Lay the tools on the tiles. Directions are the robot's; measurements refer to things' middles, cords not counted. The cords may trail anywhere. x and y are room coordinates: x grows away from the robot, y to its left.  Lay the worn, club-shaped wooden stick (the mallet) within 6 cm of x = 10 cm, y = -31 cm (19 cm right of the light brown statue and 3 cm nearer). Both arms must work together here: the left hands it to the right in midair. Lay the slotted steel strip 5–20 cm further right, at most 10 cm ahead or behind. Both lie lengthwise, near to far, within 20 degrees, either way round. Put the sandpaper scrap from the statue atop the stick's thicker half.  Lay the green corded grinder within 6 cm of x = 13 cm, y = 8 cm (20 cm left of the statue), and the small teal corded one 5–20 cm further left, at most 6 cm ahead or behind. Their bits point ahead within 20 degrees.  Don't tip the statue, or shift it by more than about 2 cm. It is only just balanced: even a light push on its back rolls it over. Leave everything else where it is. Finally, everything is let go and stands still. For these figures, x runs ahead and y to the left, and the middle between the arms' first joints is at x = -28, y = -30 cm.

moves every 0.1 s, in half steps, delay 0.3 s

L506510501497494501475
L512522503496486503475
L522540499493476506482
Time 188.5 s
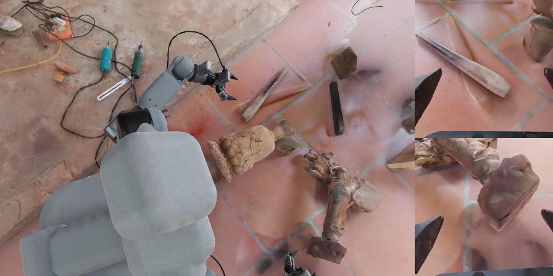C572 R599811227566559546557502418102e467743162 L537806411582557497496501400102e421759340

L529548498489470506495
L535550496489468504500
L534550503491468505500
L535552501489468506500e539516468
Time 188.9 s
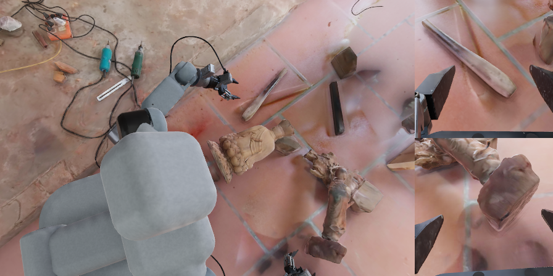C572 R599811227566559546557502418102e467743162 L539813412580560506510497401077e424762336

L534552503489468506500e541514475
L532556497489468506500
L535556496487466505500
L534556498489466506500e558510476
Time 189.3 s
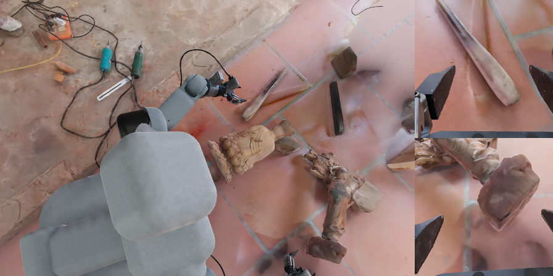C572 R599811227566559546557502418102e467743162 L545824414574564521534491406077e434766327

L531552504489468506500e550506488
L520536496493484506500
L520528494495486502500
L514530502494480504500
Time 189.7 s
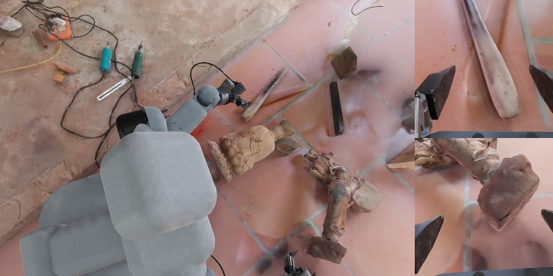C572 R599811227566559546557502418102e467743162 L551835415564569533557486419077e445769320

L519532498492482503500e521500508
L514522502495486502500e501500521
L507520503498492504500
L510518498496492503500
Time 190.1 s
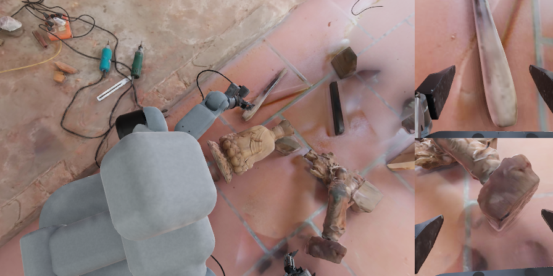C572 R599811227566559546557502418102e467743162 L555841414558572537567483428077e453769318

L510514498497492501500
L507514499497492501500e495500520
L506516501497492501500e487500527
L504516500498494504500
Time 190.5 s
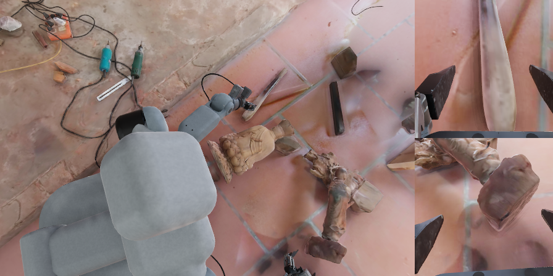C572 R599811227566559546557502418102e467743162 L557845415554574540573483433077e455769320

L504512495
L505502498e491500514
Le486500516
L496502500
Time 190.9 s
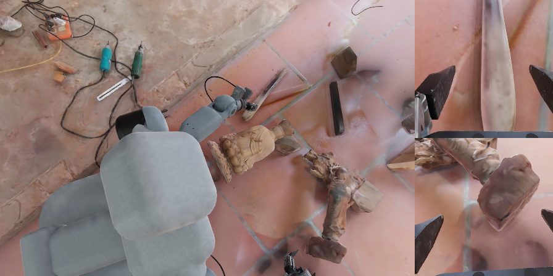C572 R599811227566559546557502418102e467743162 L558848415551575542576483438077e455769323

L497504496
hold
hold
hold
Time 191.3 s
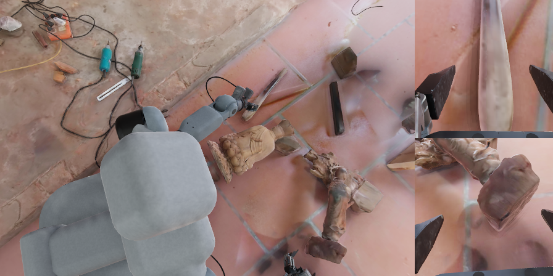C572 R599811227566559546557502418102e467743162 L558848415551576541577482438077e455769325

L507510503500500500493
L514520509500500500493
L527534517500498500495
L536544521e527492559
L538552522e530488569
L529554527
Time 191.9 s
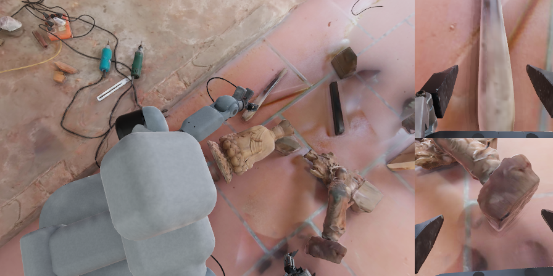C572 R599811227566559546557502418102e467743162 L560851416551575542577482439071e457769327

L527548517
L524540515
L514528513
L507518508e511490527
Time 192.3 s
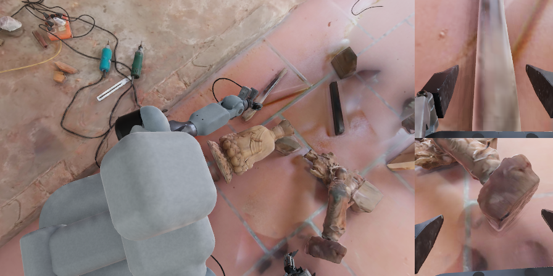C572 R599811227566559546557502418102e467743162 L567860421551575542577482439071e464767337

L503508504500500500460e501494521
L501502503502502501460
L502500501500500500460
L501500503500500500460
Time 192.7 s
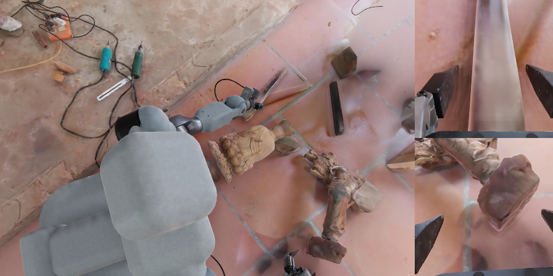C572 R599811227566559546557502418102e467743162 L570864423551575542577481440071e469765342

L499500502500500500460
L499500502500500500460
L497480507
L496460514
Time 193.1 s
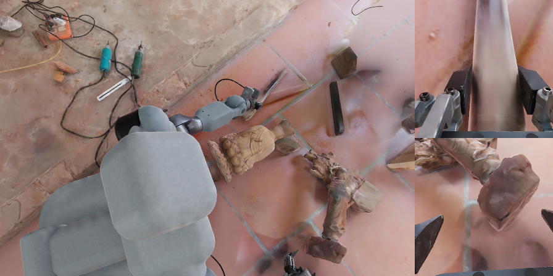C572 R599811227566559546557502418102e467743162 L570865423551575542577482439042e469765343

L495420531
L499386544
L504380548506498496490e460496523
L506392540504500495490e464494530
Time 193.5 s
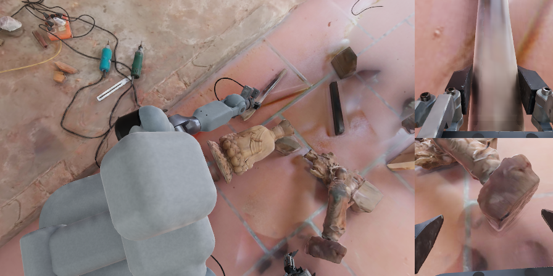C572 R599811227566559546557502418102e467743162 L568862423549577540577483439041e466765343

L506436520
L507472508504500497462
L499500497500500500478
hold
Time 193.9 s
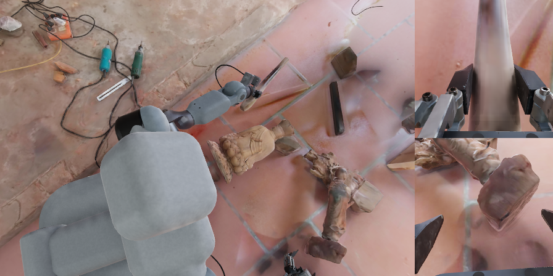C572 R599811227566559546557502418102e467743162 L567843430550576542577483439031e459765346

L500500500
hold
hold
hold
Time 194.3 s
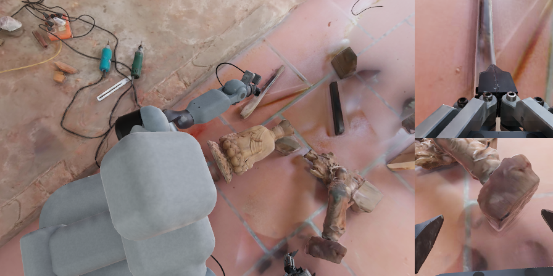C572 R599811227566559546557502418102e467743162 L568841431550576542577482439000e459765346

L499504497500500500540
L498510495500500500540
L496520489500500500540
L494528484500500500540e485496513
L493532481499500502528e482494516
L489532486501502503516
L492530485499502502505
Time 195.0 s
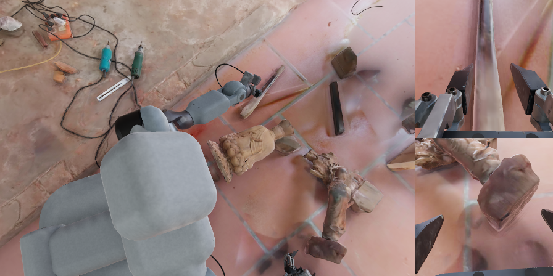C572 R599811227566559546557502418102e467743162 L568843430551575542577482439046e458765346

L490532484
L495534487
L497540488
L499544493e509496513
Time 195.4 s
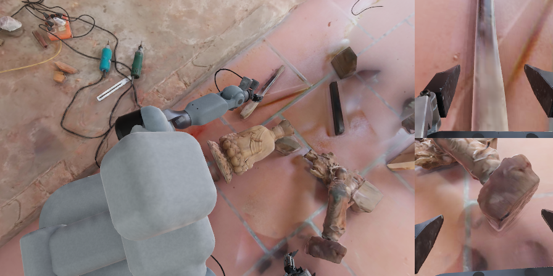C572 R599811227566559546557502418102e467743162 L566848427550575542577483439068e456764347

L504542497e513494515
L502536501
L499520502
L501516503
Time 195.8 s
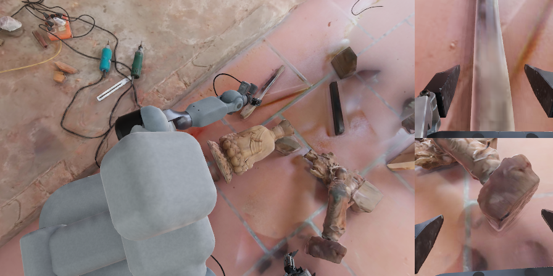C572 R599811227566559546557502418102e467743162 L566857425551575542577482439068e457764348

L507514503
L507516503
L505514503
L504514500
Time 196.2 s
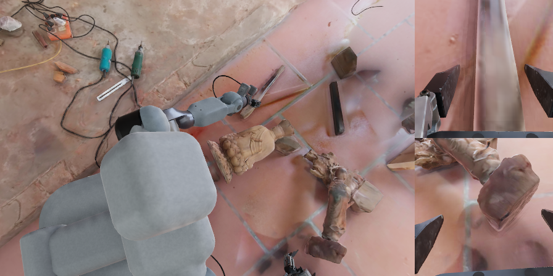C572 R599811227566559546557502418102e467743162 L566861426550576542577483439068e460764349

L508512502
L510512502
L508506502500500500460
L504504497500500500460
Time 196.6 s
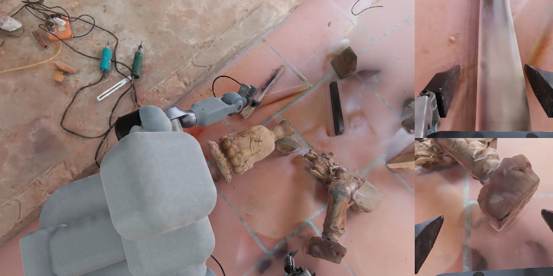C572 R599811227566559546557502418102e467743162 L566864427550576542577483439068e462763350

L504500497500500500460
L501502498500500500460
L501502498500500500460
L501502498500500500460
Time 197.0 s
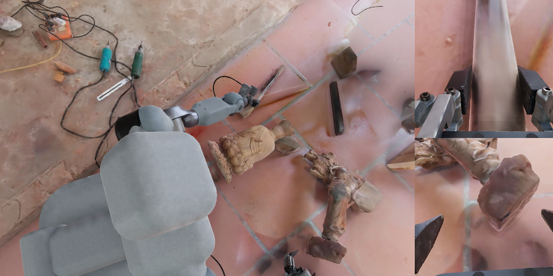C572 R599811227566559546557502418102e467743162 L567865427550576542577483439041e464763351

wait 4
L499494497
L499486497
L499460502
L502436510
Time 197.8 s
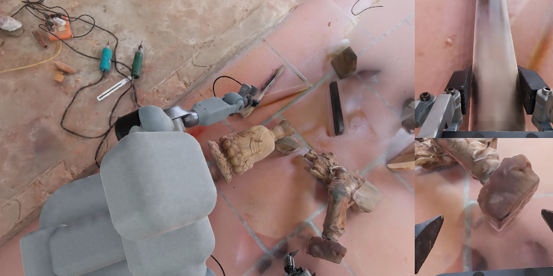C572 R599811227566559546557502418102e467743162 L567865427550575542577483439041e464763350

L506410525
L506396534504500495490
L506400534504500495490
L506410529503500495490
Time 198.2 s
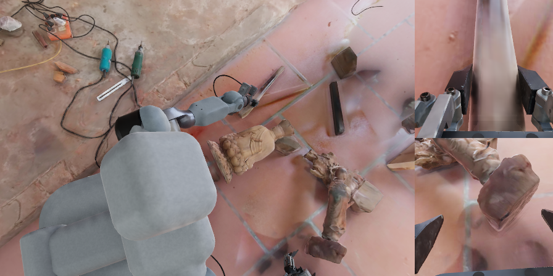C572 R599811227566559546557502418102e467743162 L565859426549577540577483439041e459763350

L509444519
L507470514e491494514
L506486507e495496511
L505486509
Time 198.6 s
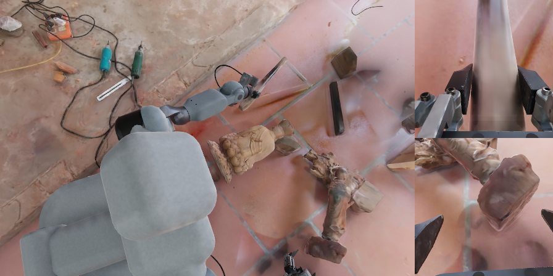C572 R599811227566559546557502418102e467743162 L565844430550577541577483438041e454763351

L507486510
L507486510
L507486510
L507486508
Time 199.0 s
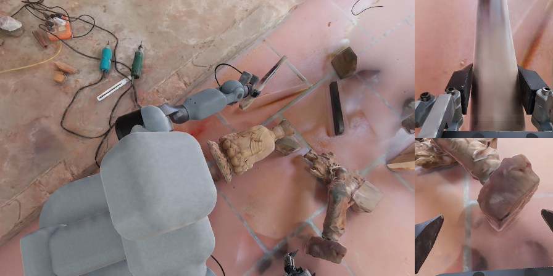C572 R599811227566559546557502418102e467743162 L565844430550577541577483439041e453762352

L507486508
L506488505
L506488505
L506488505
L506488507
L506490507
L504492506
L505492504
L505494504
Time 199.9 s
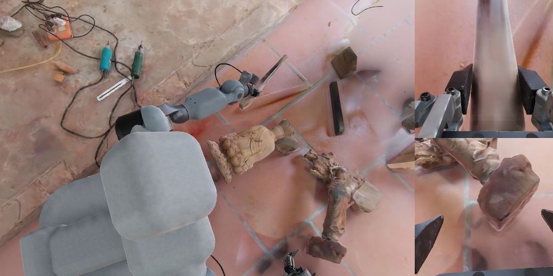C572 R599811227566559546557502418102e467743162 L565843431550576541577483439041e453762352

L505494504
L505492504
L503494504
L503494504
L503494504
L503494504
L503494504
L503494504
L503496504
L501498503
L502498501
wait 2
L502480490503502499490
L506460478505504498490
L509444467505506498490
L512438461505508498490e464496505
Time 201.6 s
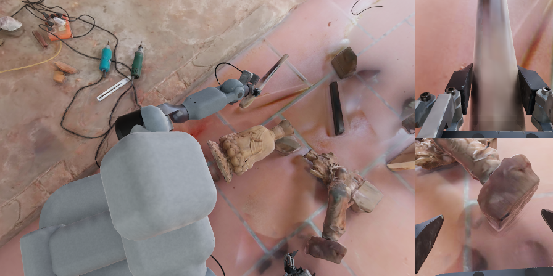C572 R599811227566559546557502418102e467743162 L566841431551576542577483438041e453762352

L512434459506508496490e463490513
L507456475505508498490
L507460470504508500490
L505450465504508500490
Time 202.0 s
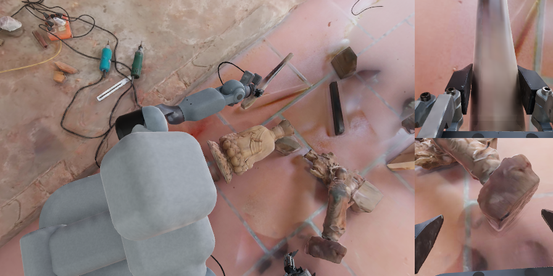C572 R599811227566559546557502418102e467743162 L567832426553574542575484435041e448762352

L512434459506508496490e468486520
L508456473504506497490e473480534
L506458474507506499490
L505452465506508501490
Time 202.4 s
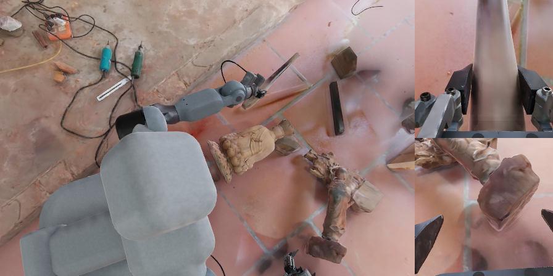C572 R599811227566559546557502418102e467743162 L569820419556571542571486431041e443761353

L512438455505510498490e478482527
L508456473504506497490e481474540
R499498506500500500474e505496494 L506460472505506498490
R499496513501500503474e507496494 L506456459506508501490
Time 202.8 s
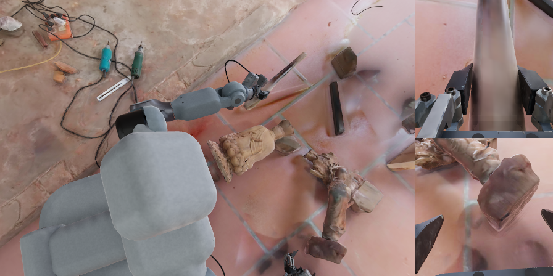C572 R599811227566559546557502418102e467743162 L570810414559569542567488427041e439759357

R497494516501500503481 L510450454505510498490e486478529
R496488531503502504495 L510454450506510496490e485474537
R496482547504502506500 L507460443509510500490
R497484539 L508478451503508499490
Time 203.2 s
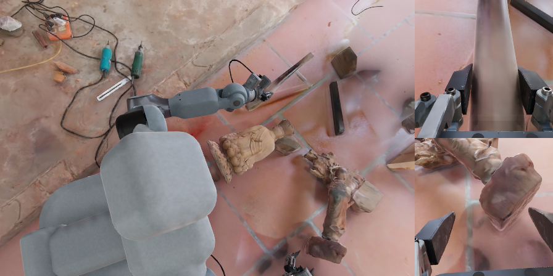C572 R599811228565560546556503417078e468743162 L572800407562567542564489424041e436755362

R499482539504502502500 L508488451504506497490e496484522
R493484548504504506500e514508502 L507496443505506498490e497482525
R493474563506502507500e522508501 L510498423504510500490
R494474559504500506500 L511496424504510497490
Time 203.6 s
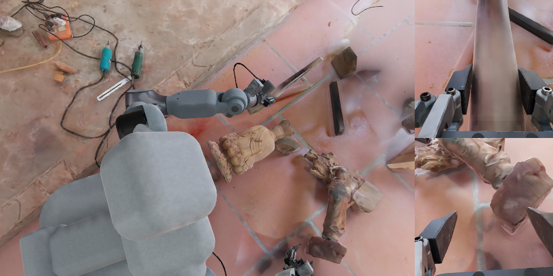C572 R598809235564562546555506417076e469745164 L574793398565564542559492420041e434752366

R494476559504502506500 L512496428504508495490e506502501
R494476561506504507500 L510500427505508498490e509500504
R493474563506502507500e531510504 L511500425504510500490
R494476559506502507500e540506494 L512494426505510498490
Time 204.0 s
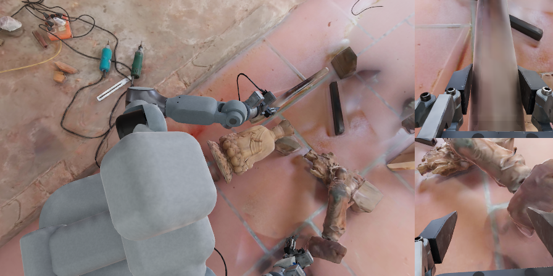C572 R597805245561564546552511416076e472748166 L576792385568561540555493417041e434751367

R493478557502500505500 L511496425504508495490
R492478560504502506500 L510498427504508497490
R494474561506502507500e559498488 L510500427505508498490
R493476557504500506500e564496486 L510496427505508498490
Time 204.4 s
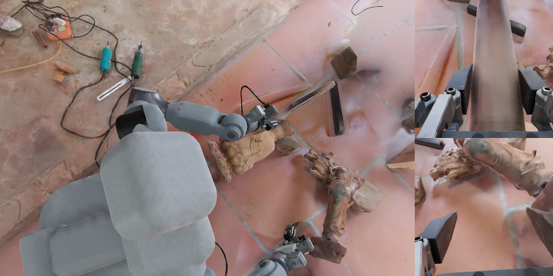C572 R595801257559566547549517415076e477751168 L577791371572558538549496413041e436752366

R495476557502502505500 L511498425504508497490e520510490
R493478558504502506500 L511496425504510497490e521510492
R494476561506502507500e551508513 L512496428505510498490
R493478558504502506500e552508516 L510498427505508498490
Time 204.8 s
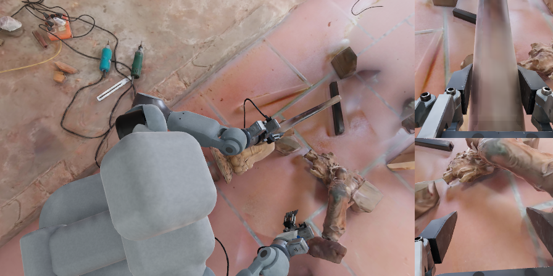C572 R594797268556568547546522414076e487752168 L579791357575556536545498411041e439756362

R495476557503500504500 L512504428506508496490
R493478558504502506500 L511512430504510495490
R493478558506502507500e544514534 L509518434505510494490
R494476559506502507500e546512533 L508522435507512494490
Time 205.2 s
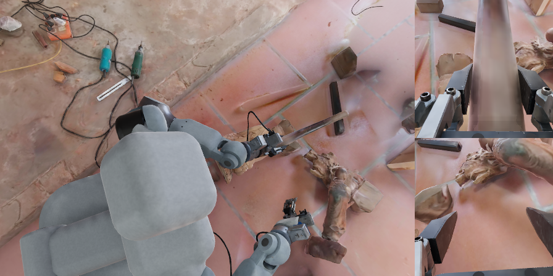C572 R592793279554569548543527414076e497754172 L582790342578552534539501408041e443758359

R496480556504502506500 L508530435507512494490
R493480557504502506500 L510532441506512492490
R495490533e537498515 L504524462504508495490
R497490530503502504500e548488501 L503526470504506495490
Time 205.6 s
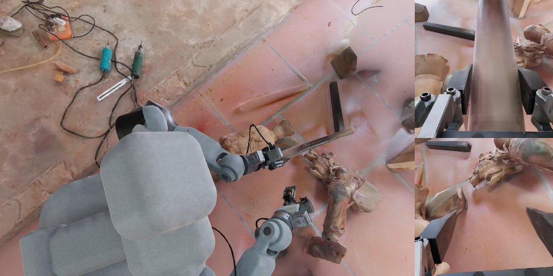C572 R591789291551571549540532414076e505757179 L584793329583547530532503405041e445760356

R500492524500502504500 L507522470503508493490
R496490531 L505528465504508495490
R498492523e539490503 L503522475504506495490e499506484
R498496519501500503500e546480491 L504516478502504496490
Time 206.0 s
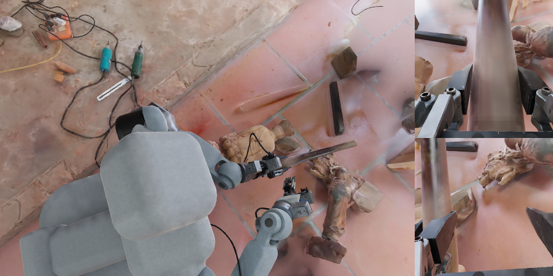C572 R590787298549572550537535414076e512758183 L585797322587541526526504404041e446761355

R501496512 L501518485503504499490
R500498509 L501514487504504497490
R499498511501502503500e537480491 L502512486
R499496513e548474487 L502512486502502496490
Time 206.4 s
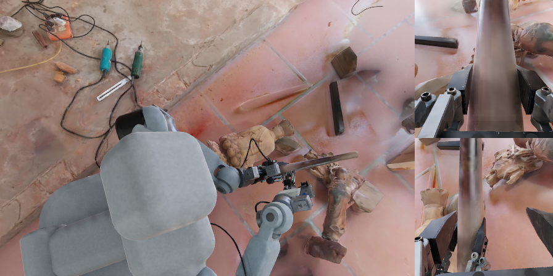C572 R589785303548572551536537414076e518757185 L586801317590538523522506403040e446762353

R503496508 L503508484
R498500508 L501510487503504499490
Re520488494 L502504492
Re519486491
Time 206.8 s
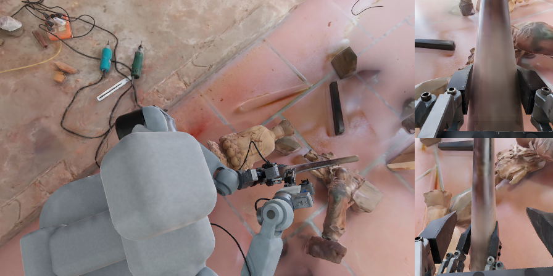C572 R589784305547572551535538414076e524754184 L586803315591536522521506402040e446762353

R504500497
hold
hold
hold
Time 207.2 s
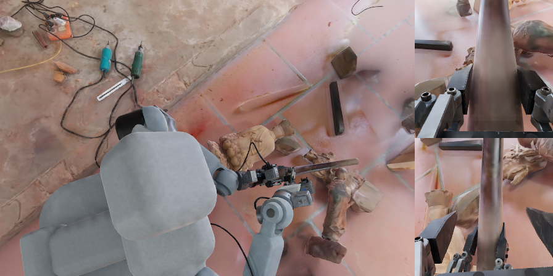C572 R589784306547572551535537414076e527752184 L587803313591535520519507402040e447762352

hold
R505510503
R510516507
R518530517
R525540527e529490514
R528546526e533488515
R529544523
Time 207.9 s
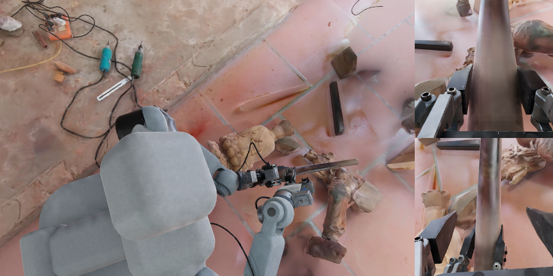C572 R591786307547572550535537414076e528752185 L587803313591535520519507402040e447762352

R524538520
R519532520
R513520515
R507512510e515492505
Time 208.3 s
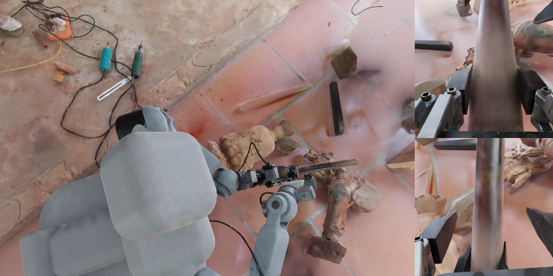C572 R596794312547572550535537414076e532751188 L587803313591535520519507402040e447762352

R503504508502500501460e513492500
R502500501500500500460
R499500502500500500460
R499500502500500500460
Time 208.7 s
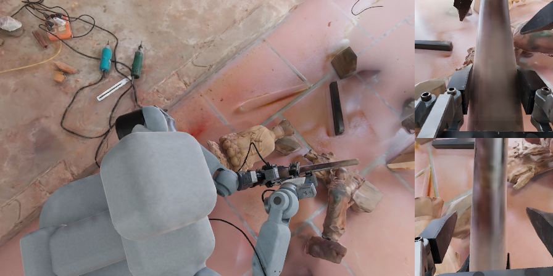C572 R598798314547572550535537414070e534751190 L587803313591535520519507402040e447762352

R500500500500500500462
R500500500500500500462
R500500500500500500462
L499500502500498500536
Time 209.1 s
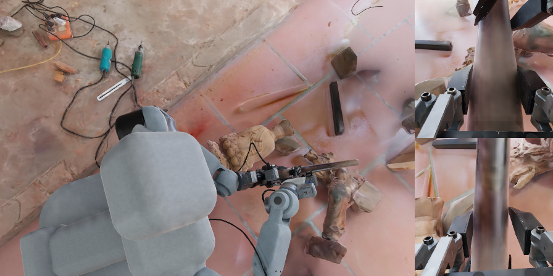C572 R598798315547572551535538414039e534751190 L587803313591535520519507402040e447762352

L499500502500498500536
L500502500500500500532
R501496503 L496508498499502502514
R501494503503500499465 L495510497
R501494503503500499465 L494512499
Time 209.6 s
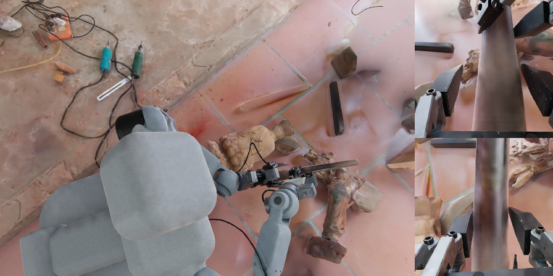C572 R598799314547573550534537414037e534751190 L587802314592534521520507402067e447762352

R501494503500500500465 L495512497
R502494505 L495512497
R502492505 L486502496
R502494505 L478492494
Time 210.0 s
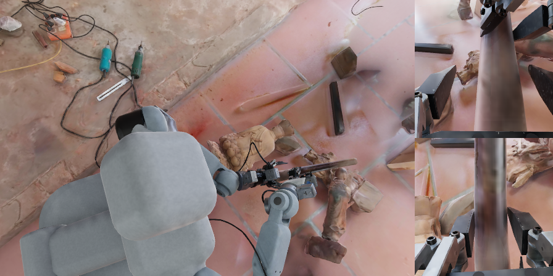C572 R598799314547573550534537414036e534751190 L587802313592534521520507402075e447762352

R502494505 L473476492
R502494505 L471472491
R502494505e511492496 L472476489
R501494503e511490494 L478482490
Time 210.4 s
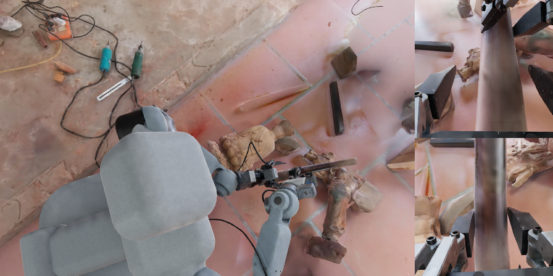C572 R598799314547573550534537414036e535751190 L585801313591535521520507402075e445762353

R504496500 L482486492
R501496503 L485488495
R500494504 L486490496
R501494503 L487490494
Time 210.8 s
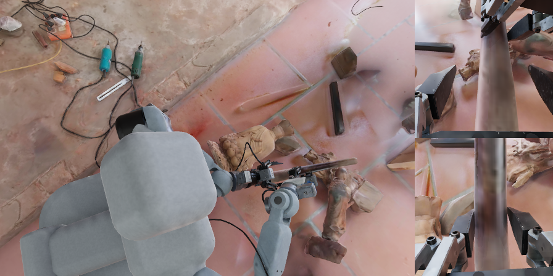C572 R598799314547573550534537414036e536750190 L580796312592535521520507402075e442761354

R501494503 L487490494
R502494505 L486490493
R502494505 L491494496e488500492
R501494503 L495498497e491502491
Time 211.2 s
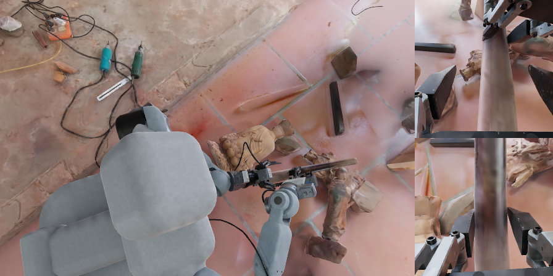C572 R598799314547573550534537414036e536750190 L578794312592535521520507402075e440760355

R501496503
R500496504
R500494504
R501496503
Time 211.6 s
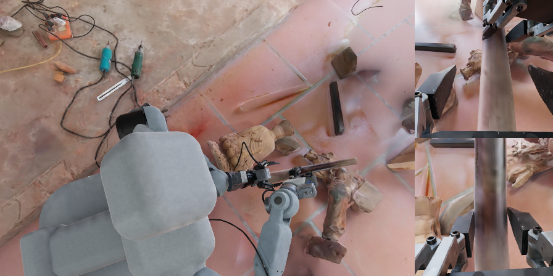C572 R598799314547573550534537414036e536750190 L577793311591535521519507402075e438760354

R501496503
R501494503
R500494504
R500496504
R501496503
R501494503
R501494503
R501494503
R501496503 L493498514497494505526
R501496503 L486494531498488510526
R489510499498498504490 L479484550496480514518
R480526495495498506490 L474480561493476519505
R481528493495498506490 L482480547494482513500
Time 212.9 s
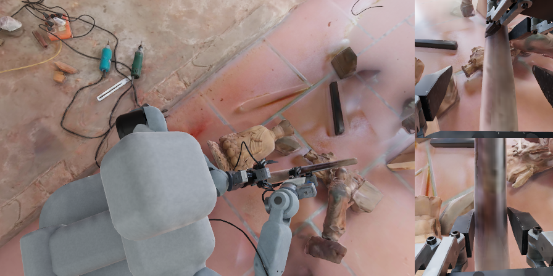C572 R598799314547573550534537414036e536750190 L575793313590538523522507403090e438760353

R473540492493498510490 L484482543496484509500
R462550491490496513490 L477492549496482514500e488506479
R455560488487496514490 L479488554497482512500
R455560488489496515490e506498505 L477492558496482509500
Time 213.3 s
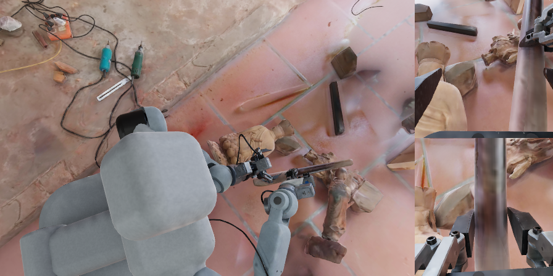C572 R595804313543576548534536413036e536750190 L571790323581548533534507406101e436761350

R457560489489496515490e511496505 L476498561494484508500
R463558485487496514490 L476500561494484508500
R463558485487496514490 L474502565497484505500
R457558489489496515490 L474508565498486504500
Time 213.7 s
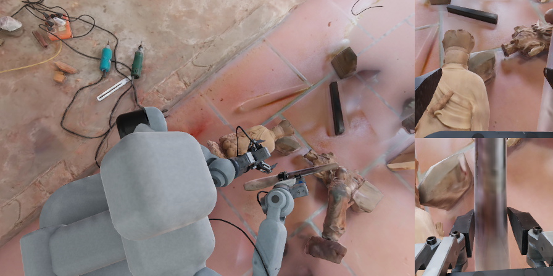C572 R586815310533584543533532411036e535751191 L566789334572556541545507411101e434762347

R458560487487496514490 L473512567496486503500
R457562484486496516490e513496515 L475510568496486503500
R456562486488496516490e517494515 L473512567496488503500e483484527
R463558485488496512490 L473512567496488503500e482482529
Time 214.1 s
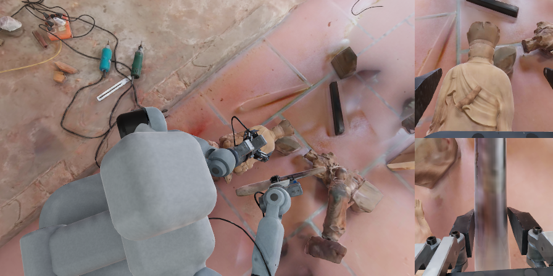C572 R578827307524590536532527409036e536751193 L561791347565560546554507416101e430760348

R462560487488496512490 L474512570498488504500
R457562489489496515490 L473512567496486503500
R460562486489496515490e515498525 L473512567496486503500
R474566490491498509490e518494524 L469514567496488503500
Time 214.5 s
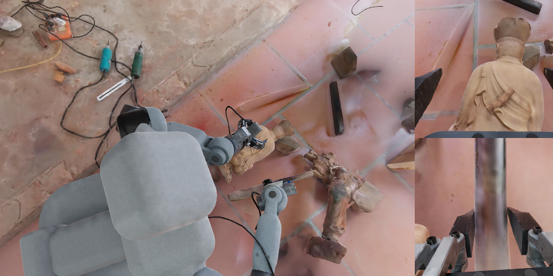C572 R571838304514595529532523408036e537751195 L556793358560563549560506420101e426757351

R489568495494498504490 L466514568496486503500
R491564496 L468514564498488504500
R493552497 L465512561498488504500e481476526
R495542497 L460514563496486503500e477474527
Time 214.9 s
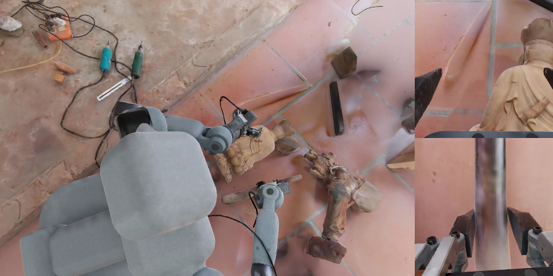C572 R563852302505597522533519407036e539752200 L550796373554565553567504426101e422754354

R496534500e515494516 L462510557499488502500
R496522500e519488511 L460512556499490502500
R502512501 L454514556496488503500
R501508503 L456510552496488503500
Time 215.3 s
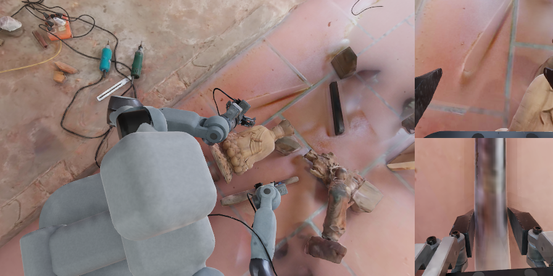C572 R562861302504598521533519407036e538753204 L543798385548567556574503432101e418750358

R498506504499500502523 L455508549496490503500
R497504501499500502523 L449510551496490503500
R496504498500500500520e514490502 L453508549499490502500
R497504496500500500506e517488501 L448510544499490502500
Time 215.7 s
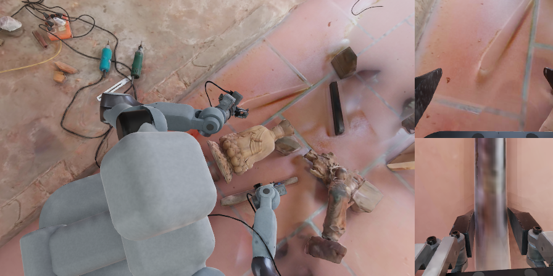C572 R562864302504598521533518407036e541752205 L535800395543570557578503438101e412746359

R500504496 L442510544496490503500
R499504497 L446508541498490504500
R497488492 L446506541499490502500
R496472489 L440508538497492501500
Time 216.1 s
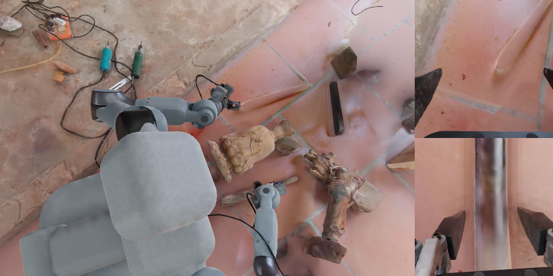C572 R562864302504598521532519407057e542750205 L525802403539571558582502443101e406741360

R498468490 L440508538499492502500
R501456485e516480470 L437506535499492502500
R502444472499502497500e518474457 L435508531497490501500
R508442468498502495500 L435506531497490501500
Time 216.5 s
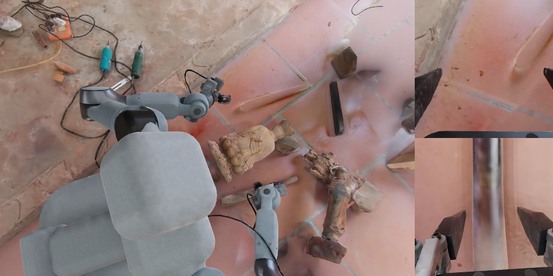C572 R562860301504598521532519407057e543749203 L514803411535573560585502448101e399735359

R504454462499502493540 L434506527497492501500
R513460449501504489540 L432506528499492502500
R515466439499504488533 L430506527499492502500e467476467
R513470440499504488514 L431506525497492501500e470478466
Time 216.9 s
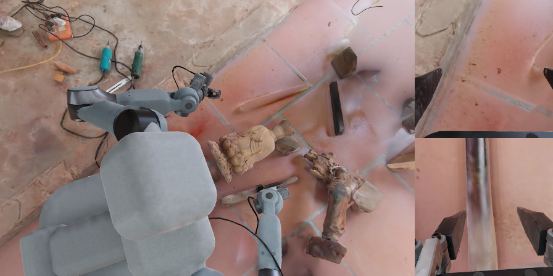C572 R563850295507598520531517407063e546745195 L502804417531574560588501453101e392729355

R515472441499504488500 L430506527497492501500
R515474434497506488500 L433506526497492501500
R510482456497504492500e480492462 L451504519499494502500
R507482457499504493500e478492461 L453504520499494502500
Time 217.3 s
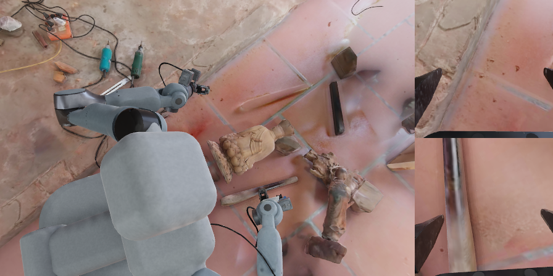C572 R568843283516597520529514405101e544740184 L489805422528575560590501457101e385723349

R513478444498506490500 L446504521497494501500
R520476430497506488500 L431506525497492501500
R510484456499504493500 L452504517499494502500
R508484455499504493500 L451504519499494502500
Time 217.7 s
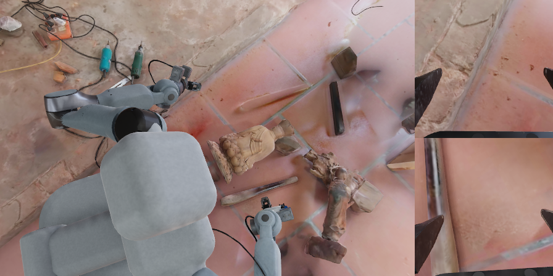C572 R571838273525595518527511404101e541737175 L479805425526575560592500461101e381719346

R514478447499504488500 L446504521497494501500
R518476433497506488500 L430506527499492502500e487488472
R507486457499504493500 L451504519499494502500e493496477
R509484458499504493500e475482468 L450506516499494502500
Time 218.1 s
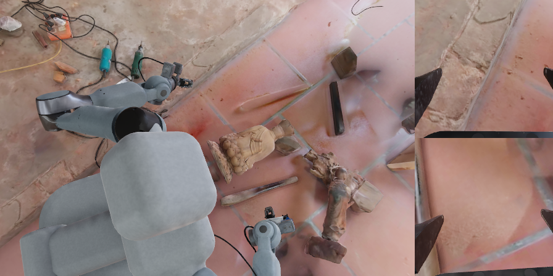C572 R575834262533593515524508403101e539731166 L469806429523576560593500464101e378715342

R515478445499504488500e472476460 L446504521498494499500
R519476432499506488500 L431506525497490501500
R508486455499504493500 L451504519499494502500
R511484457499504493500 L452504517499494502500
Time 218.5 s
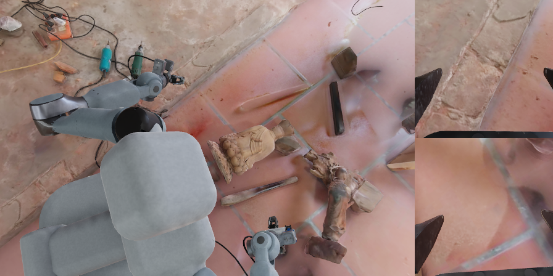C572 R579829252541590513521505402101e535726159 L459806433521577560595500467101e376713338

R515478445498506490500 L441504521497494501500
R521476431497508488500 L431506525497492501500
R509486458499504493500 L449504518499494502500
R508488460499502493500 L449506518499494502500
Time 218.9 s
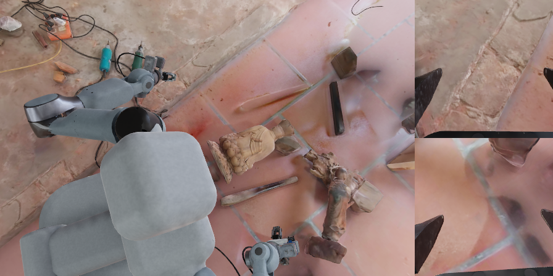C572 R583824241547587511518503402101e532719152 L449807437518578560596500471101e374710336

R513482453498504490500 L439506522497492501500
R513482444497506492500 L426506525497490501500
R503492470 L426504527497492501500
R499500488 L426506527497492501500
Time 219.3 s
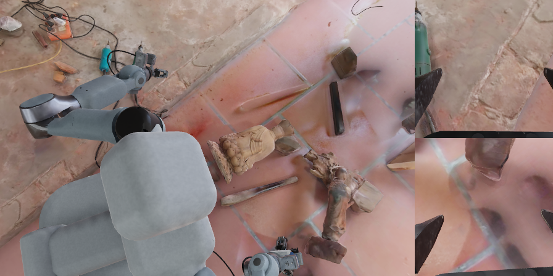C572 R587820231554583509514501401101e529712148 L438808440516579560597500475101e373707334

L426506527499492502500
L428506526499492502500
L431504525497492501500
L439504522497492501500
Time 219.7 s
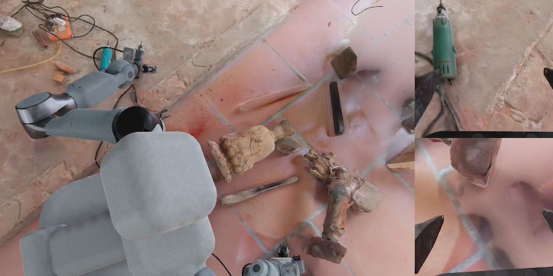C572 R588818226557582507512500401101e528708145 L425809445513580559598499480101e372705334

L454502518499494502500
L465502514
L472502513499496502500
L473502511
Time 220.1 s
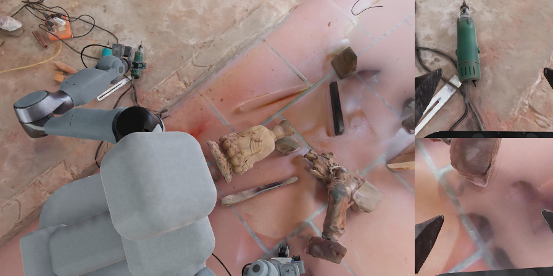C572 R588818226557582507512500401101e528708145 L412810450509580559599500485101e372703334

L481500509
L483500508
L483500508500498500500
L483502508e500488513
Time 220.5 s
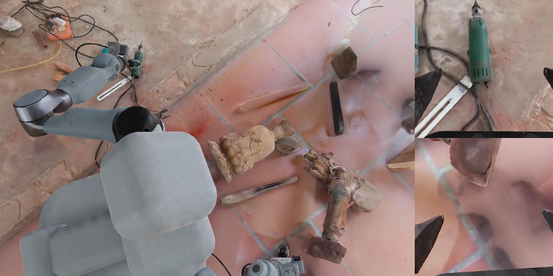C572 R588818226557582507513500401101e528708145 L407810452508581558599500487101e372703335

L485502508e499486515
L487502505497498501500
L493502501
hold
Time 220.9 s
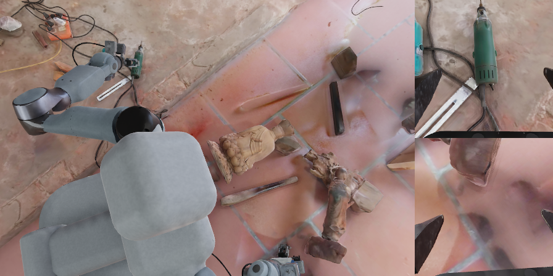C572 R588818226557582507512500401101e528708145 L404810453508581559599500488101e372701336

hold
hold
L500512509502500501491
L500522513500498500491
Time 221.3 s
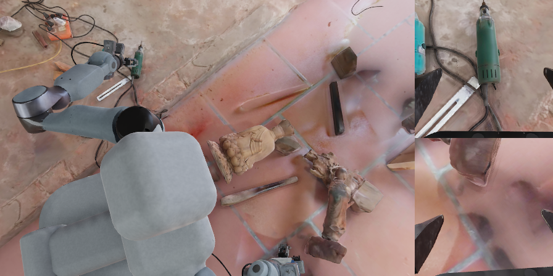C572 R588818226557582507512500401101e528708145 L403810453507581558599500488101e372701337

L504542520500496500493
L504554529
L505562531500496500500
L501558531
L500536520
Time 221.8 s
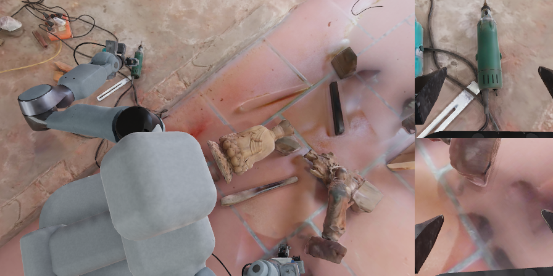C572 R588818226557582507512500401101e528708145 L403815457506581558599500490093e374705340

L499530515498498499500
L500532518500496500500
L505532518
L501528512
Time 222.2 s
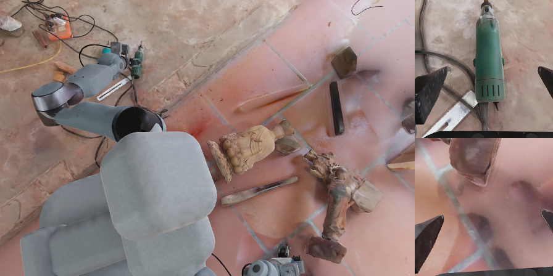C572 R588818226557582507512500401101e528708145 L404824462505581558600500492092e378712346

L499522511
L500518509
L503516508
L503514508500498500500
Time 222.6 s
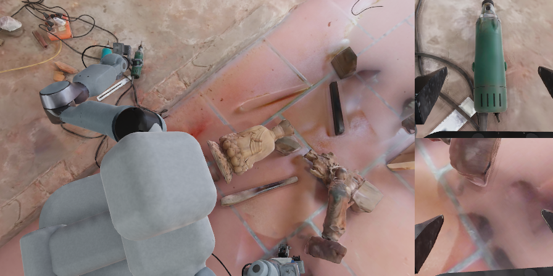C572 R588818226557582507512500401101e528708145 L404830465504581559600500493092e381716350

L503514508
L503514508
L502510505
L501506503
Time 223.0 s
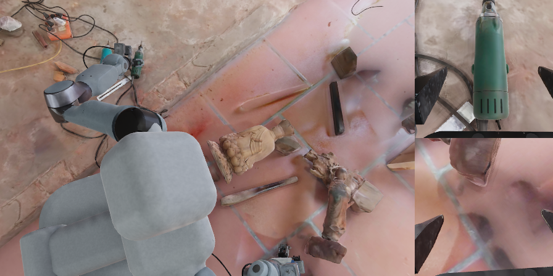C572 R588818226557582507512500401101e528708145 L404833467504581559600500494092e383718351

hold
hold
hold
hold
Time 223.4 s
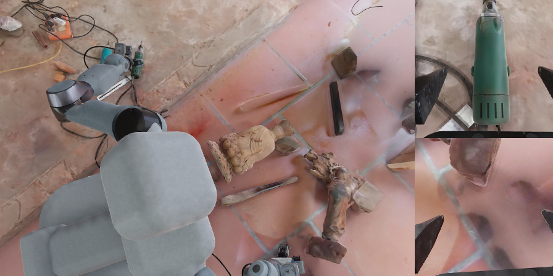C572 R588818226557582507512500401101e528708145 L404834467503581558600500494092e384719353

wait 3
L502514510
L503530517
L502546528
L497556534
L495552533
L493544530
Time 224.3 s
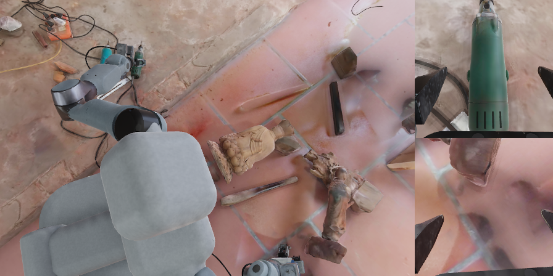C572 R588818226557582507512500401101e528708145 L406838470504581559600500494092e387722355

L493530519
L494518513
L496510505500498500460
L497504501500498500460
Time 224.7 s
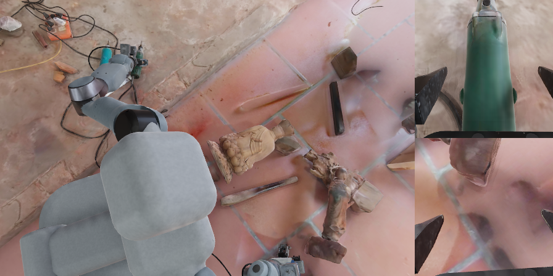C572 R588818226557582507512500401101e528708145 L406848476504581559600500494092e396729362

L498500499500500500460
L498500499500500500460
L498500499500500500460
L501502498498500499460
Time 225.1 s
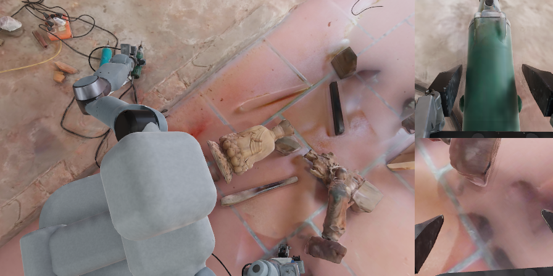C572 R588818226557582507512500401101e528708145 L406849478503581559600500494057e398730363

L501502498498500499460
L501500498500500500460
L504488495
L508474493
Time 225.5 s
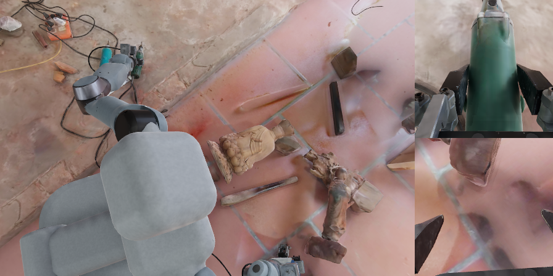C572 R588818226557582507512500401101e528708145 L405849478503581559600500494048e398730363

L515442492
L522416495
L529414498
L529424498
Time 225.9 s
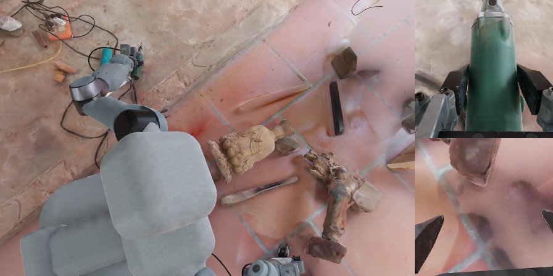C572 R588818226557582507512500401101e528708145 L405847475502582557600501495048e395728361

L519454502e484490482
L509478509e496504489
L505490509
L504488511
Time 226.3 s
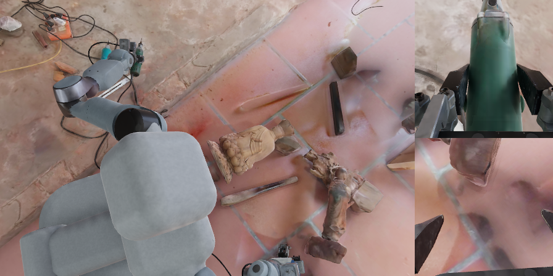C572 R588818226557582507512500401101e528708145 L409834472503582557600501494048e387721357

L504488511
L504488511
L504490511
L504490511
L503492508
L503492508
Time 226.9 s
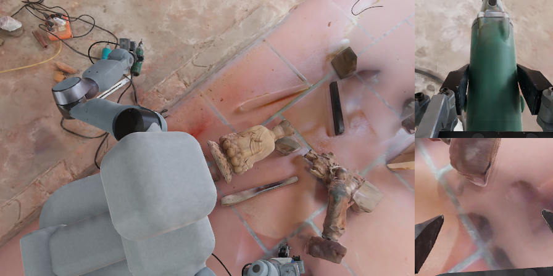C572 R588818226557582507512500401101e528708145 L409833472503582558600500494048e387721356

L503492508
L503492508
L503492508
L502494505
L503496504
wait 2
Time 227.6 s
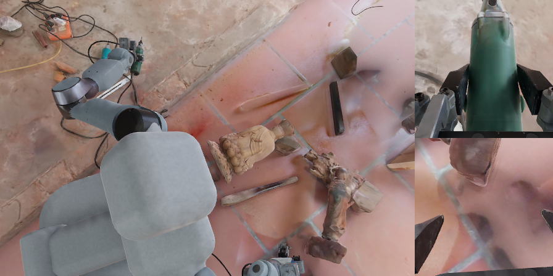C572 R588818226557582507512500401101e528708145 L409832473503581558600500494048e387721356

hold
L519500491500504500490
L538502480500510500490
L557506467498516499490
L562510458498518499490
L562510458498518499490
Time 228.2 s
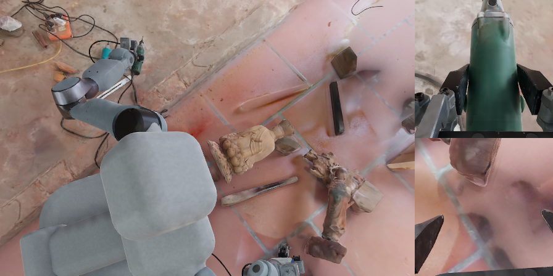C572 R588818226557582507512500401101e528708145 L412832473504581559600500492048e386721356

L564510457498520499490
L566508458500520500490
L564510457500518500490
L562510456497518501490
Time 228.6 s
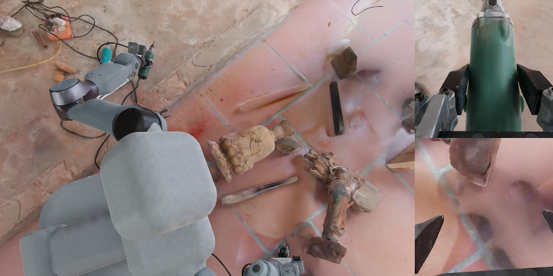C572 R588818226557582507512500401101e528708145 L424833466512581557598500480048e385720354

L562510456497518501490
L563508461498518499490e501508494
L565508460498518499490e503510495
L568508459498518499490
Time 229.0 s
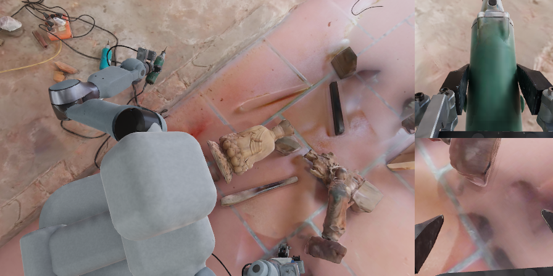C572 R588818226557582507512500401101e528708145 L436834459519581555594500467048e384719354

L568508459498518499490
L567506461500518500490
L570506460501520498490
L570508460498518499490
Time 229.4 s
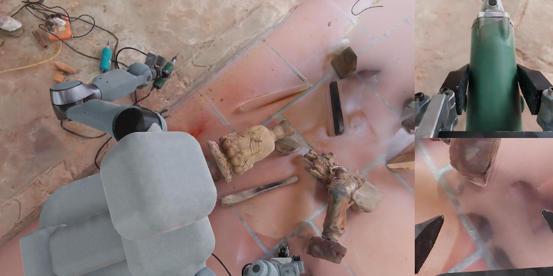C572 R588818226557582507512500401101e528708145 L449835451526581552590500455048e385720354

L568508459498518499490
L570506460500520500490
L568506459498518499490
L570506460498518499490e513516506
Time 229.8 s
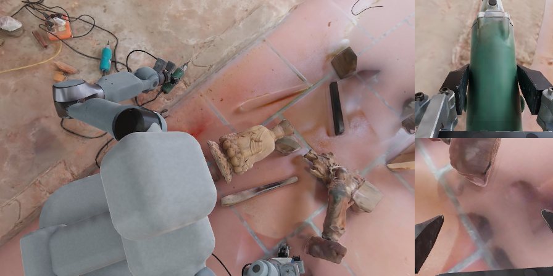C572 R588818226557582507512500401101e528708145 L461836444532581549583501444048e386720356

L570506460498520499490e513518506
L569506457499518497490
L568506459498518499490
L570506460498518499490
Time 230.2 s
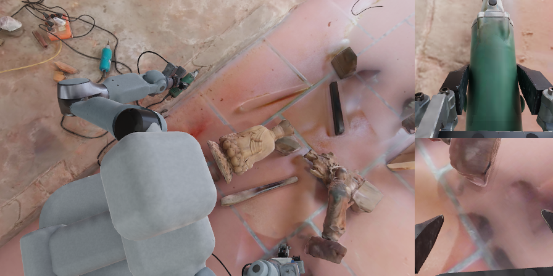C572 R588818226557582507512500401101e528708145 L474837437538581544575501434048e388721358

L571504462499520497490
L569506457499520497490
L569506457500518500490
L570504460498518499490
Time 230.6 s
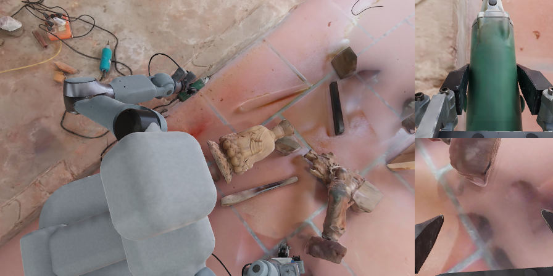C572 R588818226557582507512500401101e528708145 L485838431543581539567501426048e391723361

L570502458498518499490
L568504459500518500490
L568506459498518499490
L570504460498520499490
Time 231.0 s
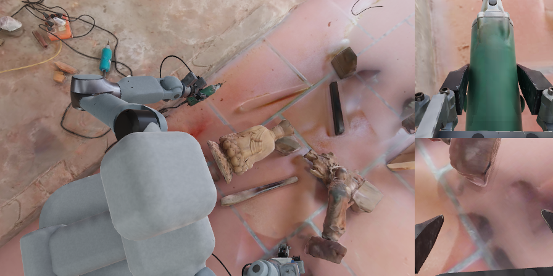C572 R588818226557582507512500401101e528708145 L500839423548581532555500417048e396726365

L569504462500520500490
L564506462500518500490e532524511
L563514459498516499490e534530507
L564520462498514499490
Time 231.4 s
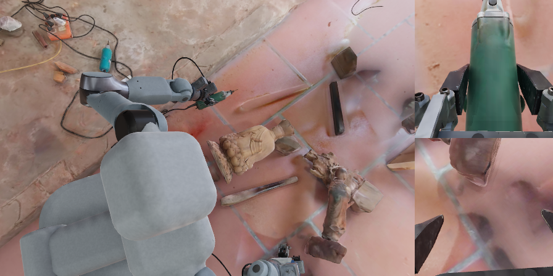C572 R588818226557582507512500401101e528708145 L513840415552581526544500410048e402729369

L557520463498512499490
L554530466498508499490
L554540466498508499490
L548540467498506499490
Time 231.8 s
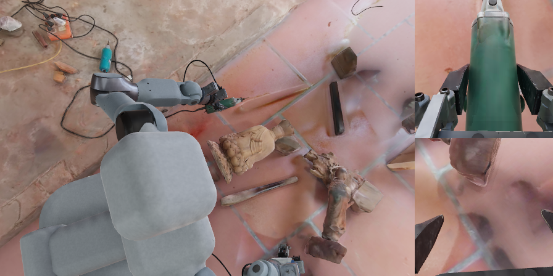C572 R588818226557582507512500401101e528708145 L525842408555581520533500406048e409734371

L543546474
L544554476
L535548477
L523540484
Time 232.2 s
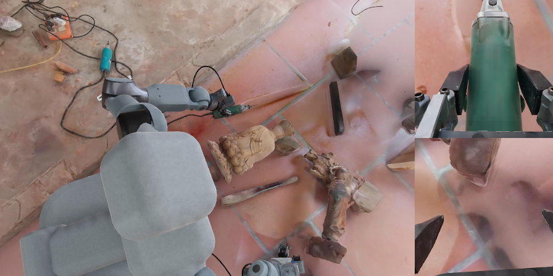C572 R588818226557582507512500401101e528708145 L534849403556581517528500404048e417741370

L520540490
L513532491
L507520490
L506508496500502500540
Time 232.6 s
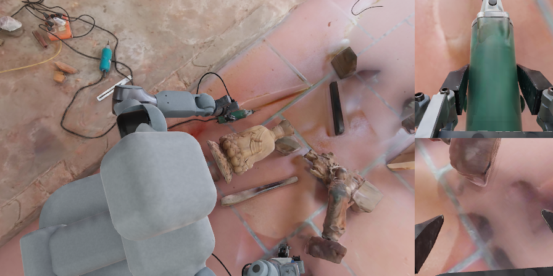C572 R588818226557582507512500401101e528708145 L539859400556581517529500404048e423747367

L507502494500502500540
L502504490497500501540
L494510489496500503525
L494510489498500504511
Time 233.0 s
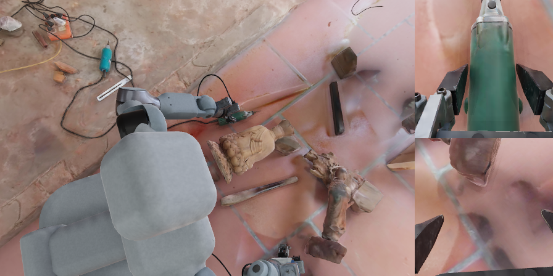C572 R588818226557582507512500401101e528708145 L541861400557580517528501404061e426749366

L494510489
L495510487
L495510487
L495510487
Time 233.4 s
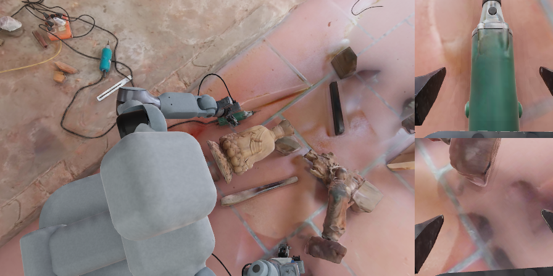C572 R588818226557582507512500401101e528708145 L542861400557580517529500404095e426749366

L489492490
L484476492
L473440505
L465418508
L464406510
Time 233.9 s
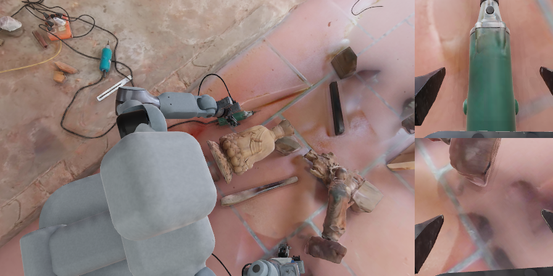C572 R588818226557582507512500401101e528708145 L541859400556581517529500404095e425748367

L466406506
L467418504
L472428502
L481464498
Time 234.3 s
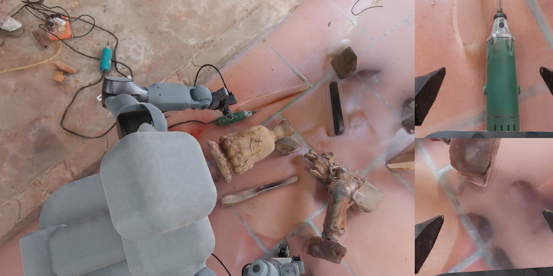C572 R588818226557582507512500401101e528708145 L534842403556581517529500404095e415738371

L492492494e495482511
L493510492e500490509
L493510492
L493508492
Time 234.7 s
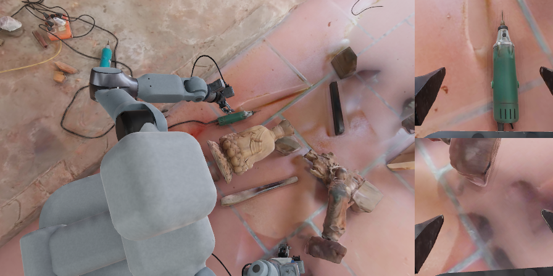C572 R588818226557582507512500401101e528708145 L531830405557581517529501404095e408730375

L494508495
L494508495
L494508495
L494508495
L494508495
L495508496
L496506498
hold
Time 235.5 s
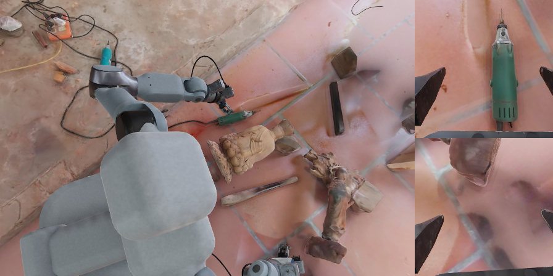C572 R588818226557582507512500401101e528708145 L530830405557581517528500404095e408728376

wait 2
L496500509500498500500e497500496
L482502543501490498500e493506488
L459506593506478496500e483514474
L424510639510466498500e476518462
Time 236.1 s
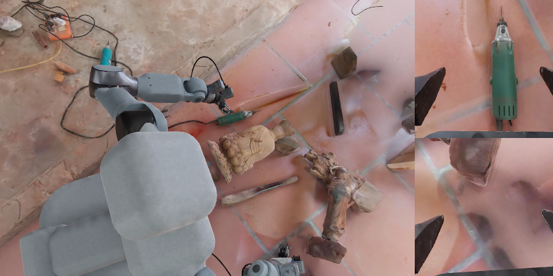C572 R588818226557582507512500401101e528708145 L530831405556581517528500404095e408729375

L380514667509456500500e470522451
L331516686511446501500e464522439
L273520687514440504500e462520431
L219522671513436506500e460516426
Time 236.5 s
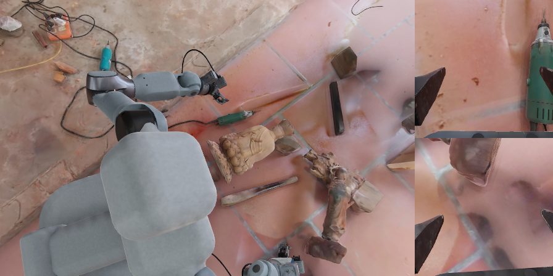C572 R588818226557582507512500401101e528708145 L519832425554579530545503411095e405731369

L315514597506460505500e475508455
L290512576506460507500e476504453
L214500578510446507500e469506435
L262510550507458510500e475500451
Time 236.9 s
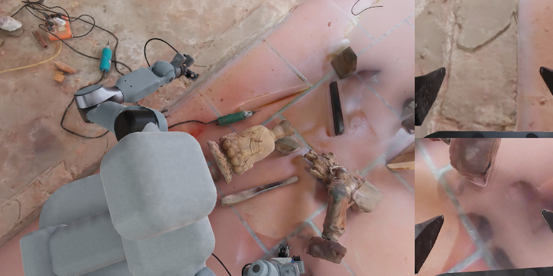C572 R588818226557582507512500401101e528708145 L476836458535577554575511435095e398735356

L266504519504460511500e478498452
L222486509508454511500e476498442
L277496495504464511500e479496455
L303496472503468508500e483496461
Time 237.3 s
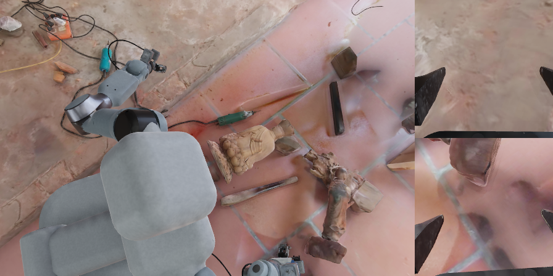C572 R588818226557582507512500401101e528708145 L432837470514575564590517460095e393736346

L299478472507468508500e484496459
L278486451502466510500e483492457
L367490464500478504500e490496473
L453488491501492503500e497498492
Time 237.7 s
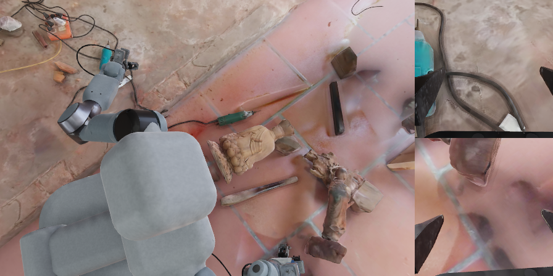C572 R588818226557582507512500401101e528708145 L387835469493573568596524485095e389736338

L491496500
hold
hold
hold
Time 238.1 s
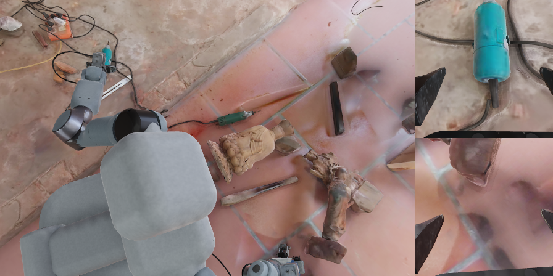C572 R588818226557582507512500401101e528708145 L364833463481572567596527498095e388735333

L497510505504500502493
L496520509504498502493
L497542516503498504495
L496552527504498506500
L493556530
L485552533501498503500
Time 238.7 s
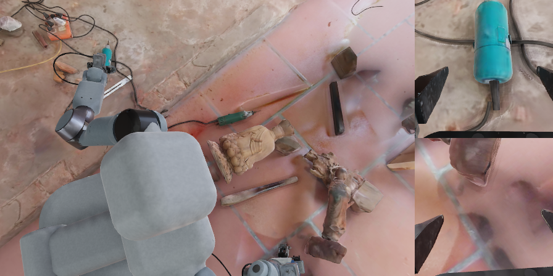C572 R588818226557582507512500401101e528708145 L363836464480570568596529499090e390737335

L483542532
L485540522
L486526511
L489518506
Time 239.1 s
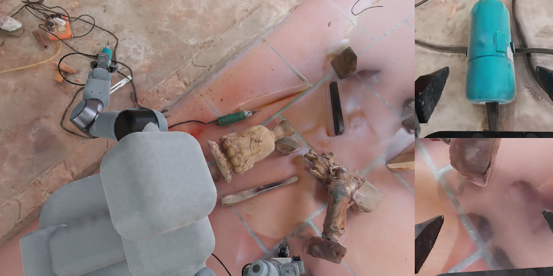C572 R588818226557582507512500401101e528708145 L362845472478568570595531500089e398741347

L495510502498500499460
L500504500498500499460
L500500500500500500460
L500500500500500500460
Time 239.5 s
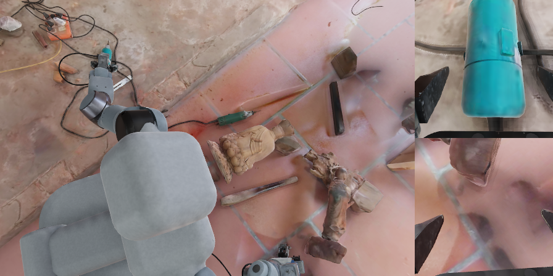C572 R588818226557582507512500401101e528708145 L360850475477568569595531500084e404742356

L502500501500500500460
L502500501500500500460
L502500501500500500460
L504486497
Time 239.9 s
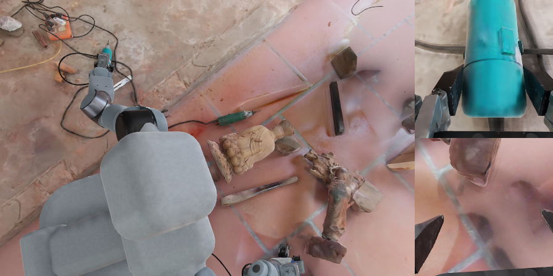C572 R588818226557582507512500401101e528708145 L360850475477569569595531500056e404742356

L507474494
L512442493
L521410499
L526400510509504500490
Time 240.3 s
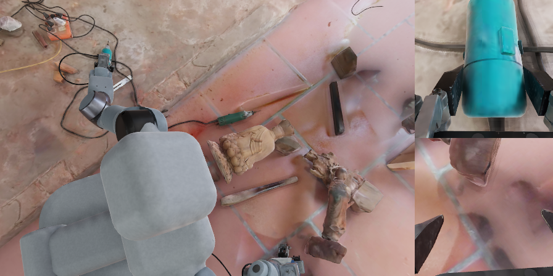C572 R588818226557582507512500401101e528708145 L360850473477570568595531500056e402742353

L530410516509506500490
L518446513504504500490
L505470513
L500484513
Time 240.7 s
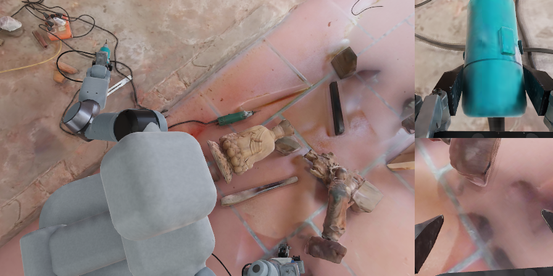C572 R588818226557582507512500401101e528708145 L363838469477570567595531500056e393739342

L499484513
L499484513
L499484513
L499484513
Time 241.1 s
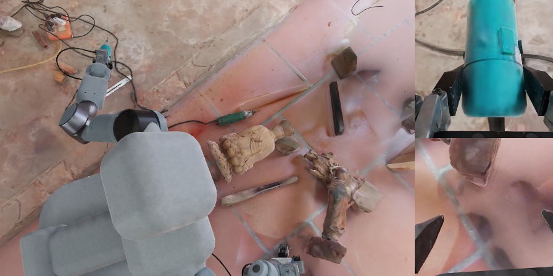C572 R588818226557582507512500401101e528708145 L364835469478570568595531499056e391737339

L499484513
L501488512
L502492510
L501494507
L502496505
L500496504
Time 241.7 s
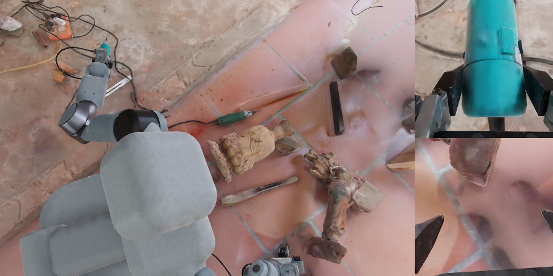C572 R588818226557582507512500401101e528708145 L364833470478569568595531499056e391737339

L500496504
L500496504
L500496504
L500496504
L501498503
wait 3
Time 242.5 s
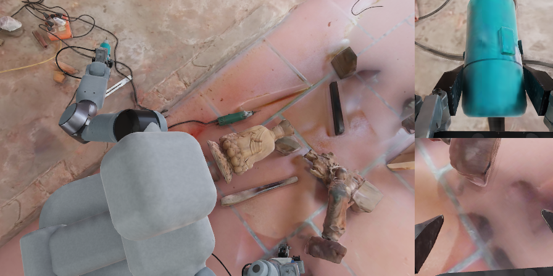C572 R588818226557582507512500401101e528708145 L364833471478569569595531499056e391737339

L522500495500504500490
L543502489500510500490
L566506482500516500490
L572508478500518500490
L574506479500518500490
L576504480500518500490
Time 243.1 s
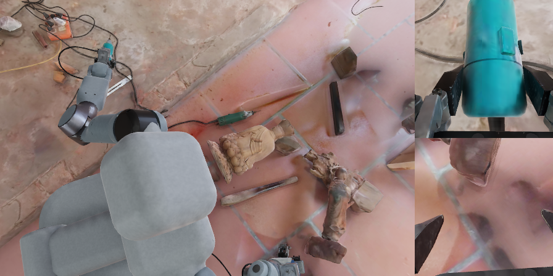C572 R588818226557582507512500401101e528708145 L369832470481569570595531496056e390737337

L576506478498518499490
L574506479498518499490
L574506479500518500490
L576506478500518500490
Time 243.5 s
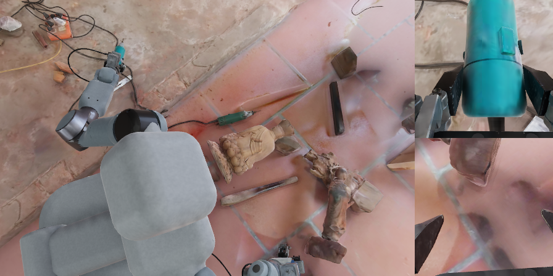C572 R588818226557582507512500401101e528708145 L383833466489568572594531484056e389737333

L575508478498518499490
L574506479501518498490
L575506478500518500490
L574508473498516499490
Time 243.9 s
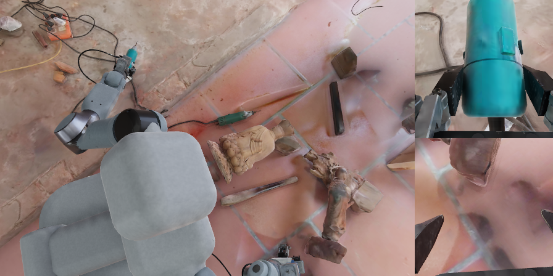C572 R588818226557582507512500401101e528708145 L398834463498569573591531473056e388736330

L575506476498518499490
L575508476498518499490
L575508478498518499490
L578504479500518500490
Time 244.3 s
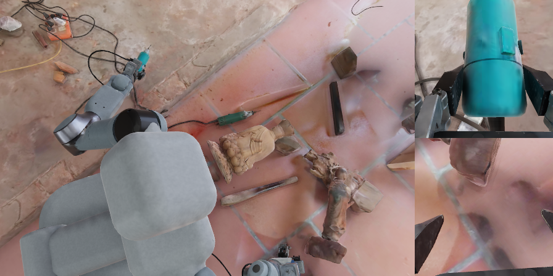C572 R588818226557582507512500401101e528708145 L412835459507568573587531462056e387736329

L580504480501518498490
L578504479501518498490
L578504479498518499490
L581504478498518499490
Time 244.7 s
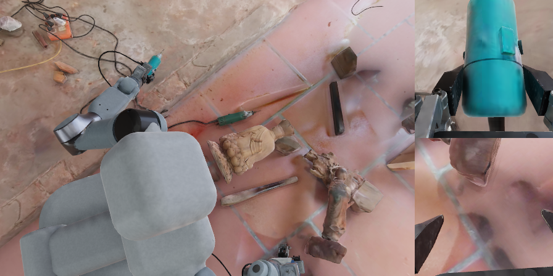C572 R588818226557582507512500401101e528708145 L424836455514569571583532453056e387736329

L582502481501518498490
L581504478499518497490
L581504478498518499490
L580504480500518500490
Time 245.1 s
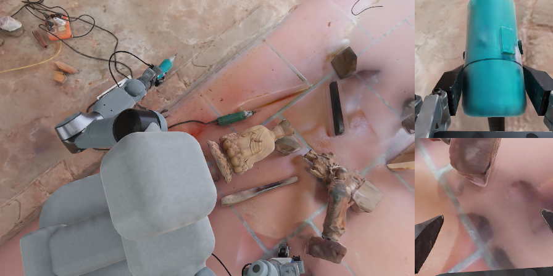C572 R588818226557582507512500401101e528708145 L440837451523569569576532443056e388736331

L581504478499518497490
L580504476499518497490
L581504478501518498490
L584502477499518497490
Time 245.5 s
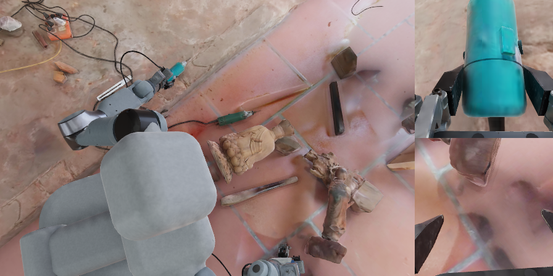C572 R588818226557582507512500401101e528708145 L454838448532569565568532434056e389737334

L582502476498518499490
L579502477500518500490
L582504476499518497490
L582504476499518497490
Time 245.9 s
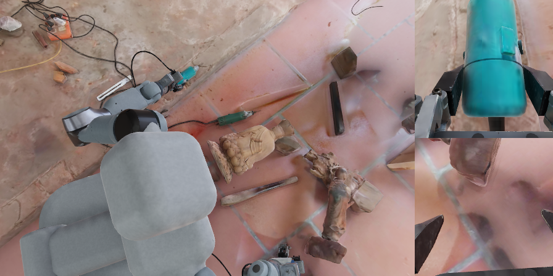C572 R588818226557582507512500401101e528708145 L468839444539569561560531426056e391738338

L578504479501516498490
L576504478498516499490
L578506475498518499490
L578504479500518500490
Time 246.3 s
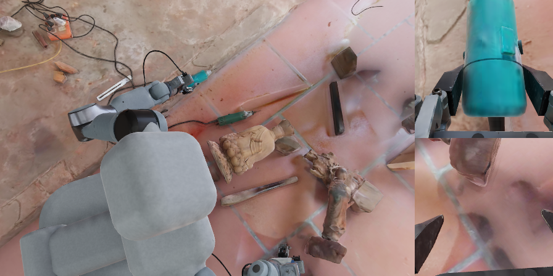C572 R588818226557582507512500401101e528708145 L483839440547569556550531419056e394739342

L575512476498516499490
L575518476498514499490
L566518476498512499490
L562528476499510497490
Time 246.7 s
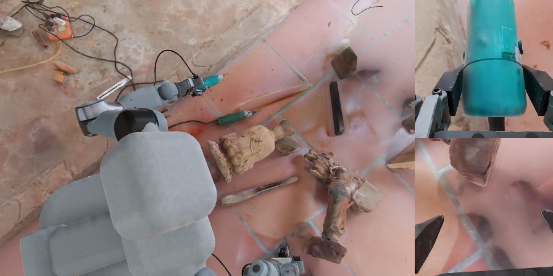C572 R588818226557582507512500401101e528708145 L495840437552569551541532415056e398741347

L560538475501508498490
L554540474
L548546472
L548554474
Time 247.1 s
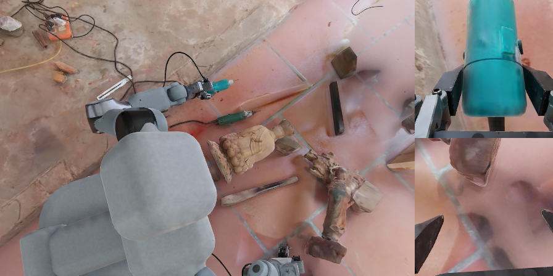C572 R588818226557582507512500401101e528708145 L509845433557568546533532411056e405746351

L538548476498502499490
L526544481
L520542490
L517534488
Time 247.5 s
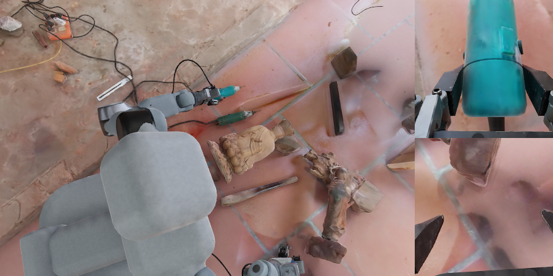C572 R588818226557582507512500401101e528708145 L518854428557568545532532411056e413752350

L510522489
L509508495498500499540
L510502493498500499540
L506504492498500499535
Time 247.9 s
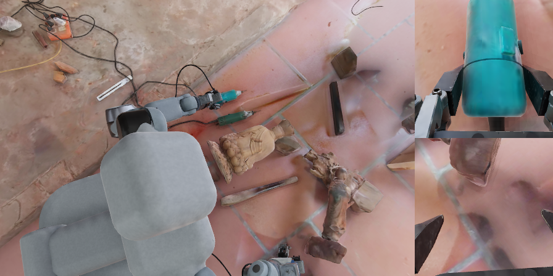C572 R588818226557582507512500401101e528708145 L520861427558569544532532411056e418755350

L499510488497500501516
L497512488
L496512489
L497512488
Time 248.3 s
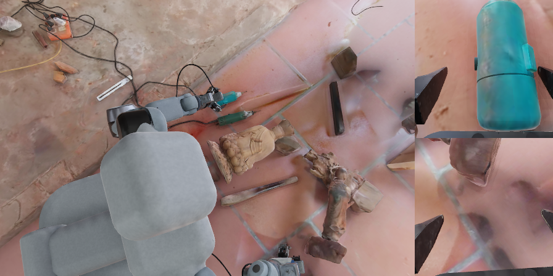C572 R588818226557582507512500401101e528708145 L522860428559567545532532411093e419755350

L497512488
L490494489
L484474488
L472438489
L465412490
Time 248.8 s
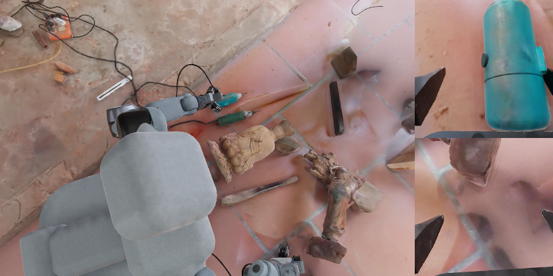C572 R588818226557582507512500401101e528708145 L521860428559567545532532411095e418754350

L464402488
L468402483
L470414484
L474426485
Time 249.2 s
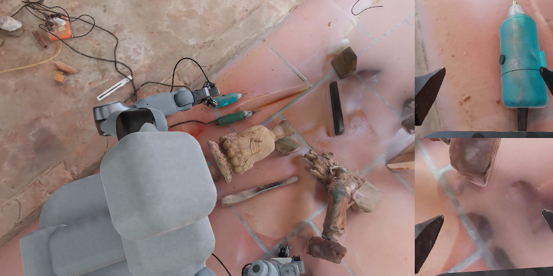C572 R588818226557582507512500401101e528708145 L515845428558568545533532411095e407748350

L483466485
L493496486
L494514484
L495514487
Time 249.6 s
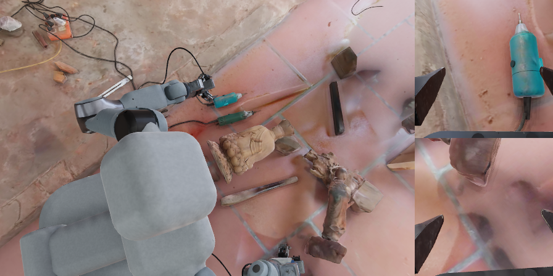C572 R588818226557582507512500401101e528708145 L510827428559567545532532411095e397739349

L495514487
L495514487
L495514487
L495514487
L496512489
L497508492
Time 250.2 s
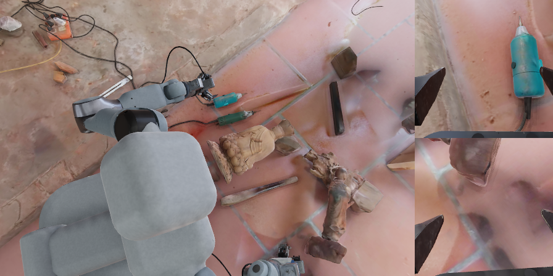C572 R588818226557582507512500401101e528708145 L510826428559567545532532411095e396738349

L497504496
L497504496
L497504496
L499504497
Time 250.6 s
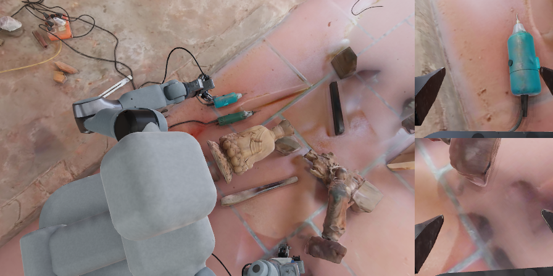C572 R588818226557582507512500401101e528708145 L510827427558568544532531410095e396738349

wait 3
L489506506499500502500e499498502
L458516529497498505500e496496500
L412526560497494512500e492492498
L362534588494490517500e486488496
L317536598491488520500e484486492
L276534601488484521500e480482491
L245526588484478521500e478480490
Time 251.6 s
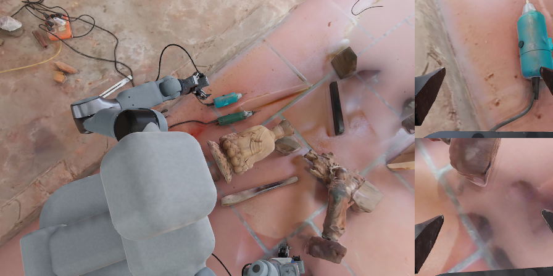C572 R588818226557582507512500401101e528708145 L498832433554573543532529410095e395737348

L224514565480476519500e478478490
L221500539477474516500e478478490
L226488509475470510500e478478490
L248476481473468505500e480478491
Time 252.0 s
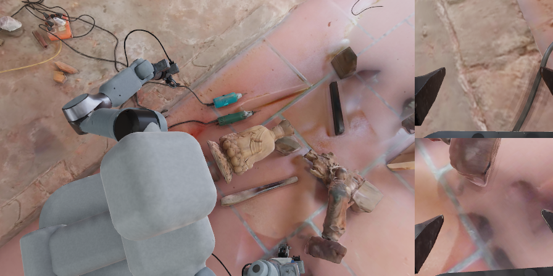C572 R588818226557582507512500401101e528708145 L455838449539584538537524410095e391734347

L277468462475470502500e482478492
L317464452479474497500e484480492
L358468449483478494500e487484494
L399476457486482496500e491488496
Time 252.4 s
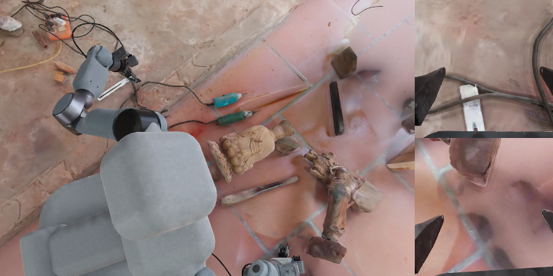C572 R588818226557582507512500401101e528708145 L404835448528592527552509415095e387730345

L441484475493488497500e495492497
L475492493e498496499
L491498500
L499498502
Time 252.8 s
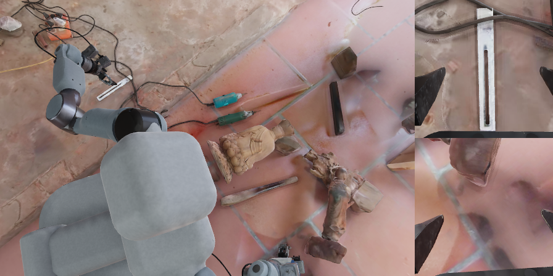C572 R588818226557582507512500401101e528708145 L379829438528594519563497422095e385727344

L501496503
L501496503
hold
hold
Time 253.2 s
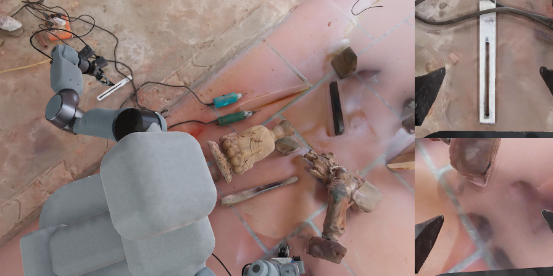C572 R588818226557582507512500401101e528708145 L377829438529594519564496423095e385727344

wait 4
L500514500500500500460
L498526499500500500460
L498548499499500502461
L500562500499502502480
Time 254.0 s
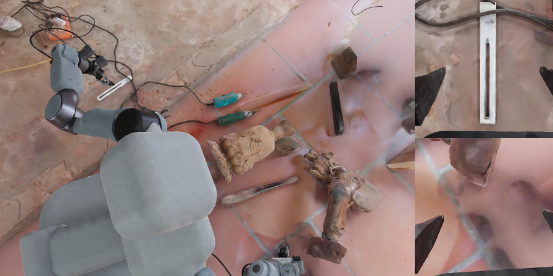C572 R588818226557582507512500401101e528708145 L377829438529594519564496423090e385727344

L501570498500500500492
L497570496
L498560495
L499548497
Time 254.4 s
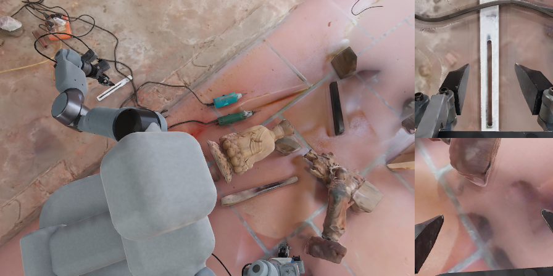C572 R588818226557582507512500401101e528708145 L377838438528594520563497423048e389730348

L498532499
L499522497
L500512500500500500460
L502504501500502500460
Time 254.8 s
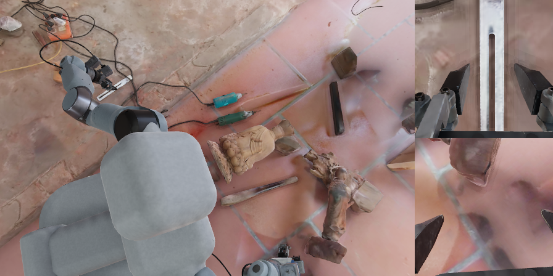C572 R588818226557582507512500401101e528708145 L377849438529594520564497423047e394733355

L499500502500502500465
L499500502500500500475
L501500503499500502475
L502500501500500500475
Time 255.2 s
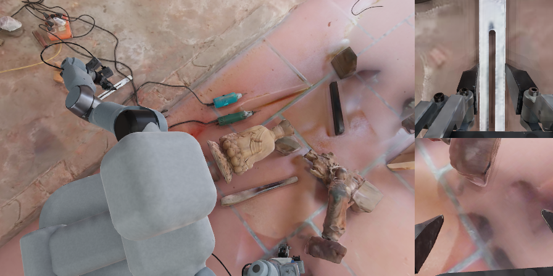C572 R588818226557582507512500401101e528708145 L377851437529594520564497423026e396734357

L490498493
L478498481
L462488469
L455476464
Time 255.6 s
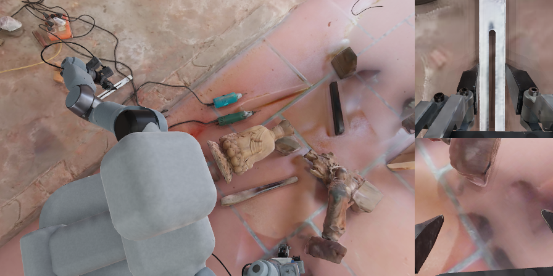C572 R588818226557582507512500401101e528708145 L377850437529594519563496423026e396733357

L470434479
L491402496
L503390512
L507398514504506502490
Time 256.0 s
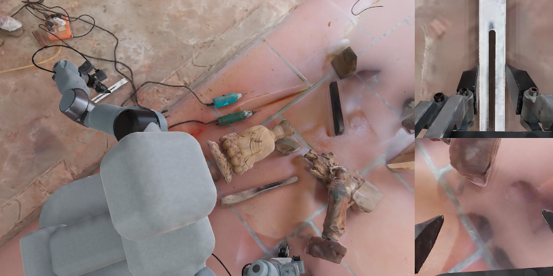C572 R588818226557582507512500401101e528708145 L369847430529594519565495424026e391731351

L503444508
L502482505
L504500502
hold
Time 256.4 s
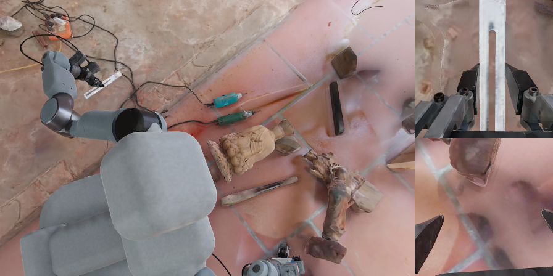C572 R588818226557582507512500401101e528708145 L369828431528594519564496423026e382725340

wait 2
L515500511e501502503
L550498539508502497490e505504509
L602492579516508494490e508506515
L658486605521512492490e514510526
L712476617526514488490e519512531
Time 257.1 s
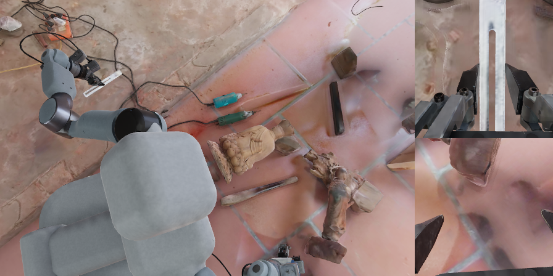C572 R588818226557582507512500401101e528708145 L370827432528594520564497423026e382724340

L760466604526516483490e521514534
L794456580523518480490e524514538
L818444543520518476490e527514541
L827436499514518475490e527512541
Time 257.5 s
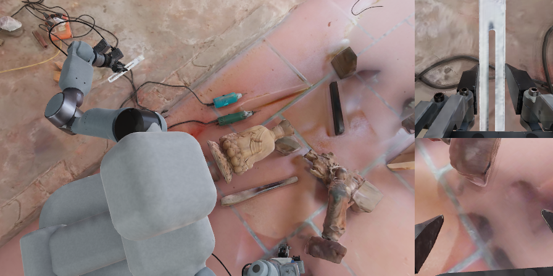C572 R588818226557582507512500401101e528708145 L404824453536587533560505420027e385726345

L699460481507514486490e517506526
L696456455504514486490e517506526
L724450422499510484490e522506533
L686452428501516485490e519504526
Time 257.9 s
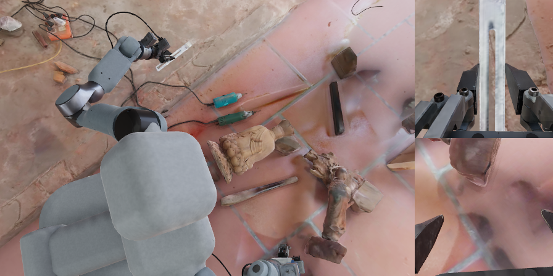C572 R588818226557582507512500401101e528708145 L463813461553576538553507415027e390729352

L657452415499514488490e518502524
L667458379493512492490e521502530
L695438338492522489490e527502537
L650444345493520492490e523502531
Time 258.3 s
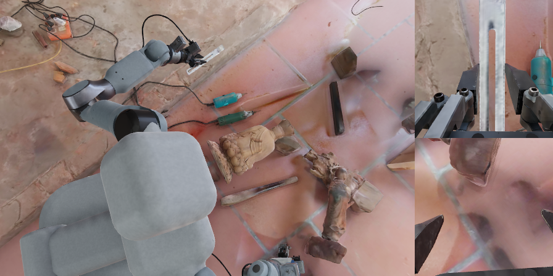C572 R588818226557582507512500401101e528708145 L498805449562571535548502412026e393729358

L605460361491518496490e518500522
L571468392495514497490e514500518
L539480436498510499490e508500511
L516492475e504500506
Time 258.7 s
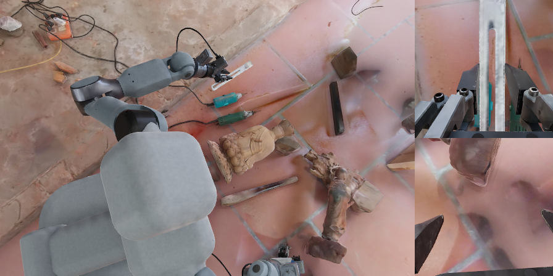C572 R588818226557582507512500401101e528708145 L529796421568569523538493408026e397730363

L506496496
hold
hold
hold
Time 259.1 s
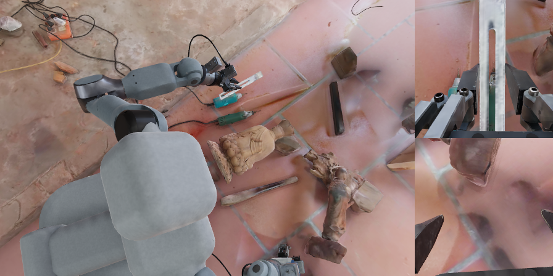C572 R588818226557582507512500401101e528708145 L536792409570569518533491406026e399730365

hold
L508500482497500501490
L516500461
L528498440497504501490e507486523
L530498430495506502490e512476536
L527498433496506503490
L528502431496504503490
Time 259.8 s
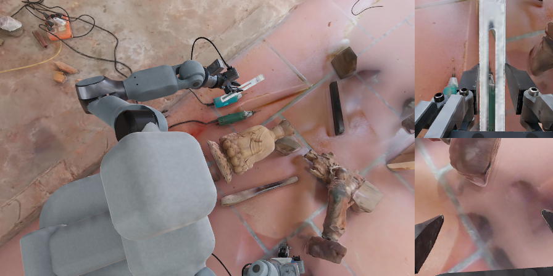C572 R588818226557582507512500401101e528708145 L539792404569570517533490406026e400731365

L533498429495504502490e524496529
L533496429495504502490e525484541
L529498434496506503490
L531500429495506502490
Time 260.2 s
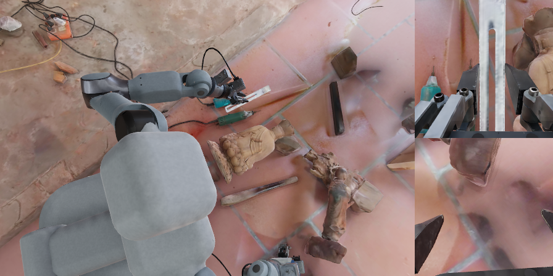C572 R588818226557582507512500401101e528708145 L544793391568572513531488406026e403730369

L531498433495504502490e535506523
L532496431496504500490e538498531
L530498432497506501490
L529500429495506502490
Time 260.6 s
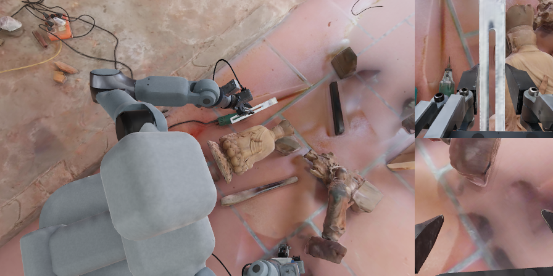C572 R588818226557582507512500401101e528708145 L550793378567574509529485405026e409731374

L532498431495504502490e547520513
L534496432495504502490e552514520
L531496435496506503490
L531498433495504502490
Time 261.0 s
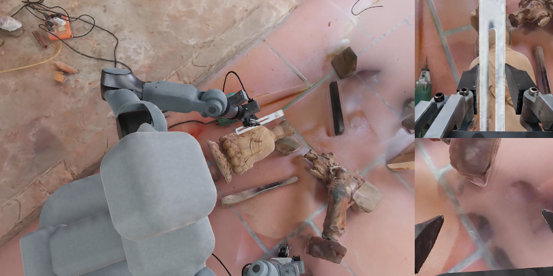C572 R588818226557582507512500401101e528708145 L556793364566575505526483405027e417735376

L531498429496504500490e553526500
L530498430496504500490e557514511
L529498434496504503490
L532500431495504502490
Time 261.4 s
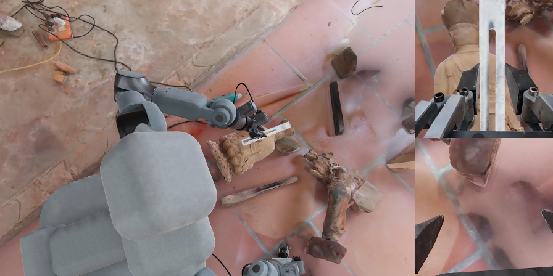C572 R588818226557582507512500401101e528708145 L562793351564577501524480405027e427741377

L531502433495504502490e559520497
L528508436496504505490e562510505
L527512438
L524514440498502504490
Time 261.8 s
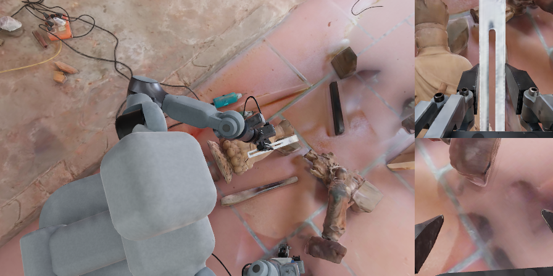C572 R588818226557582507512500401101e528708145 L568792337563578496522478405027e438746375

L517522440497502505490e553512491
L517526440499502506490e558504499
L513528449502504505490
L511534448500504504490
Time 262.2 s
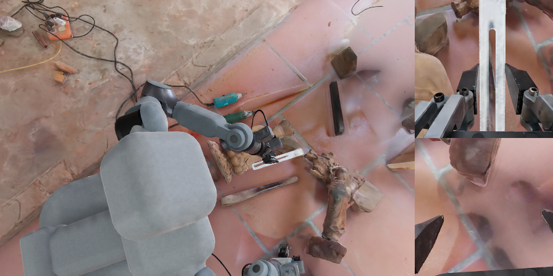C572 R588818226557582507512500401101e528708145 L572795324560579494521477405027e449750372

L509544449501500507490e548508487
L506542450503500508490e554500494
L505544456506502507490
L502552454506502507490
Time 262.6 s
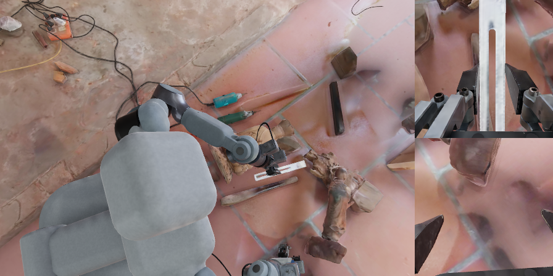C572 R588818226557582507512500401101e528708145 L575801313557582493520477405027e458753370

L498556453503500508490e539508478
L497556454503500508490e542504480
L500556458507502508490
L499558455507500510490
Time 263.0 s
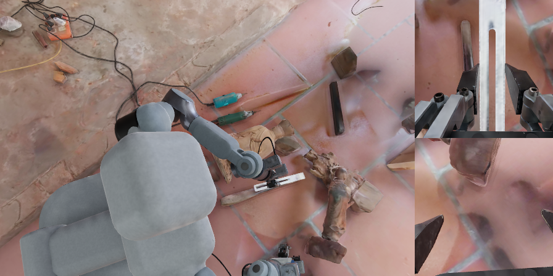C572 R588818226557582507512500401101e528708145 L575810303553585494520481404027e467755365

L498560457505500509490
L499560460505500509490e536508466
L496560461505500509490e537504469
L498560466507500508490
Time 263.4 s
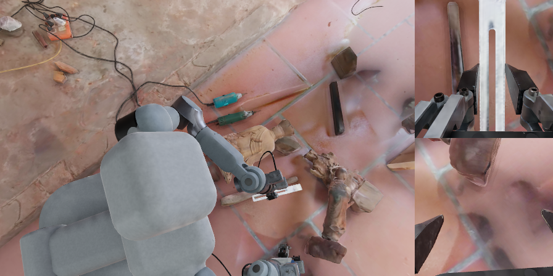C572 R588818226557582507512500401101e528708145 L575821293548588497521485403027e474757359

L497568470507500508490
L497566474506500507490
L495568482506498507490
L493574486507498510490
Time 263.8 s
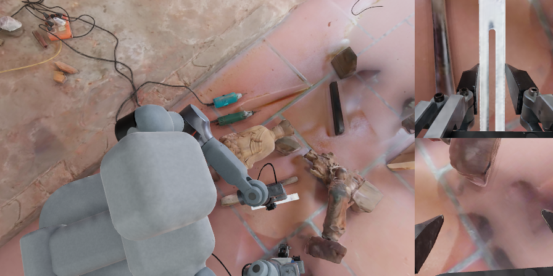C572 R588818226557582507512500401101e528708145 L575833285543590500521490403027e480759351

L491574487507500510490e526502468
L493572492506498507490e525500470
L496574498506498505490
L496562498506500505490
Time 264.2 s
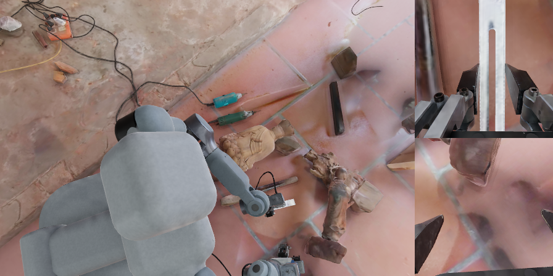C572 R588818226557582507512500401101e528708145 L574846281538592503522495403027e484761343

L496554500505500504490
L498550499503498504490
L498538504
L498524504
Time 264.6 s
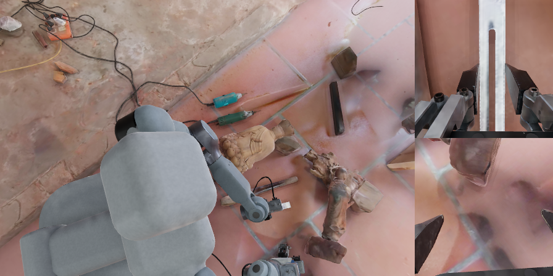C572 R588818226557582507512500401101e528708145 L573859279534594507522499403027e488761337

L499512502500500500514
L499504497500500500511
L499500497500500500509
hold
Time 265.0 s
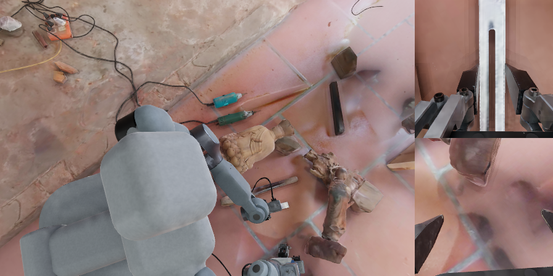C572 R588818226557582507512500401101e528708145 L573865280533594508523500403027e489761334

hold
hold
hold
L500488500
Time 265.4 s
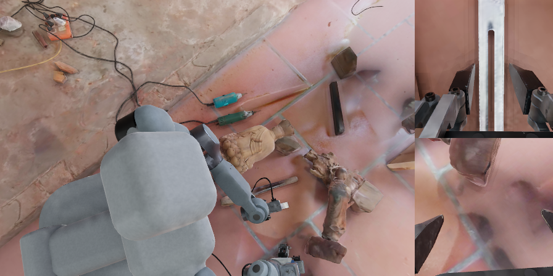C572 R588818226557582507512500401101e528708145 L573865279533594508523500403036e489761335

L503476504499500497500
L507448508495502496500e498492543
L508426515494502495500e493488557
L515420511494504493500
L510430502494502493500
L506460501
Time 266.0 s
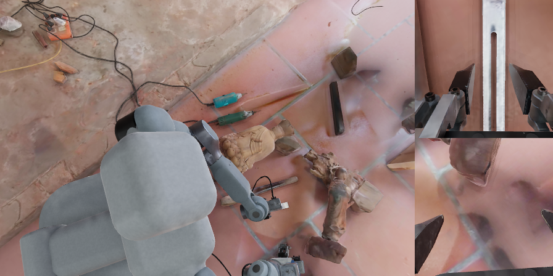C572 R588818226557582507512500401101e528708145 L572859281534594507523498403036e488760339

L505486498
hold
hold
hold
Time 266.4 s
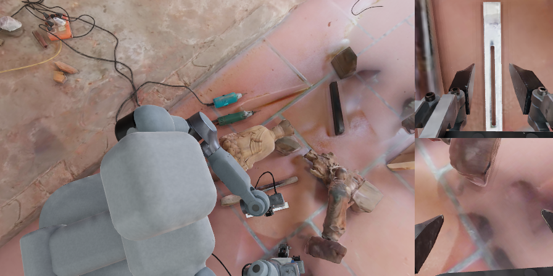C572 R588818226557582507512500401101e528708145 L574848282538593504522495402036e487759346

hold
L500480513498502499492
L499460522497506496492
L501426540497510492494
L497404545495512491500
L500392551494512489500
L500390547494514489500
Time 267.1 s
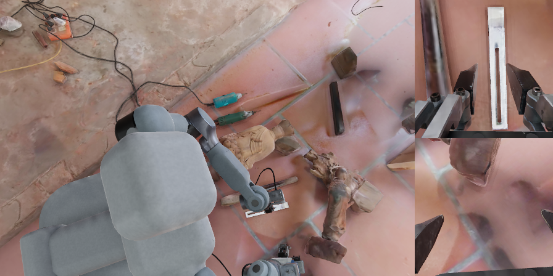C572 R588818226557582507512500401101e528708145 L573843286539592502519494402030e485757351

L498394547494514489500
L498398547494514489500e484438585
L492412549497514492500e488430583
L491422551499514493500
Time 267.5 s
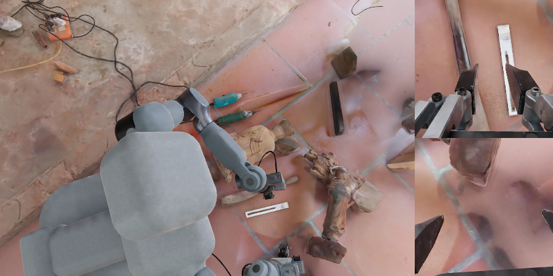C572 R588818226557582507512500401101e528708145 L572823297544590495509490401029e479750368

L484442552499514497500
L484454559503512499500e480428561
L483470560504512500500e484424557
L480482561505514503500
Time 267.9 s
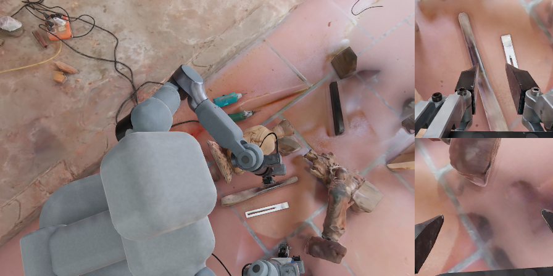C572 R588818226557582507512500401101e528708145 L571807308547588489499488401029e475737383

L475496563506514505500
L477498564506514505500
L473502562506512505500e479434535
L476502566508512506500e483430532
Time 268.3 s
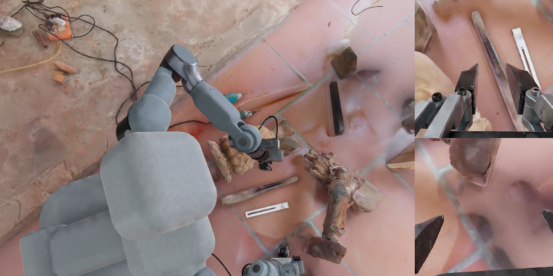C572 R588818226557582507512500401101e528708145 L567802320545588487490490401029e470723394

L474502570508514506500
L476502570508512506500
L474506570508510506500
L477508564506510505500
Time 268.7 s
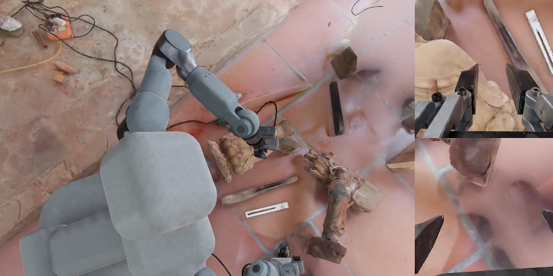C572 R588818226557582507512500401101e528708145 L562802332540591486480494402029e465711400

L484508543505504504500
L488510536504502502500
L487512533e490470507
L484514539e492468507
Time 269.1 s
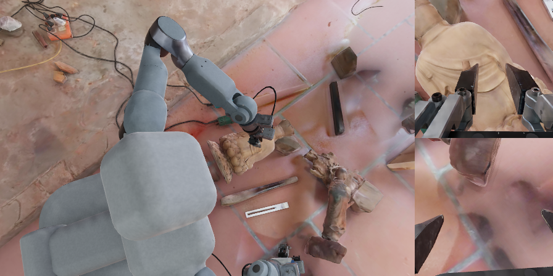C572 R588818226557582507512500401101e528708145 L557803345535593487473497404029e461701404

L488510530502502501500
L492510523
L493510519
L494510517e504482502
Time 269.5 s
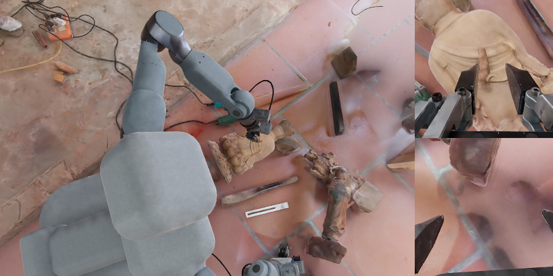C572 R588818226557582507512500401101e528708145 L555805351535593487472498404029e460696405

L493508514e507478503
L492508516
L493508514
L494508513
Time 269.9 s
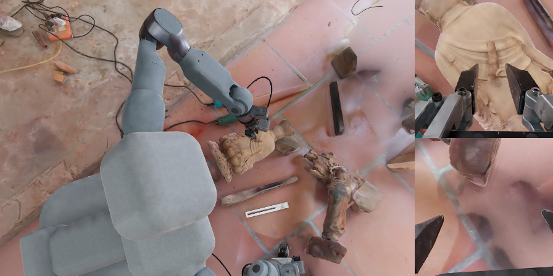C572 R588818226557582507512500401101e528708145 L554806354535593487471498404029e459694405

L497504507
L496502503e508490502
Le508490502
hold
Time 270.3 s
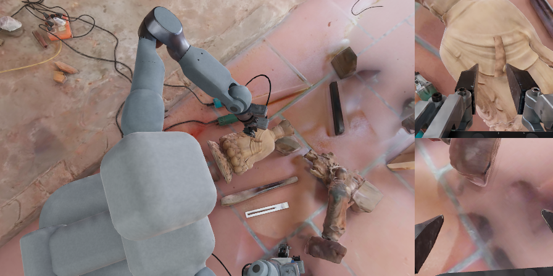C572 R588818226557582507512500401101e528708145 L553807356535593487471498404029e459692405

hold
hold
L503506493502498501500
L506510487503498499500
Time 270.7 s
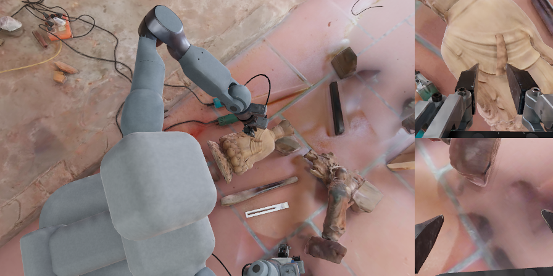C572 R588818226557582507512500401101e528708145 L553807357535593488471498404029e459691405

L508518479504498497500
L507522477504496497500
L502522477503498499500e535500496
L500520487e530492497
L498516499
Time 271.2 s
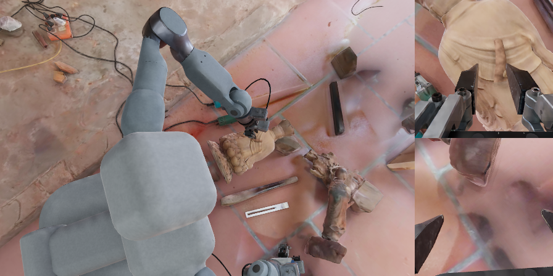C572 R588818226557582507512500401101e528708145 L554810355536593491474501404029e463692405

L500514504
L500510504
L497510501
L497506501e512492499
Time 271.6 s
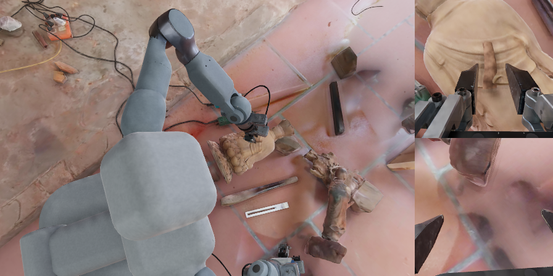C572 R588818226557582507512500401101e528708145 L555813352537593492474502403029e468692404

L498504499e511490501
L499500502501500498480
L499500502500498500480
L497502501500500500487
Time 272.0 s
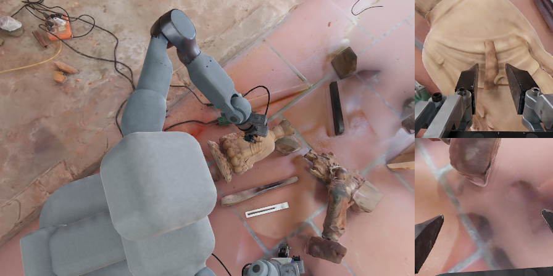C572 R588818226557582507512500401101e528708145 L555815352537593492474502403029e469692404

hold
hold
hold
L496494498
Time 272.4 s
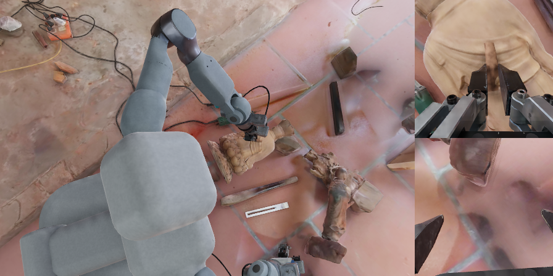C572 R588818226557582507512500401101e528708145 L555814352537592492474502403012e469691404

L496486498
L498468495
L501454494
L503452493e494472504
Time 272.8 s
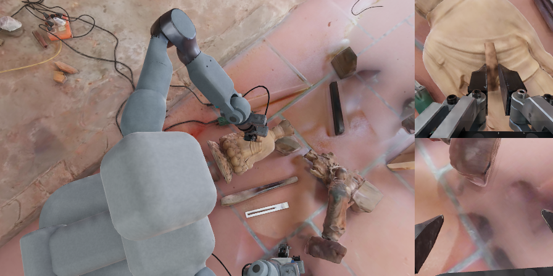C572 R588818226557582507512500401101e528708145 L554814352537593492474502403012e469691404

L502458492e499472502
L500478496
L499492497
hold
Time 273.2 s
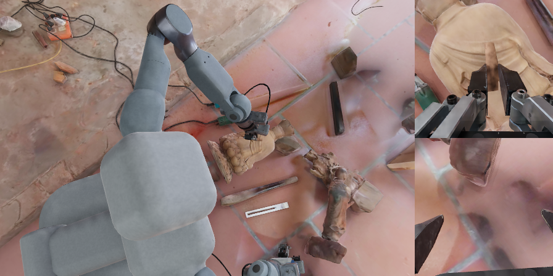C572 R588818226557582507512500401101e528708145 L554806351537593492474502403012e467688405

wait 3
L501500487500496500500
L502502472498492499500
L507502443496490498500
L509504429495486497500
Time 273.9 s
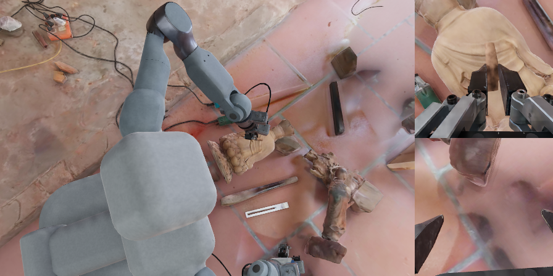C572 R588818226557582507512500401101e528708145 L554805351537593493475502403012e467686405

L509502420493486497500
L505504423494484499500
L506504421494484499500
L508502422495486497500
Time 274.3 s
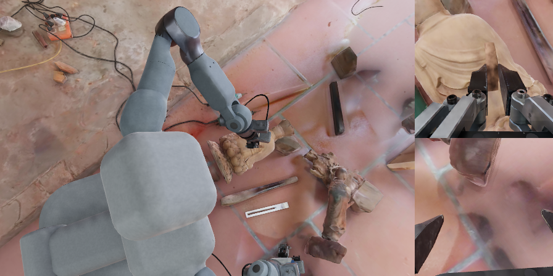C572 R588818226557582507512500401101e528708145 L555805341539592494485500401012e474690403

L507504424495486497500
L507504424494484499500
L503510428494484499500e541556469
L502514435495486497500e533560467
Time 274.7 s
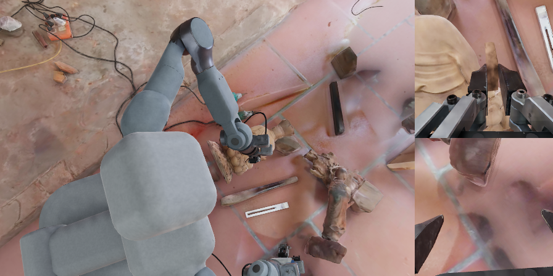C572 R588818226557582507512500401101e528708145 L557806326541591496497497400012e485696399

L494526442496486500500
L493530448497488501500
L487540456501490503500
L484546464500490504500
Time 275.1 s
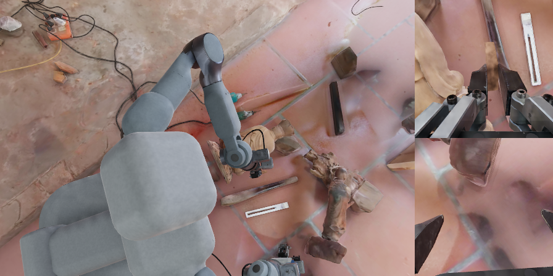C572 R588818226557582507512500401101e528708145 L557809313542591498509494401012e494706393

L480554471502490505500
L476562480504490506500e505556467
L472566480504492506500e498558466
L471566482502492505500
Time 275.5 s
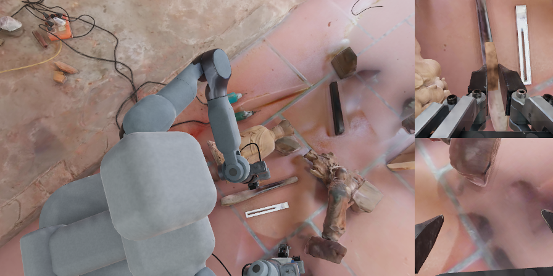C572 R588818226557582507512500401101e528708145 L554816304540592501517494402012e500716385

L474564481502492505500
L473564483504492506500
L483542490503494504500
L486534491503496504500
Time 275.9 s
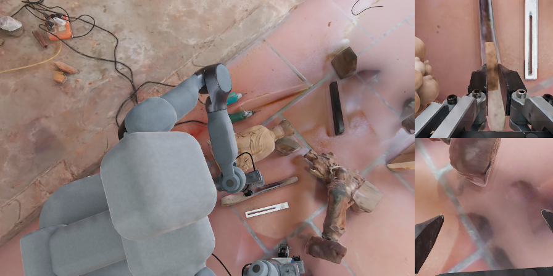C572 R588818226557582507512500401101e528708145 L549829301536593505523497403012e501726379

L488536492503496504500
L484536488
L487528494501496503500
L490524493
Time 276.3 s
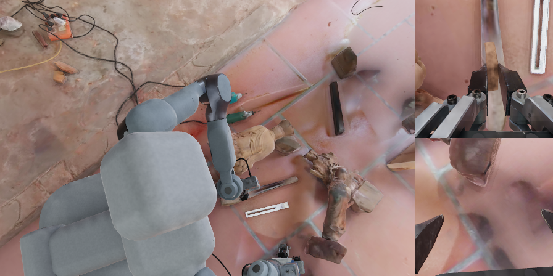C572 R588818226557582507512500401101e528708145 L545838298533594508526499404012e502731374

L494520493502496501500
L494516493
L494514493
L495516496501498503500
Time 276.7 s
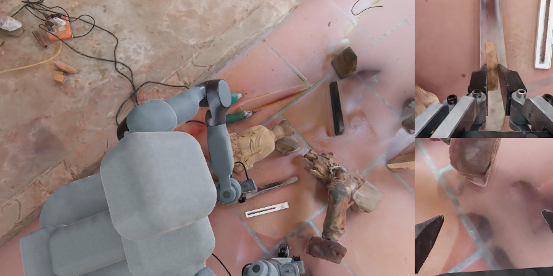C572 R588818226557582507512500401101e528708145 L543843297531594510529501404012e502735370

L494516493
L496512494
L499506497
hold
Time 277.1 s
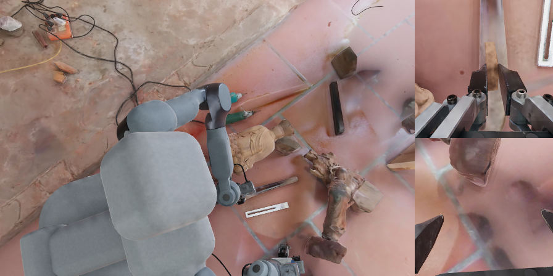C572 R588818226557582507512500401101e528708145 L541846296530595511530502405012e502737368

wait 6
L499506497
L499514497500498500500
L496524498500496500500
L496532498
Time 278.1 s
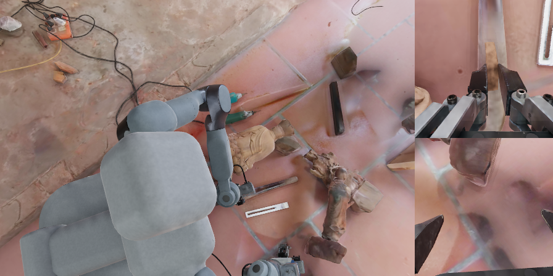C572 R588818226557582507512500401101e528708145 L541847295530595511530502405012e501738367

L496528500
L496522503502498501500
L499514502
L500510500
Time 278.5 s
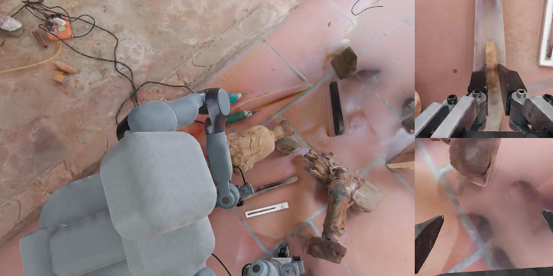C572 R588818226557582507512500401101e528708145 L541852295530595511532501405012e501740365

L499504502500500500519
L499502502500500500519
L497500501500500500514
hold
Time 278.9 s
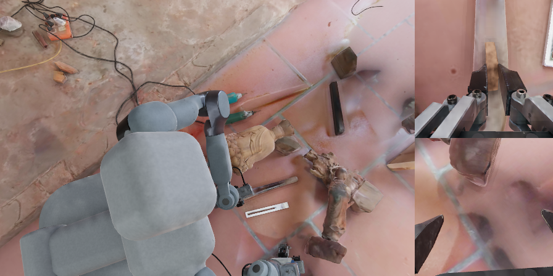C572 R588818226557582507512500401101e528708145 L541854295530595512533502405014e501741364

hold
hold
hold
L501480503
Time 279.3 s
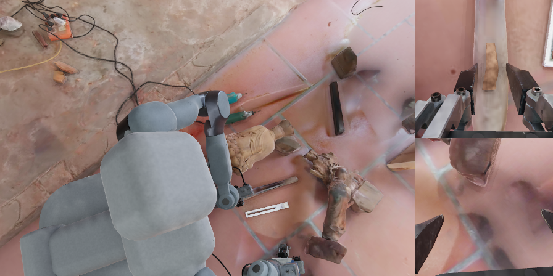C572 R588818226557582507512500401101e528708145 L541854295530595512533502405030e501741364

L505460504
L521430503
L534412503496500498500
L552406502495500496540e507464532
L557410507495500496540e507466528
L557412507495498496540
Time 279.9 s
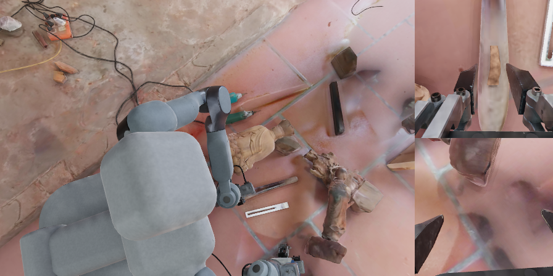C572 R588818226557582507512500401101e528708145 L542845296529595512533502406030e502737367

L560410508496498494540
L553420505495500496530
L546432506495500496517
L526462506499500497506
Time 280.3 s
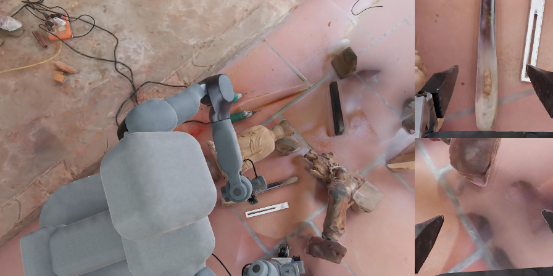C572 R588818226557582507512500401101e528708145 L552828298531594510533499406077e504730373

L513484501e510484502
Le508490502
L503498499
hold
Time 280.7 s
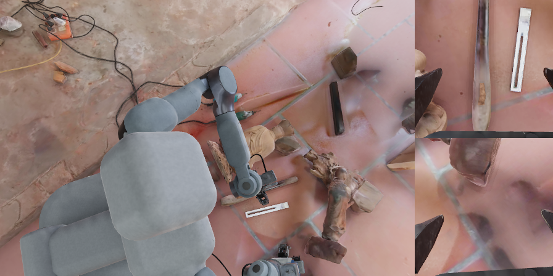C572 R588818226557582507512500401101e528708145 L559817299533594509534497406101e506725376

hold
hold
hold
hold
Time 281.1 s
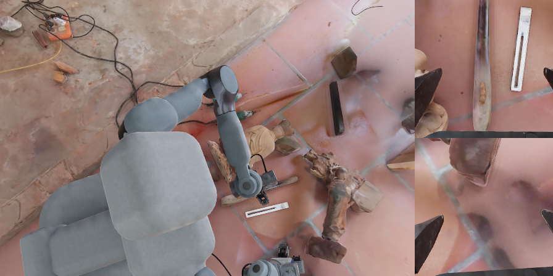C572 R588818226557582507512500401101e528708145 L559817299533594509533497406101e506724375

hold
hold
hold
hold
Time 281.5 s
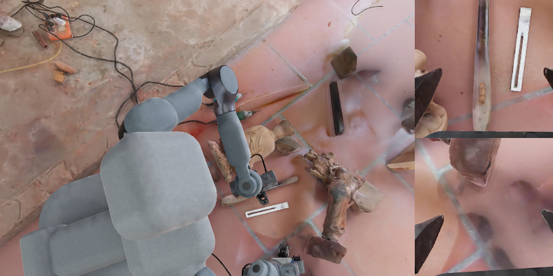C572 R588818226557582507512500401101e528708145 L559817299533594509533497406101e506724375

hold
hold
hold
hold
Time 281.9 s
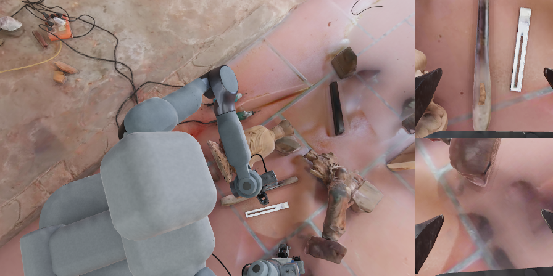C572 R588818226557582507512500401101e528708145 L559817299533594509533497406101e506724375

hold
hold
hold
hold
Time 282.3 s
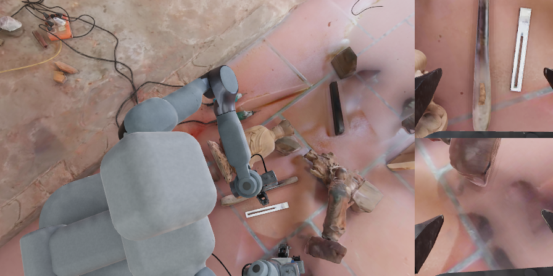C572 R588818226557582507512500401101e528708145 L559817299533594509533497406101e506724375

done
